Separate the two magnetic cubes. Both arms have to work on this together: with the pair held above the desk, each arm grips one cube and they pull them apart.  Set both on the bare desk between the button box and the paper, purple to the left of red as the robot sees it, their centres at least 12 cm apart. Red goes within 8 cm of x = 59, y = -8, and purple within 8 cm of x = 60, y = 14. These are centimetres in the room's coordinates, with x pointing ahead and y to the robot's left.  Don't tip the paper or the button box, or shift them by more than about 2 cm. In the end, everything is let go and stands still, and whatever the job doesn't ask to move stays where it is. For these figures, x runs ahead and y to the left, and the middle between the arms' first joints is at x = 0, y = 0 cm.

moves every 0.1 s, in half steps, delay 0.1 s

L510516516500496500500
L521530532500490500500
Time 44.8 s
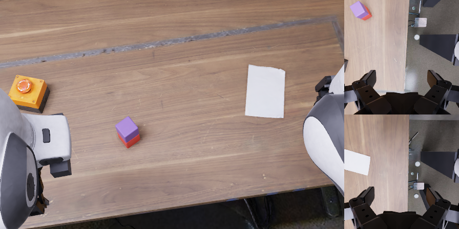C567 R574688318500600501513501401085e590606200 L446690297499600501520501402085e468606180

L541560563500480500500
L561588588498474498500
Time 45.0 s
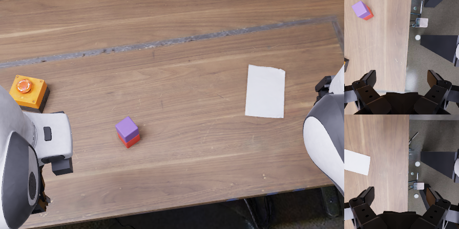C567 R574688318500600501513501401085e590606200 L447691299499600502522502402085e468605181

L573608604496468497500
L578618613494466497500
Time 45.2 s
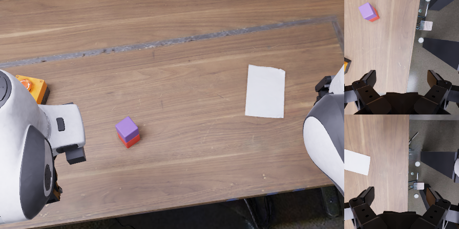C567 R574688318500600501513501401085e590606200 L451696304498600503528504404085e468603187

L577618619494466497500
L578616623495466495500
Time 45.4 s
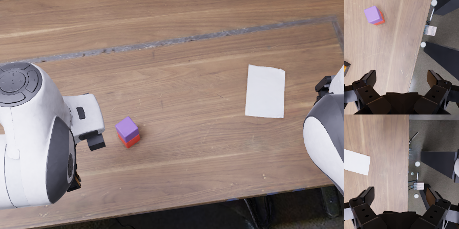C567 R574688318500600501513501401085e590606200 L456704312498600503536503407085e467600198

L578614625495464495500
L578614625495464495500
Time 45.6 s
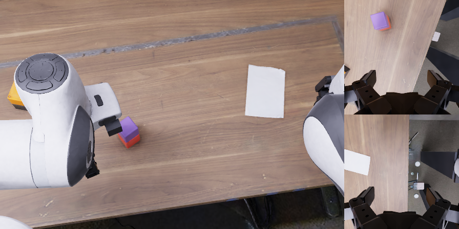C567 R574688318500600501513501401085e590606200 L461712319498600502543503410085e466598210

L569606616495466495500
L560598607496470497500
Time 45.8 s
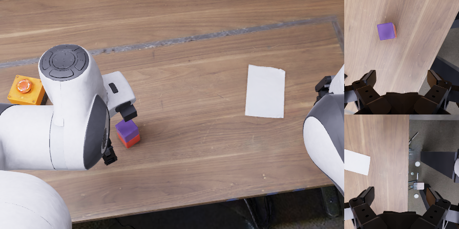C567 R574688318500600501513501401085e590606200 L467719327499600502551502414085e465598223

L547580588496476499500
L539566575498480500500
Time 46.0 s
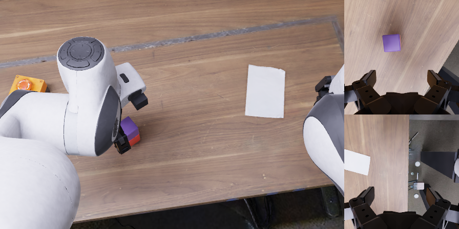C567 R574688318500600501513501401085e590606200 L471726334500600501558500418085e463600234

L530548555500486500500
L522534542500490502500
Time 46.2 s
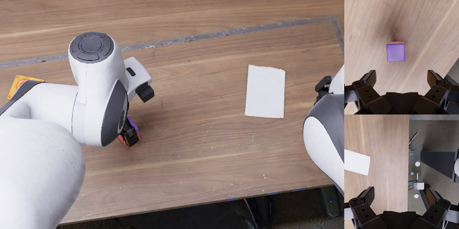C567 R574688318500600501513501401085e590606200 L474730339501600500561500421085e462602241

L514522526500494502500
L509512518
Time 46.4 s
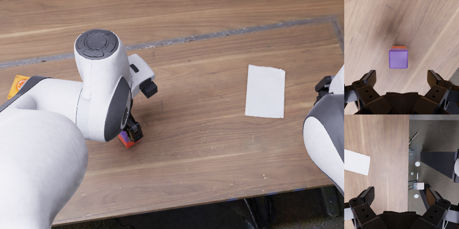C567 R574688318500600501513501401085e590606200 L475732341501600500563499422085e462603245

L504508511
L503506507
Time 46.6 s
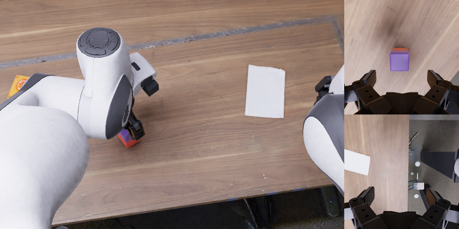C567 R574688318500600501513501401085e590606200 L476733342501600500564499423085e462603246

L503506505
L503508505
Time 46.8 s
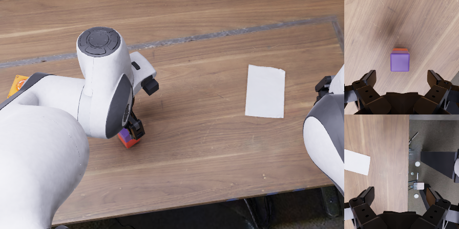C567 R574688318500600501513501401085e590606200 L476733343501600500564499423085e462603246

L503508505
L503506505
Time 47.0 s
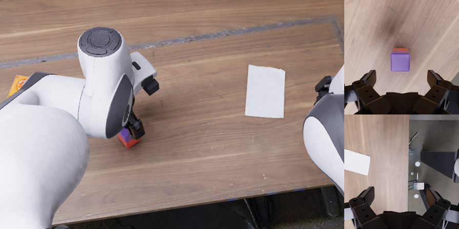C567 R574688318500600501513501401085e590606200 L476733343500600500564500423085e462603246

L504504503
hold
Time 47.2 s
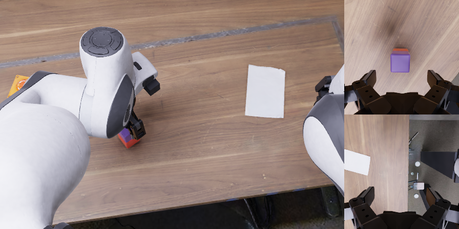C567 R574688318500600501513501401085e590606200 L476733343500600500564500423085e462604247

hold
hold
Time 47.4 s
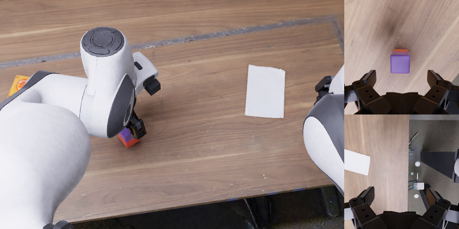C567 R574688318500600501513501401085e590606200 L476734343500600500564500423085e462604247

hold
L500514502500502500493
L501530506500504500493
L503550507
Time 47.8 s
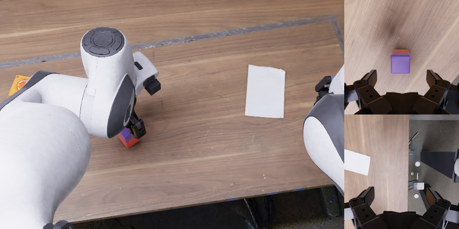C567 R574688318500600501513501401085e590606200 L476734344500600500564500423078e462604248

L503560507
L503562505
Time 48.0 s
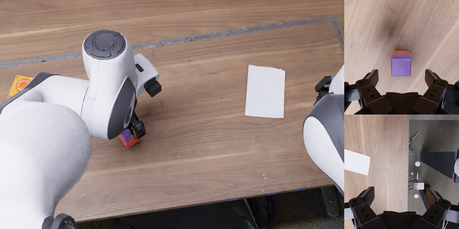C567 R574688318500600501513501401085e590606200 L477738344500600500563500422078e461605251

L501546504
L497536504
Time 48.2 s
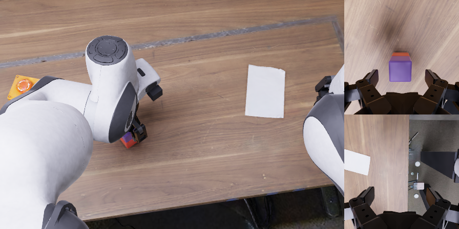C567 R574688318500600501513501401085e590606200 L477742344500600500563500422078e461606253

L495528505
L493524505
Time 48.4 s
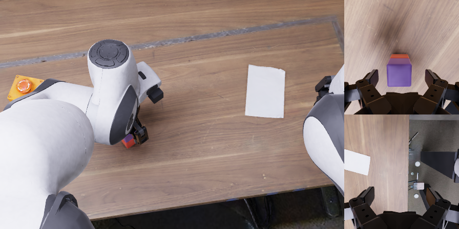C567 R574688318500600501513501401085e590606200 L477745344500600500563500422078e461608255

L493522503
L493518503
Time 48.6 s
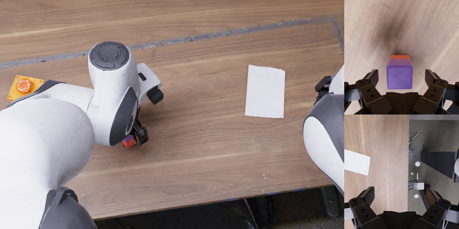C567 R574688318500600501513501401085e590606200 L477747344500600500563500422078e460608257

L493518503
L493518503
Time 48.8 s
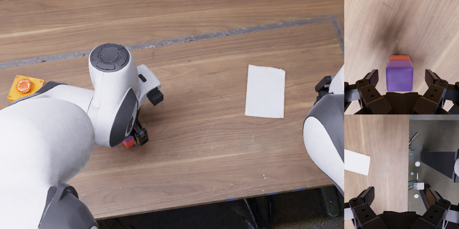C567 R574688318500600501513501401085e590606200 L477748344500600500563500422078e460609257

L493516503
L493512503
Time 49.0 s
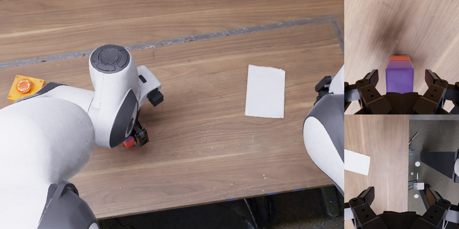C567 R574688318500600501513501401085e590606200 L477749344500600500563500422078e460609258

L493510503
L493506503500500500460
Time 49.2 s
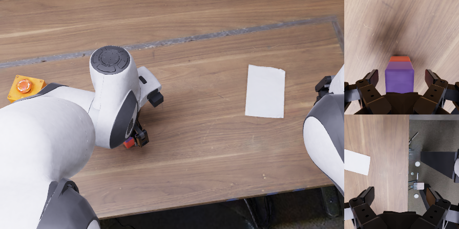C567 R574688318500600501513501401085e590606200 L477750344500600500563499422078e460610259

L493504503500500500460
L493502503500500500460
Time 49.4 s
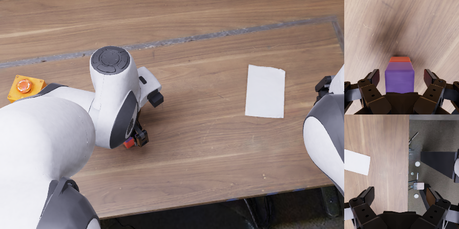C567 R574688318500600501513501401085e590606200 L477750344500600500563499422069e460610259

L494502501500500502460
L494500501500502500460
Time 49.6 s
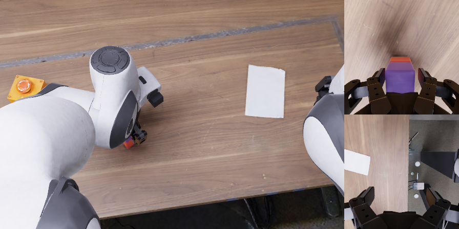C567 R574688318500600501513501401085e590606200 L477750344500600500563500422051e460610259

L496500499500502500460
L498502500500502500461
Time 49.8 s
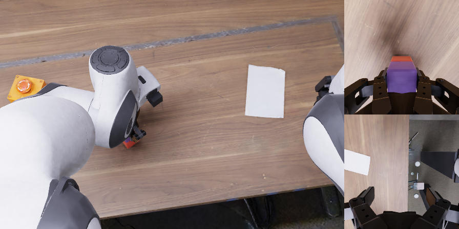C567 R574688318500600501513501401085e590606200 L477750345500600500563500422039e460610259

L498502500500502500461
L500500498500502500461
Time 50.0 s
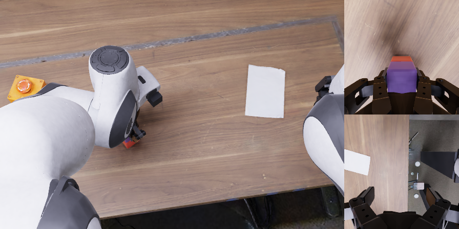C567 R574688318500600501513501401085e590606200 L477750345500600500563500422039e460610259

L500500498
L500500498
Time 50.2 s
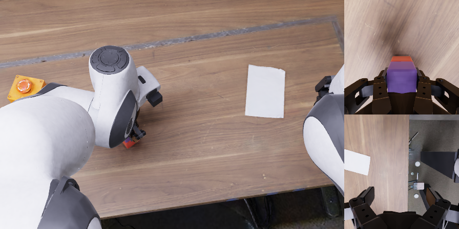C567 R574688318500600501513501401085e590606200 L477750345500600500563500422039e460610259

L500500498
L500500498
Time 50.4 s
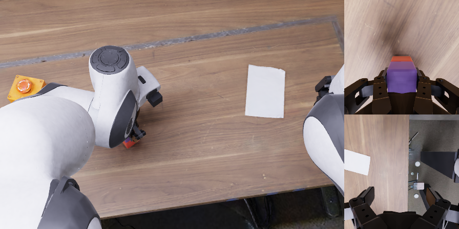C567 R574688318500600501513501401085e590606200 L477750345500600500562500422039e460610259

L500500498
L500500498
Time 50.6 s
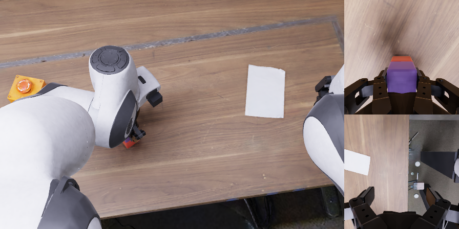C567 R574688318500600501513501401085e590606200 L477750345500600500562500422039e460610259

L500500498
hold
R479510515499500508500 L500480498
R459520532498500516500 L500460500
R420540560493498529500 L509432509506508487490
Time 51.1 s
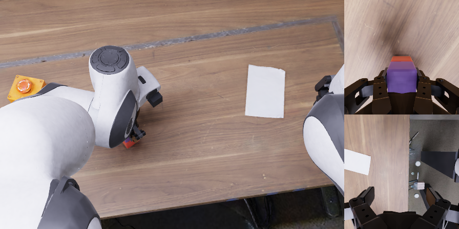C567 R573688319499600502513502401085e591606200 L477750345500600500562500421039e460610259

R390558584490496541500 L516406517510516475490
R372572606486494548500 L523406522516522464490
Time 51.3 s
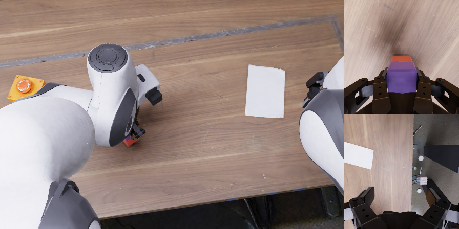C567 R565690323489599503513504401085e591604206 L478746347505600502559499419039e460609257

R366578617484494550500 L523418522518526460490
R366582623484496550500 L523438520519528458490
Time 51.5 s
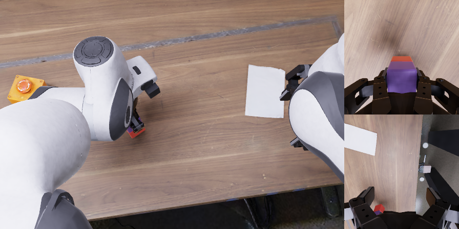C567 R557694328479598501513504401085e591601214 L480741349513599505555497417039e460607255

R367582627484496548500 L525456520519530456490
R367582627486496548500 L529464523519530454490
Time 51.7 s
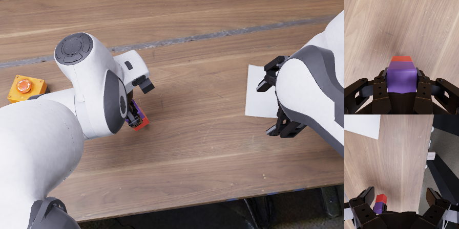C567 R547699335465594498514503401085e590598226 L481737351524597509549496413039e458606253

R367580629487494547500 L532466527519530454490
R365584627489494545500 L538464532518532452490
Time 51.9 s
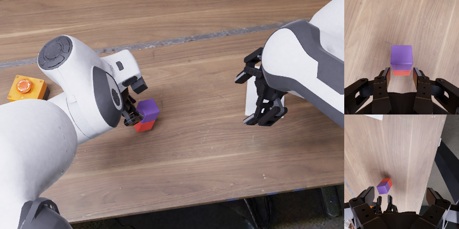C567 R534704345450586494514501401085e585598243 L483734353537592513540497409029e456606252

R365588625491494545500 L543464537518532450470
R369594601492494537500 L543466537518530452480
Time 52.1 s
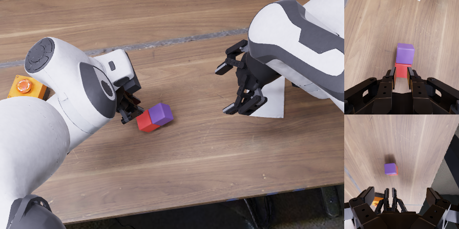C567 R527708351443582493514501401085e581599252 L484733354544589514535497406017e454607253

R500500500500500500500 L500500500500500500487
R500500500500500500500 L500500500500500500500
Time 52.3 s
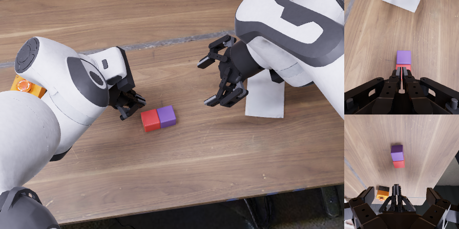C567 R519714357436576491514501401085e576602262 L485732356552584514529498404003e452608254

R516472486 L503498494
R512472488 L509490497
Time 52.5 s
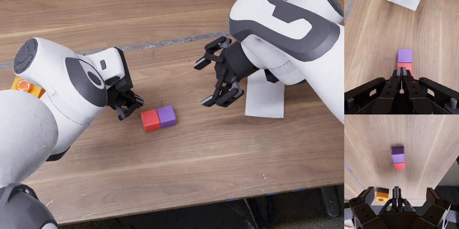C567 R519714358436576492515502401085e576603264 L484733356552585514529498404001e451608255

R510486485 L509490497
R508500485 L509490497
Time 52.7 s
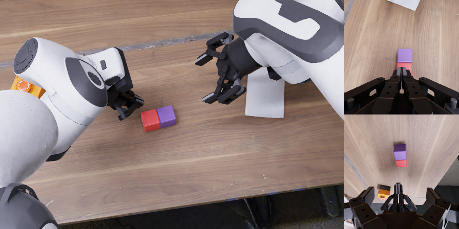C567 R519712358436576493515503401085e576602262 L484733356552585514529498404001e451608255

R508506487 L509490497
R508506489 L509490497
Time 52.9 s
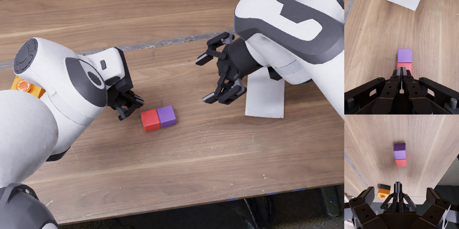C567 R519712357436576493515503401085e577602262 L484733356552585514529498404001e451608255

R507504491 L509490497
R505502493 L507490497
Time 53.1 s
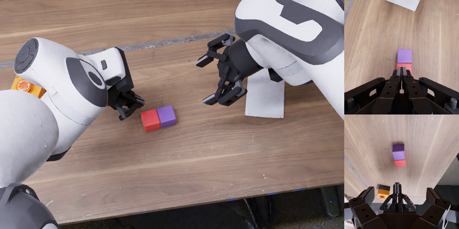C567 R520713357436576492514502401085e577602262 L485733356552584514529498404001e452608255

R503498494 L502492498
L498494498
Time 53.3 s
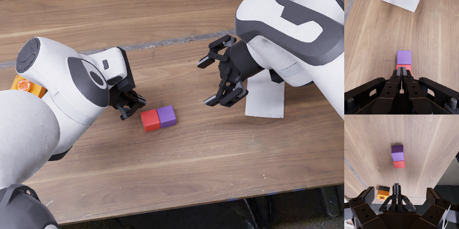C567 R520713356436576492514501401085e577602262 L486732356552584514528498404001e452608255

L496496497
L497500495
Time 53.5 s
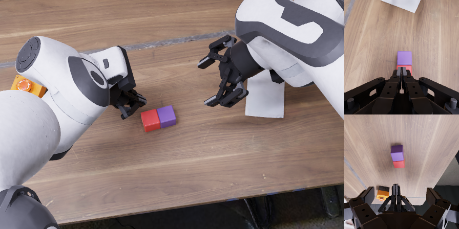C567 R520713356436577492514501401085e577602261 L486732356552584514529498404001e452608255

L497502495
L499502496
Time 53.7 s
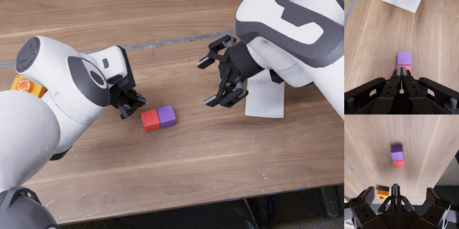C567 R520712356436577492514501401085e577602261 L486732356551585514529498404001e452608254

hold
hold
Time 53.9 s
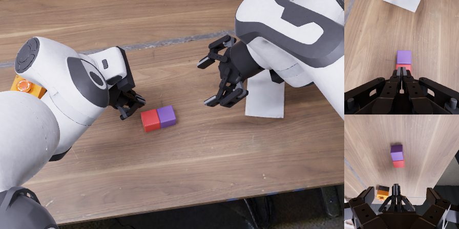C567 R520712356436577492514501401085e577602261 L485732355551585514529498404001e452608254

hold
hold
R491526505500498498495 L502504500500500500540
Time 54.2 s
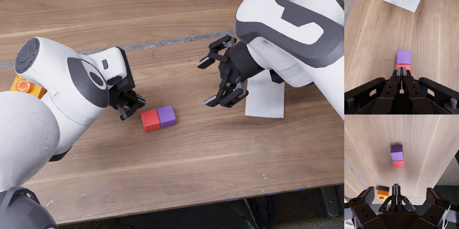C567 R520712356436577492514501401085e577602261 L485732355552585514529498404001e452608254

R481548505501496496495 L502510500500500498540
R472576508501492496500 L502520498500502498540
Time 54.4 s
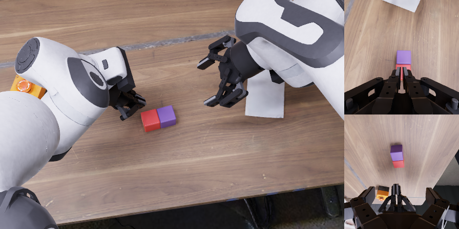C567 R520713355437577491514501401080e576602262 L485732355552585514529498404014e452608254

R464596513501490494500 L504526499502502498540
R459602518503490494500 L506532503503502496540
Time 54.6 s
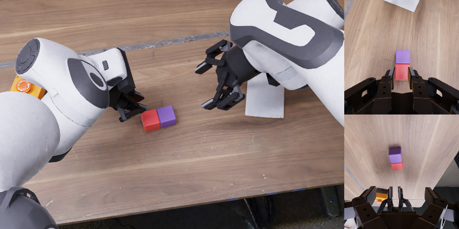C567 R519719354439578490516500401080e575603264 L486733354552585513529497404031e452608254

R454604525503492496500 L507540505505504497540
R449602530504492499500 L509550507507504495540
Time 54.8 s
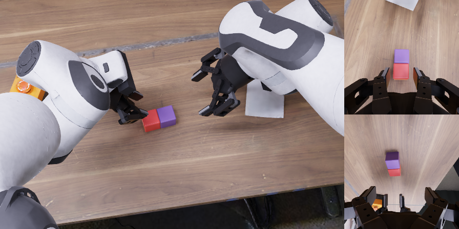C567 R517726354441580488519499402080e572605268 L486734354552585513529497404049e452608255

R450596533504492501500 L509554509507504495531
R448598532504492501500 L509560507507504495522
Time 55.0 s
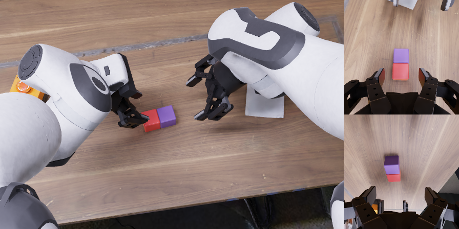C567 R515731354442581487520499402080e570607271 L486736353552584513529497404062e451609256

R448600532504492501500 L511566510507506495513
R448598532504492501500 L511564510507506495505
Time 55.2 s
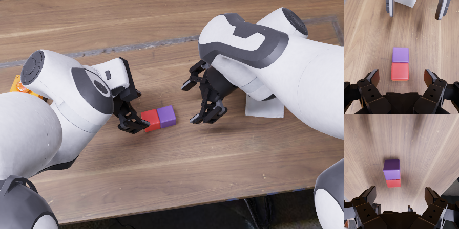C567 R512737355444582486523499403080e567609275 L487740353553584514528498404077e450610258

R445592528504494501500 L512568512505504495500
R448582524 L514566514505504495500
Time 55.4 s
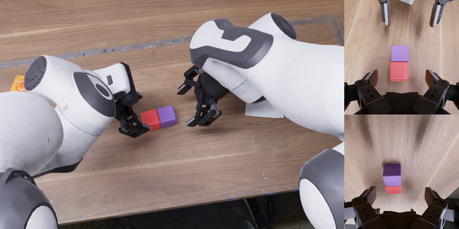C567 R510743355445582485525498403080e564613279 L487744353553584514527498404080e449612260

R450570523 L514562516505502495500
R460552520503500505500 L513548520505502495500
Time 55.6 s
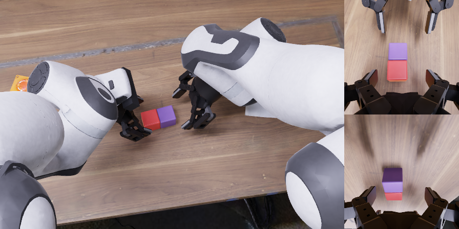C567 R507749355447583484526498403080e562616282 L488748352554583513527498404080e448614263

R465542519503500507500 L513544522507502495500
R467536519503500507500 L512542524507502497500
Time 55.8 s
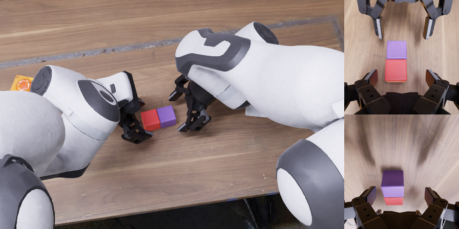C567 R505752355447583484526498404080e560617284 L488750352554583513527498404080e447615265

R467534517503500507500 L512540524505502497500
R467532517503502507500 L511538522
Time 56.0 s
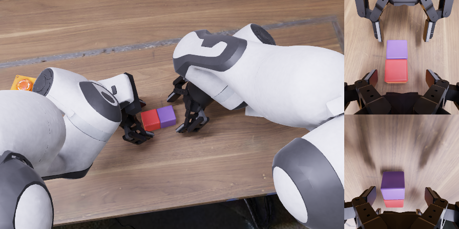C567 R504754355447583483527498404080e559619285 L489753352554583514527498404080e446617266

R471528516503502507500 L509532522
R473526516503502507500 L509532522
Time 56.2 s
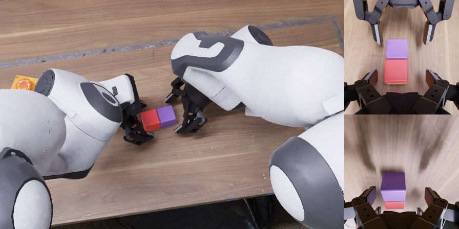C567 R503755355447583483527498404080e558620286 L489754352555583513527498404080e445618267

R474526514503502507500 L511532522
R474528514503502507500 L511534520
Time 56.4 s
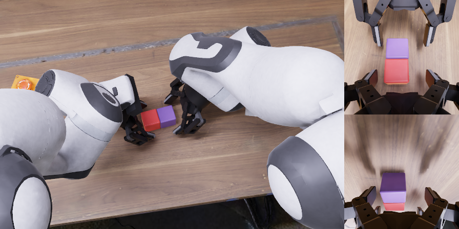C567 R503756355447583483527498404080e558620286 L489755352555583513527498404080e445618268

R474526514503502507500 L511532520
R475526514503502507500 L511532518
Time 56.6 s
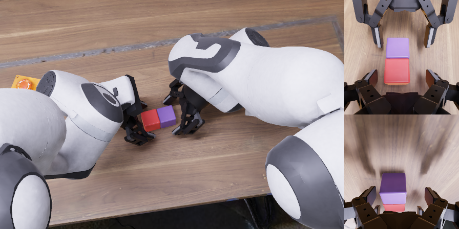C567 R502757355447583483526498404080e558621287 L490756353555582513527498404080e444619269

R477522517503502505500 L509526518
R479518517503502505500 L509522518
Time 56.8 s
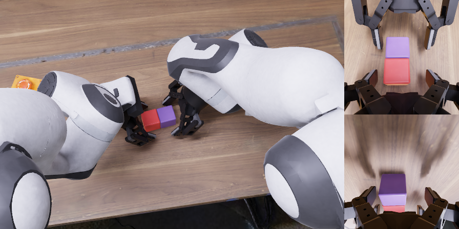C567 R502758355447583483526498404080e557621287 L490757353555582513527498404080e444620269

R481514517503502507500 L507520519
R481514515503502507500 L507518519
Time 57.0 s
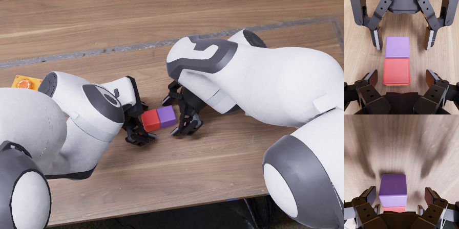C567 R501758355447583483527498404080e557621287 L490757353555582513527498404080e444620270

R481514515503502507500 L507518517
R486514514 L506518515
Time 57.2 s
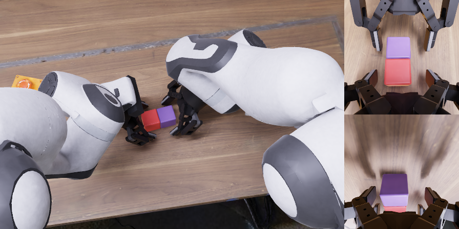C567 R500758356446582484526499403080e557622288 L490757354555582514526499404080e444621270

R490510511 L502516510
R497506508 L499510506
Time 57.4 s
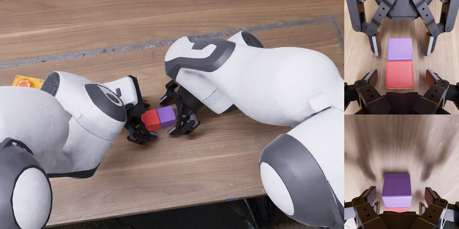C567 R499760356445582485526499403080e556623289 L491759355556582514526499403080e444622272

R501500504 L495504503
R504496503 L496498501
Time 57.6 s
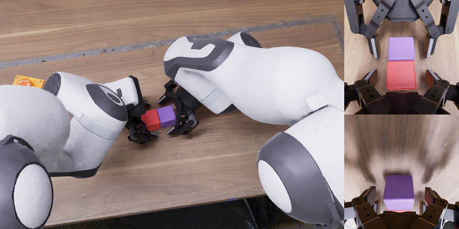C567 R499760357445582485526500403080e556624290 L491760355556582514526499403080e444623273

R502494500 L498494498
R501494496 L501494496
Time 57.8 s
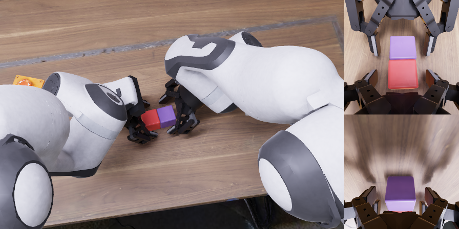C567 R499760357444582485526500403080e556624290 L491760355556582515526500403080e444623273

R499494494 L501494496
R499496494 L499496496
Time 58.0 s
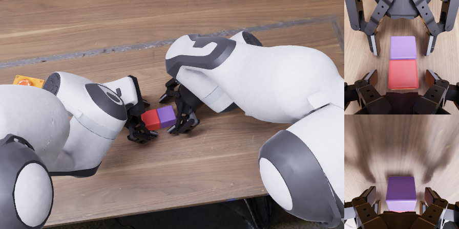C567 R499760357444582485526500403080e557624290 L491760356556582515526500403080e444623273

R501496494 L499496496
R503496496 L499496496
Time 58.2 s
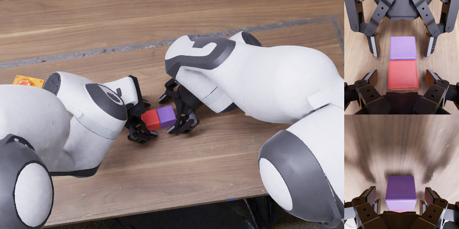C567 R499760357444582485526500403080e557624290 L491760356556582515526500403080e444623273

R503496496 L499496496
R503496496 L499496496
R503496496 L499496496
R503496496 L499498494
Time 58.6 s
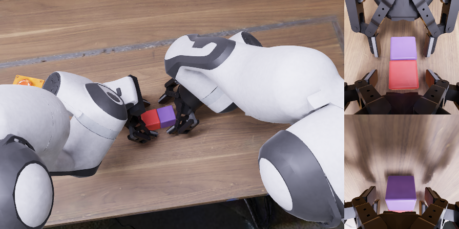C567 R499760357444582485526500403080e557624290 L491760356556582515526500403080e444623273

R503496496 L499498494
R503496496 L499500494
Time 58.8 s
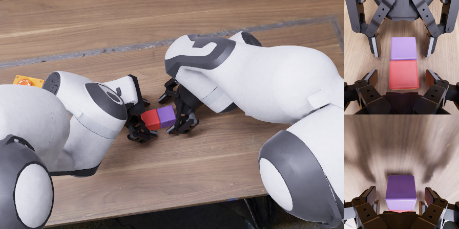C567 R499760357444582485526500403080e557624290 L491759356555582515526500403080e444623272

R503498496 L501500496
R503500496
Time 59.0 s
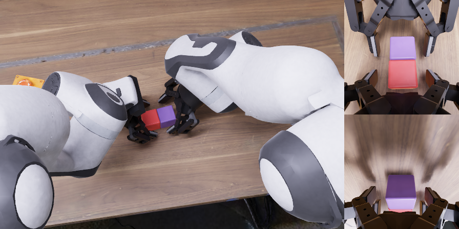C567 R499760357444582485526500403080e557624290 L491759355555582515526500403080e444623272

hold
hold
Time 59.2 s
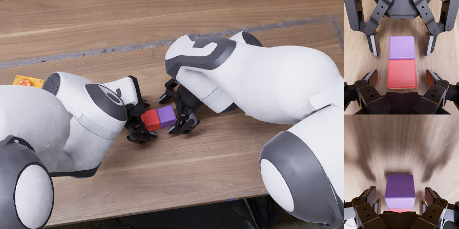C567 R499760357444582485526500403080e557623289 L491760355555582515526500403080e444623272

hold
hold
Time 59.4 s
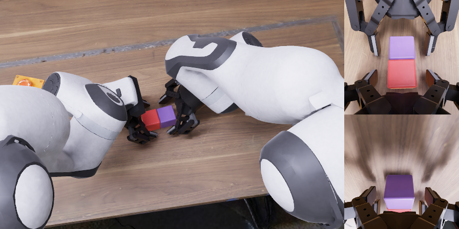C567 R499760357444582485526500403080e557623289 L491760355555582515526500403080e444623272

hold
R500500500500500500460 L500500500500500500460
R500500500500500500460 L500498500500500500460
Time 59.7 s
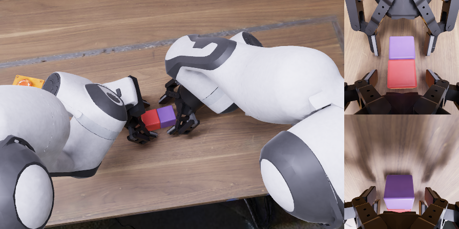C567 R499760357444582485526500403076e557623289 L491760355555582515526500403076e444623272

R500500500500500500460 L500500500500500500460
R500500500500500500460 L500500500500500500460
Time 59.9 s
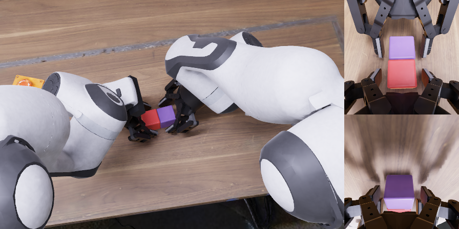C567 R499760357444582485526500403062e557623289 L491759355555582515526500403062e444623272

R500500500500500500460 L500500500500500500460
R500500500500500500460 L500500500500500500460
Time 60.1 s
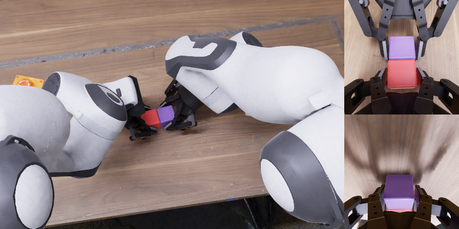C567 R499760357444582485526500403039e557623289 L491759355555582515526500403039e444622272

R500500500500500500461 L500500500500500500460
R500500500500500500461 L500500498500500500461
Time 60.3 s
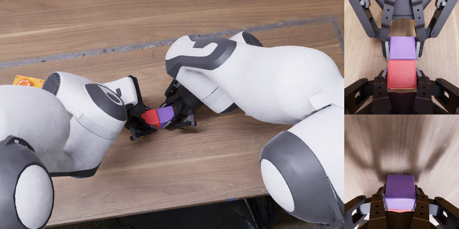C567 R499760357444582485526500403039e557623289 L491759355555582515526500403039e444622272

R500500500500500500461 L500500498500500500461
hold
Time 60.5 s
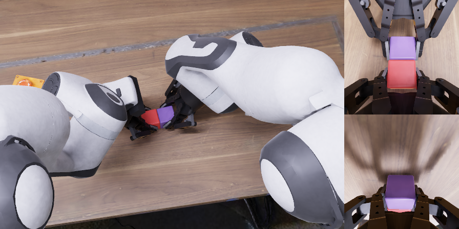C567 R499760357444582485526500403039e557623289 L491759355555582515526500403039e444622272

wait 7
R500494500 L500494500
R500490500 L500490500
R500476500 L500476500
R500464500 L502464500
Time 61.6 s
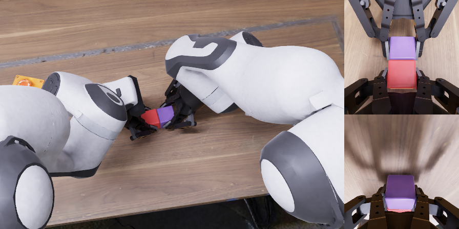C567 R499759357444582485526500403039e557623289 L491759355555582515526500403039e444622272

R502444498 L502444498
R504430499 L505430497
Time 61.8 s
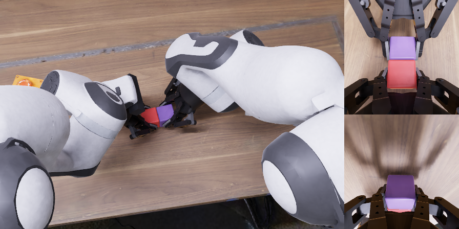C567 R499756357443581486525501403039e558621288 L490756356555582515526501403039e445620270

R517414505 L517414505
R530406513 L530406513
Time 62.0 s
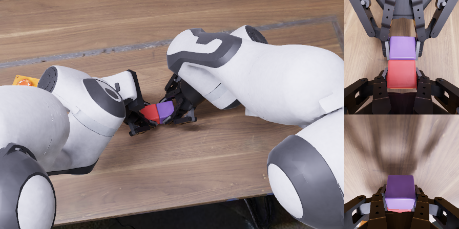C567 R499751358443581486525501403039e559619286 L491751356555582516526501404039e447617267

R551422526 L553422526
R567442537 L569440537
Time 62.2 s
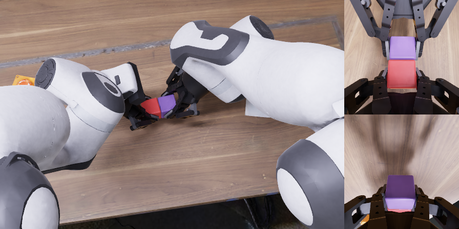C567 R501744360443581486526502403039e561616283 L493744358555582516527501404039e449615264

R562468534 L564466534
R567482541 L569482541
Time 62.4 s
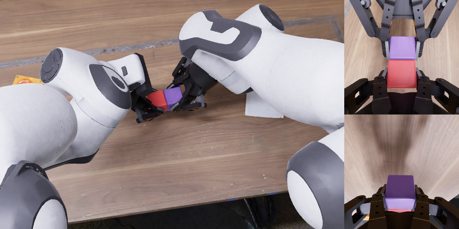C567 R507740362443581486526502403039e563614282 L498739360555582517527502404039e452613263

R567490549 L569490549
R555494547 L557496547
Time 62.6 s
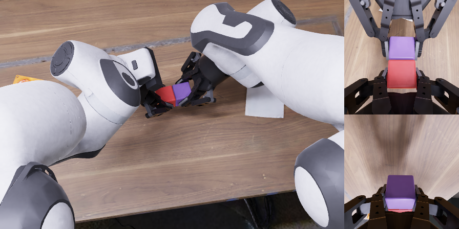C567 R510739364443581486525501403039e565614282 L502738362555582516527501404039e453613264

R559492552 L562498560
R562492554496496497490 L565500567
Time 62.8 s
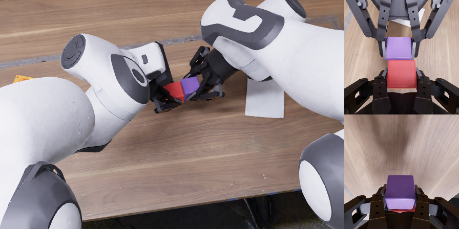C567 R515737367443581487524501403039e566614282 L507736364555582516526501404039e455614265

R553498549497496495490 L553502563
R553500551497496495490 L555504563
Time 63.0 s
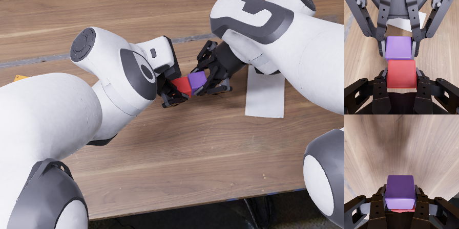C567 R519735370443581487524501403039e568614283 L511735367555582516526501403039e456615266

R553502551496496497490 L553504563
R545506548496496497490 L547506560
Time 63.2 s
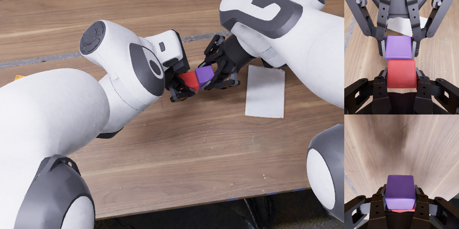C567 R523734373443581487524501403039e569615284 L515734370555582516526501403039e458616268

R542506543496494497490 L542506555
R531510533498494498490 L522510542
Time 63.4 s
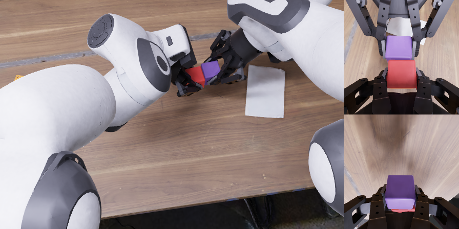C567 R527733376443581487523501403039e570615285 L519733372555582516526501403039e459618270

R523514524498494498490 L503514531
R523516520498494498490 L483516520
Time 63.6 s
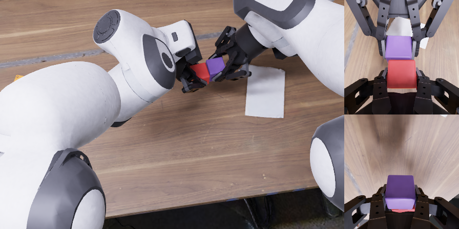C567 R530733378443581487523501403039e571616286 L521733374555582516526501403039e460619271

R529516519498494498490 L472516514
R537516520498494498490 L464514511
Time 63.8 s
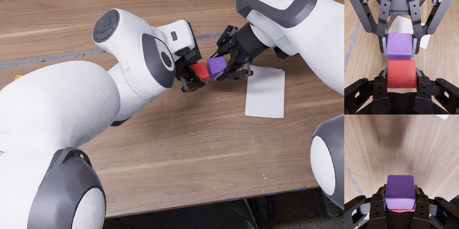C567 R530733378443581487523501403039e571616287 L520733375555582516527501404039e459619271

R543514521498494498490 L459512506
R539514520498494498490 L463520504
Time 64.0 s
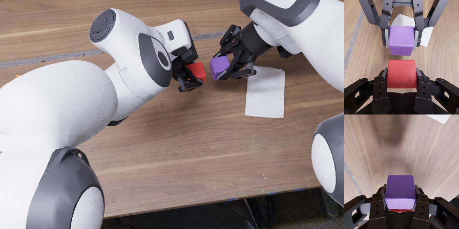C567 R533733379443581487523501403039e572616287 L518733375555582516528500404039e459619271

R533514519498494498490 L469530501
R522514516498494498490 L480556499
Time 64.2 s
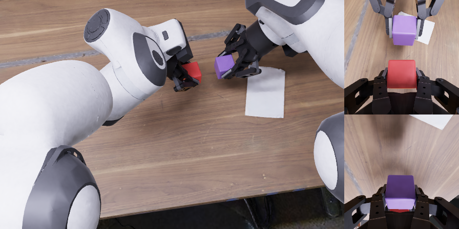C567 R536733379443581487523501403039e573616287 L516734375555582516528500404039e458619271

R514514514499492496490 L490580502
R508514511499492496490 L495596507
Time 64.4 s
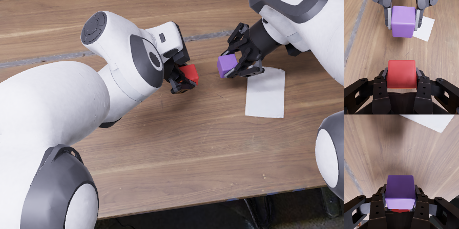C567 R537733380443581487523501403039e573617288 L514737373555582514527499404039e457620272

R506514511498492498490 L496600514
R504514511498494498490 L497592518
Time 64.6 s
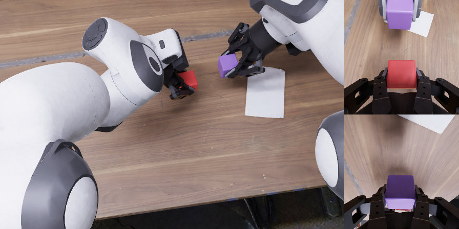C567 R537733380443581487523501403039e573617288 L514742373555583513526498404039e457622274

R504514511498494498490 L499576522
R504514511 L500560526507500497490
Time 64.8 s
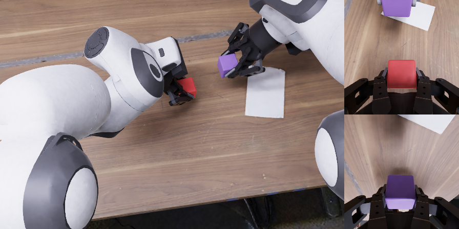C567 R537733380444581486524501403039e573617288 L514748371554583512526498403039e456625277

R505510509 L501548531507500497490
R501506506 L503540531507500497490
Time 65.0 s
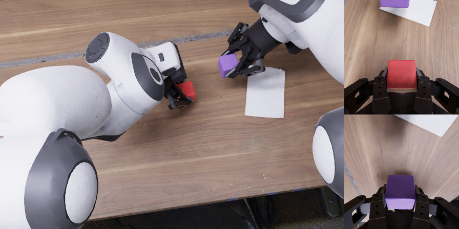C567 R538735381445582485526500403039e573618290 L513753371554583512526497403039e456627279

L504530529507500497490
R498496500 L504528529506500499490
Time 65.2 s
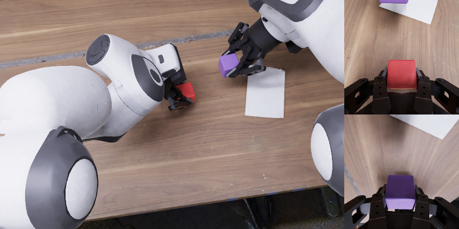C567 R538735381445582485526500403039e573619290 L513754372555583512526497403039e455628279

R496494497 L504528527506500499490
R497496495 L504532527506500499490
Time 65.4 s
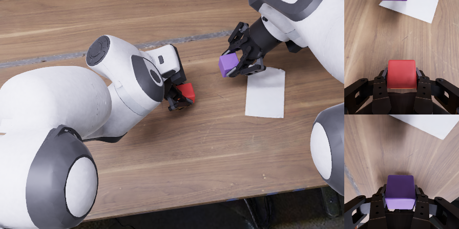C567 R538735382445582485526500404039e573619291 L513755372555583512526497403039e455629280

R499496496 L504534525506500499490
R501496496 L504534525506500499490
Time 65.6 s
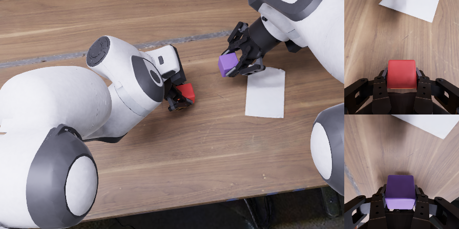C567 R538735382444582485526500404039e573619291 L513756372555583512526497403039e455630281

R501496496 L504528525506500499490
R501496496 L504522525506500499490
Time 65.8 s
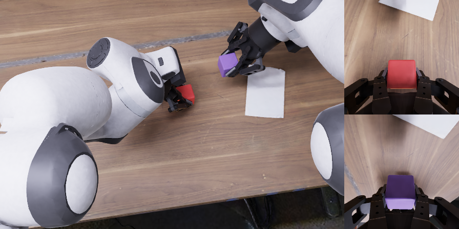C567 R538735382444582485526500404039e573619291 L513757372555583512526497403039e455630281

R501496496 L504518525506500499490
R501496496 L504516525506500499490
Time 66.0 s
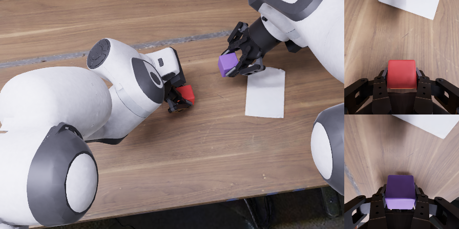C567 R538735382444582485526500404039e573619291 L513758372555583513526498403039e455631282

R501496496 L505514521
R501498496 L506512515
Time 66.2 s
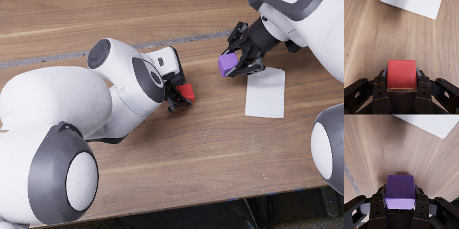C567 R538735382444582485526500404039e573619291 L513758374555583514526499403039e455632282

R501498496 L505508509
R501500494 L501502504
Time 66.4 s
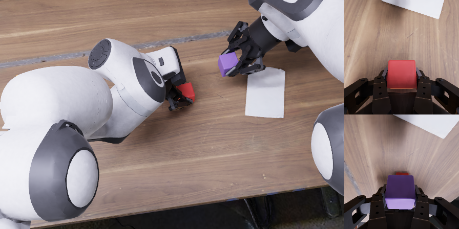C567 R538735382444582485526500404039e573619290 L514759375555582514526500403039e455633283

R501500496
L499502496
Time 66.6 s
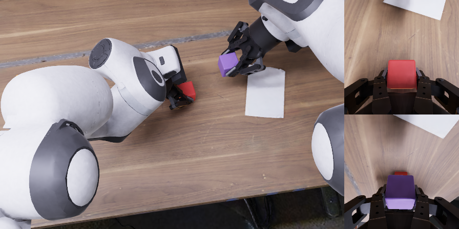C567 R538735381444582485526500404039e573619290 L514759376555582515526500403039e455634283

L497502495
L497502495
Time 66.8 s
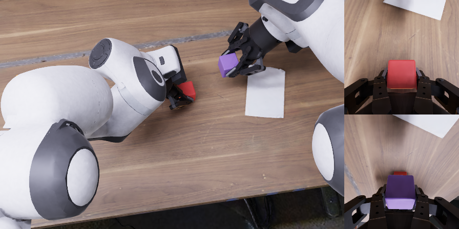C567 R538735381444582485526500404039e573619290 L514759376555582515526500403039e455634283

L497502495
L497502495
L497502495
L497502495
L497502495
L497502495
L499502496
L499502496
L497502495
L499502496
L499502496
L499500496500500500540
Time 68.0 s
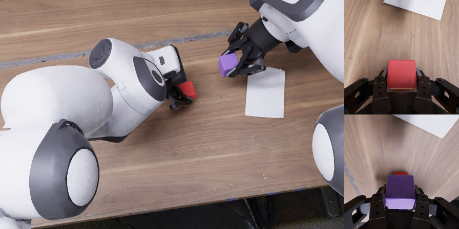C567 R538735381444582485526500404039e573618290 L514759376555582515526500403039e455634283

L499500496500500500540
L497496495500500500540
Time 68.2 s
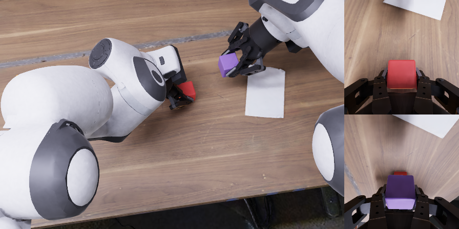C567 R538735381444582485526500403039e573618290 L514760375555582515526500403043e455634283

L496490501500500500537
L487464504502500500529
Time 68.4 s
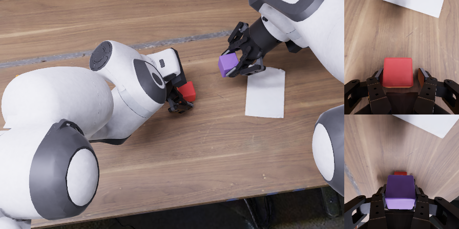C567 R538735381444582485526500403039e573618290 L514761374555582514526499403061e455634283

L477442505502500498520
R492502499 L465416501502500498511
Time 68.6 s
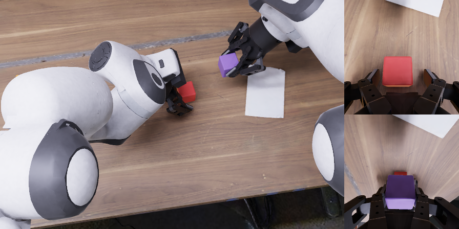C567 R538735381444582485526500403039e573618290 L513760374555582514526499403078e454633283

R484504498 L459396492
R476506496 L456382483
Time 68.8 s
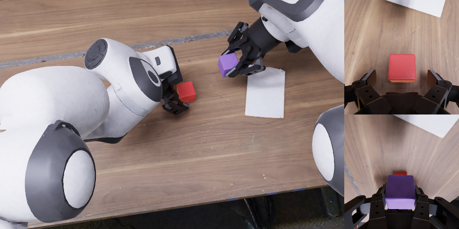C567 R537735381444582485526500403039e573618290 L509756375554582516527501404085e453630281

R461508492 L449384474498502500500
R449510490 L442392469
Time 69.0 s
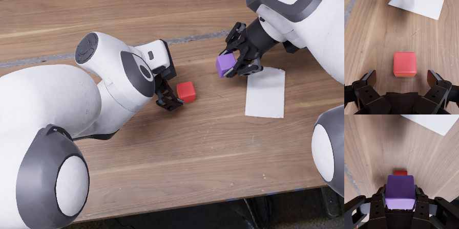C567 R536735381444582485526500403039e573619290 L507751375554582516526502404085e452627278

R439512489 L439400464496502501500
R425516486 L430418459493504503500
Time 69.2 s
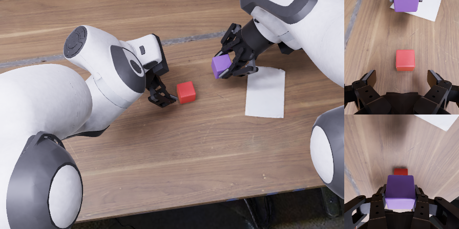C567 R532735380444582485526500404039e572619290 L502744374554583516526502404085e452623274

R415518487 L422432457495506503500
R407518486 L414442456495506505500
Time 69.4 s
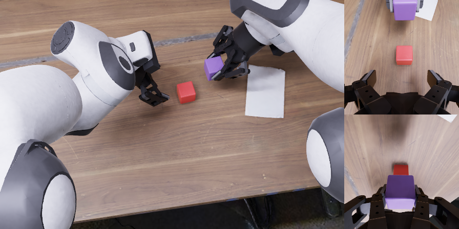C567 R526736379445582484527500404039e570619289 L495739372553583516526501403085e450618269

R405520487 L410450456495508507500
R405522489 L410452456495508509500
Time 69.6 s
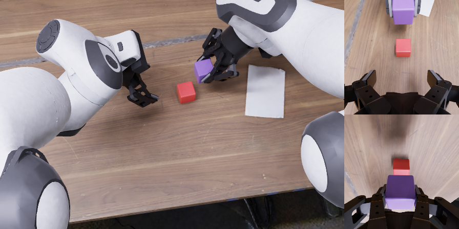C567 R519737377446582484528500404039e568619289 L488737370552584515525501403085e450616266

R406526492 L412452456496508510500
R406528493 L412452456497508508500
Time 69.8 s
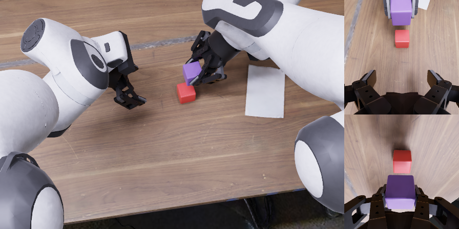C567 R514737376446582484528500404039e566619289 L483736368551585514525501403085e449614264

R404528493 L412452456497508508500
R403526497 L412452456495508507500
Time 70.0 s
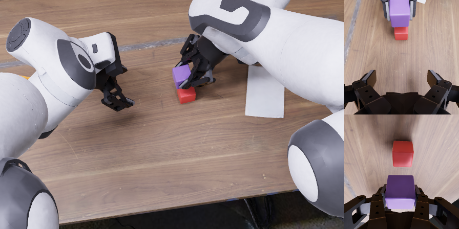C567 R508738374446583484528500404039e564620289 L476734366549586513524501403085e448613261

R401526499 L411452458495508509500
R398526502 L411452458496508510500
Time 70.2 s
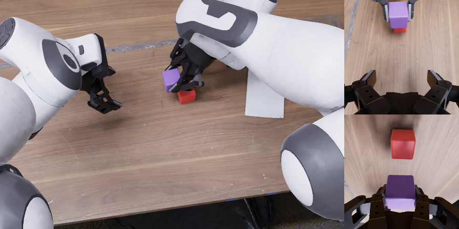C567 R501740373446583484528500404039e562620289 L469732363548587512522501403085e448611259

R398526504 L413452458496508510500
R396528504 L419454459497508508500
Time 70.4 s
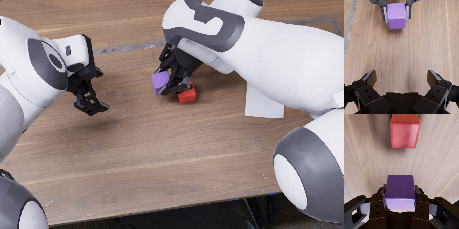C567 R494740371446583484527500404039e560621289 L462731361546588511521501402085e447610257

R394528504 L427456462497508508500
R398528504 L436458466497508506500
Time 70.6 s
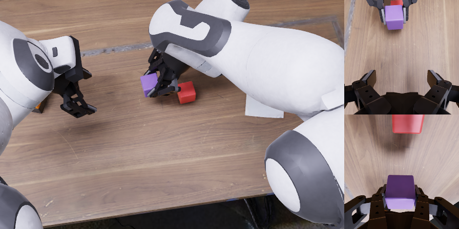C567 R486742370446583484527500404039e557623289 L454729358544589510520501402085e446609254

R400540503 L450462472497506506500
R404550503 L461464476495506503500
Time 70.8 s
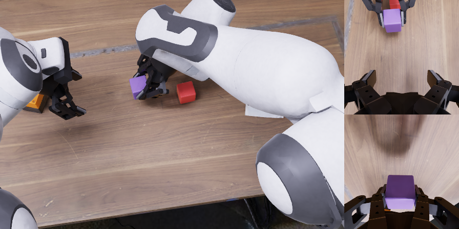C567 R481742369446583484527500404039e555625290 L450728357543590510519501402085e446608253

R412554507 L469466477495506503500
R434546510 L480470483498506502500
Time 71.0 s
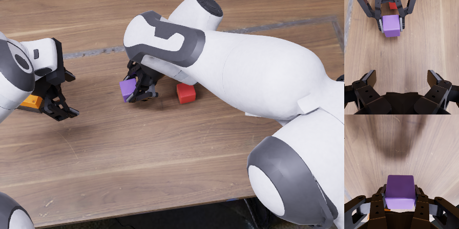C567 R475745368446583484527500404039e552627290 L447727356542590509519501402085e446608252

R451550515 L490472488
R467552517 L495474491
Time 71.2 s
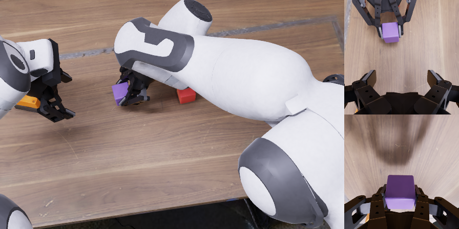C567 R471748367446583484528500404039e550629291 L446727355542591509518501402085e446607252

R473552516 L500474490
R475550514 L500474490
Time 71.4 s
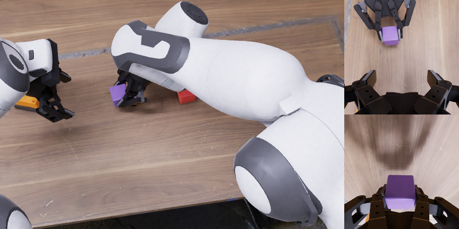C567 R469750367446583484527499404039e549631292 L445726355542591508517501402085e446607252

R476546512 L499476494
R478540513 L497482495
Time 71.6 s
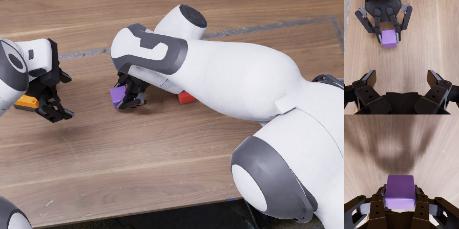C567 R469753367446583484526499404039e548633293 L446725354542591508517501401085e446607251

R480536513 L498490500
R482534513
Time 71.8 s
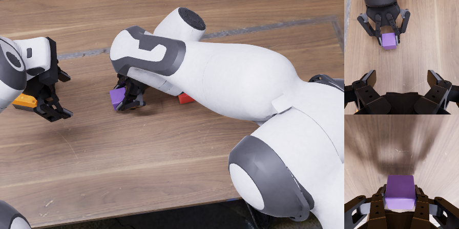C567 R469755367446583484526498403039e548634294 L445723354542591507516501401085e447606250

R484528514 L500504502
R484526514 L502506502
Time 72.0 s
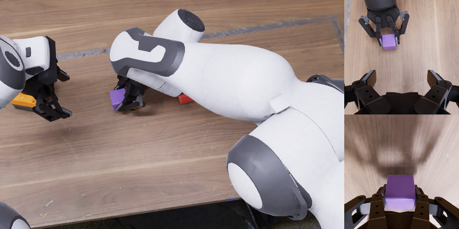C567 R468756368446583484526498403039e548635295 L445723354541591507516501401085e447606249

R484526512 L502506502
R484524512 L502506502
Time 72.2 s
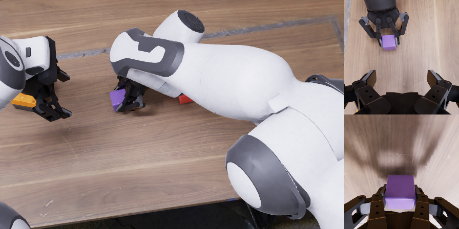C567 R468757368446583484526498403039e547636295 L445723354541591507516501401085e447606249

R484522512 L502506502
R484518512 L502506502
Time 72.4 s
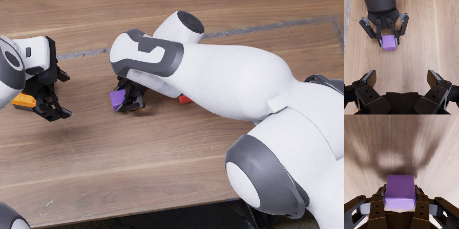C567 R468758368446583484526498403039e547636295 L445723354542591507516501401085e447606249

R484516512 L502506502
R484514512 L499504504
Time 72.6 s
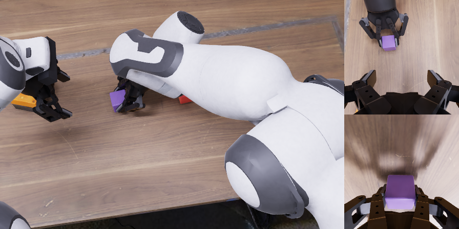C567 R468758368446583484526498403039e547636295 L445723353542591507516500401085e447606250

R486514512 L499502504
R488516510 L499500504
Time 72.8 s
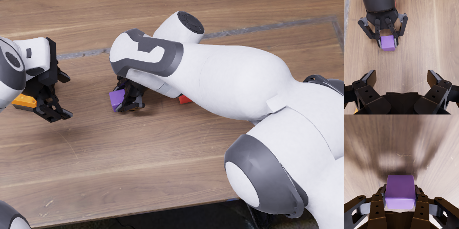C567 R468758368446582485526499403039e547637295 L445723353542591507516500401085e447606250

R491512507 L499498506
R495508503 L499498506
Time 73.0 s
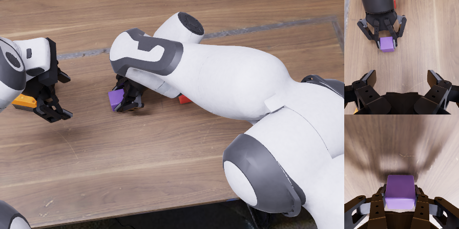C567 R467760369444582485526500403039e547638296 L445724353542591507516500401085e447606250

L499498506
L499498504
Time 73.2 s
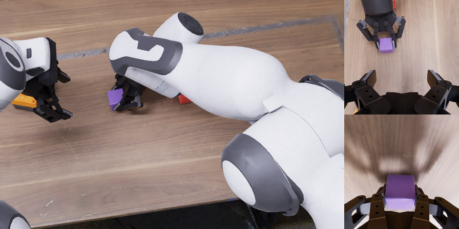C567 R466760369444581485526500403039e546639296 L445723353542591507516500401085e447606250

R502504498
R505504497
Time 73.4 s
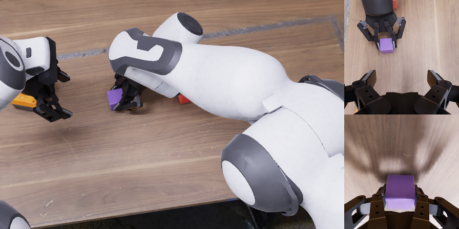C567 R466760369444581485526500403039e546639296 L445723354542591507516500401085e447606250

R505504497
R505502497500500498540
R505502497500500498540
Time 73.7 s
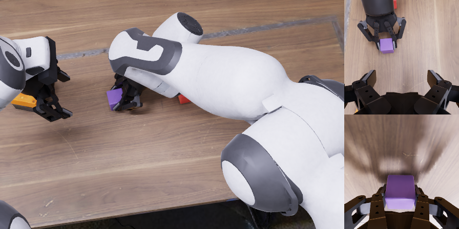C567 R466760369444581485526500403039e546639296 L445723354542591507516500401085e447606250

R505498497500500498540
R504492499500500498538
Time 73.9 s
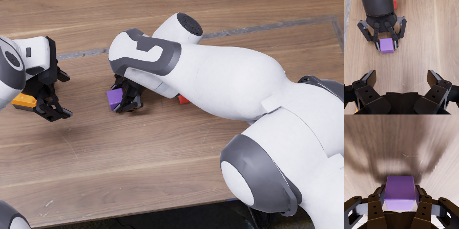C567 R466760369444582485526500403052e546639296 L445723354542591507516500401085e447606250

R510466502500500500528
R518444503500500500519
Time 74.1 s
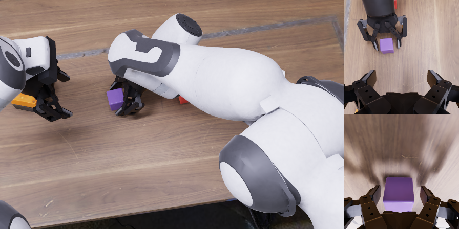C567 R466761369445582485526500404074e546639296 L445723354542591507516500401085e447606250

R530404505500500500510
R542370502
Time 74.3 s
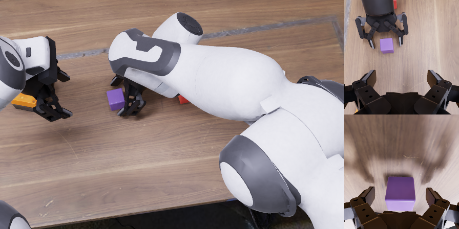C567 R466759370444582486526501403084e546638296 L445723354542591507516500401085e447606250

R554350494
R561346487
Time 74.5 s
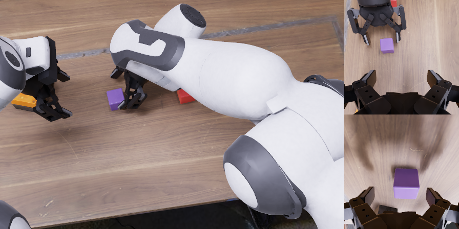C567 R467752373443581487526503403084e547635294 L445723354542591507516500401085e447606250

R560372479492500497500
R555400474493500495500
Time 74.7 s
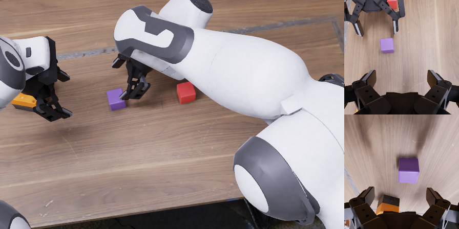C567 R470741374443581487526503404084e550630292 L445723354542591507516500401085e447606250

R545440471493500495500
R535468469493500493500
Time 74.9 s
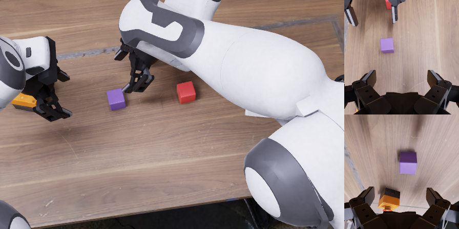C567 R472733374442581488526504403084e553625289 L445723354542591507516500401085e447606250

R527484470493500495500
R524490473493500495500
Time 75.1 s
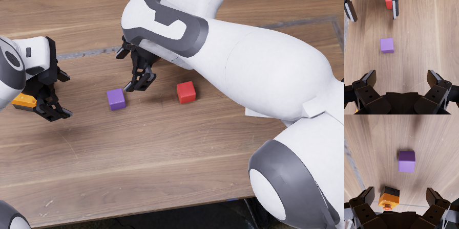C567 R473733374442581487526503403084e553624288 L445723354542591507516500401085e447606250

R522488477493500495500
R521484479495500495500
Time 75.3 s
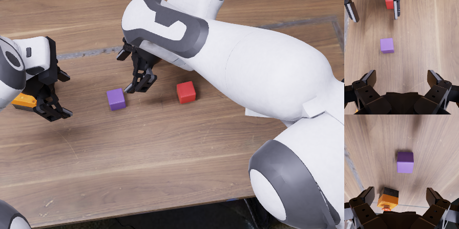C567 R474734373443581487526502403084e553624288 L445723354542591507516500401085e447606250

R519482483495500495500
R512484486
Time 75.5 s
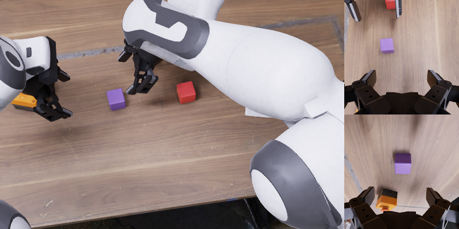C567 R475733372444582486526501403084e554623288 L445723354542591507516500401085e447606250

R505488491
R501496494
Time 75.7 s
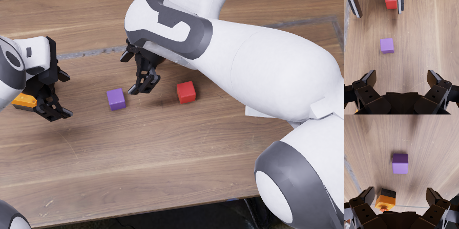C567 R476731371445582485526500403084e555622287 L445723354542591507516500401085e447606250

R498504498
R498506500
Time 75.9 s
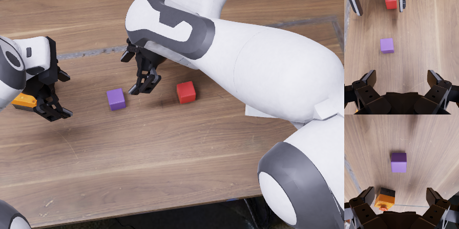C567 R476731370445582485526499403084e555621286 L445723354542591507516500401085e447606250

R497506504
R497504506
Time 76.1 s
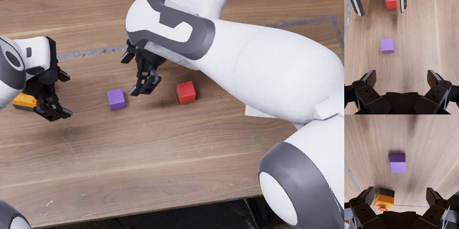C567 R476731370445582484526499403084e555621286 L445723354542591507516500401085e447606250

R497504508
R497504508
R497504508
R497504508
R497504506
R495504505
R495502505
R495502505
R497502506
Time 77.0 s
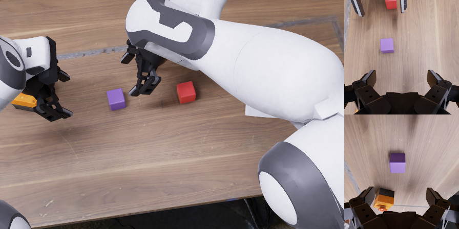C567 R476731370445582484526499403084e555622287 L445723354542591507516500401085e447606250

R497502504
hold
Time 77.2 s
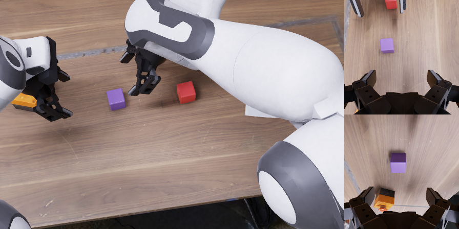C567 R476731371445582485526499403084e555622287 L445723354542591507516500401085e447606250

hold
hold
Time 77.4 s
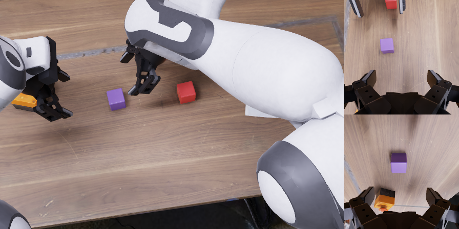C567 R476732371445582485526499403084e555622287 L445723354542591507516500401085e447606250

hold
hold
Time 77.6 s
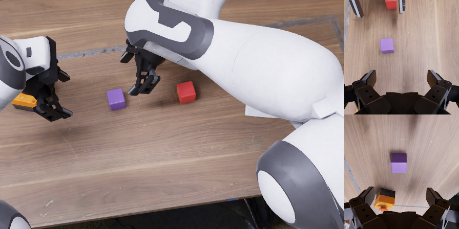C567 R476732371445582485526499403084e555622287 L445723354542591507516500401085e447606250

hold
hold
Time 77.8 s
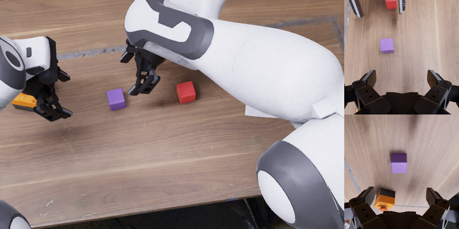C567 R476732371445582485526499403084e555622287 L445723354542591507516500401085e447606250

hold
hold
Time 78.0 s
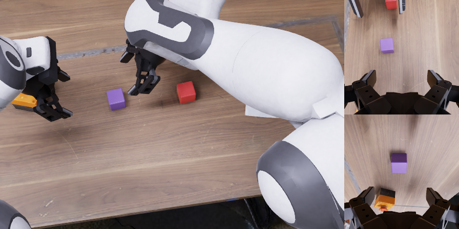C567 R476732371445582485526499403084e555622287 L445723354542591507516500401085e447606250

hold
hold
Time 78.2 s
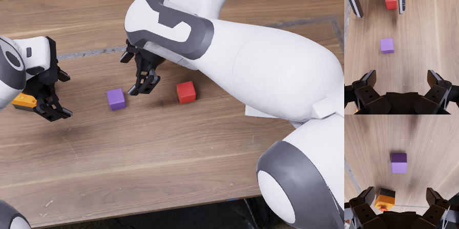C567 R476732371445582485526499403084e555622287 L445723354542591507516500401085e447606250

hold
hold
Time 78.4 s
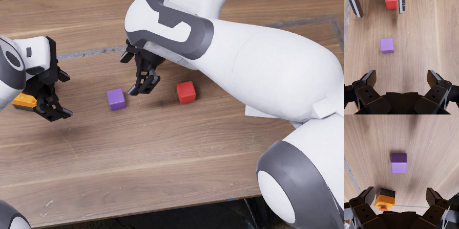C567 R476732371445582485526499403084e555622287 L445723354542591507516500401085e447606250

done
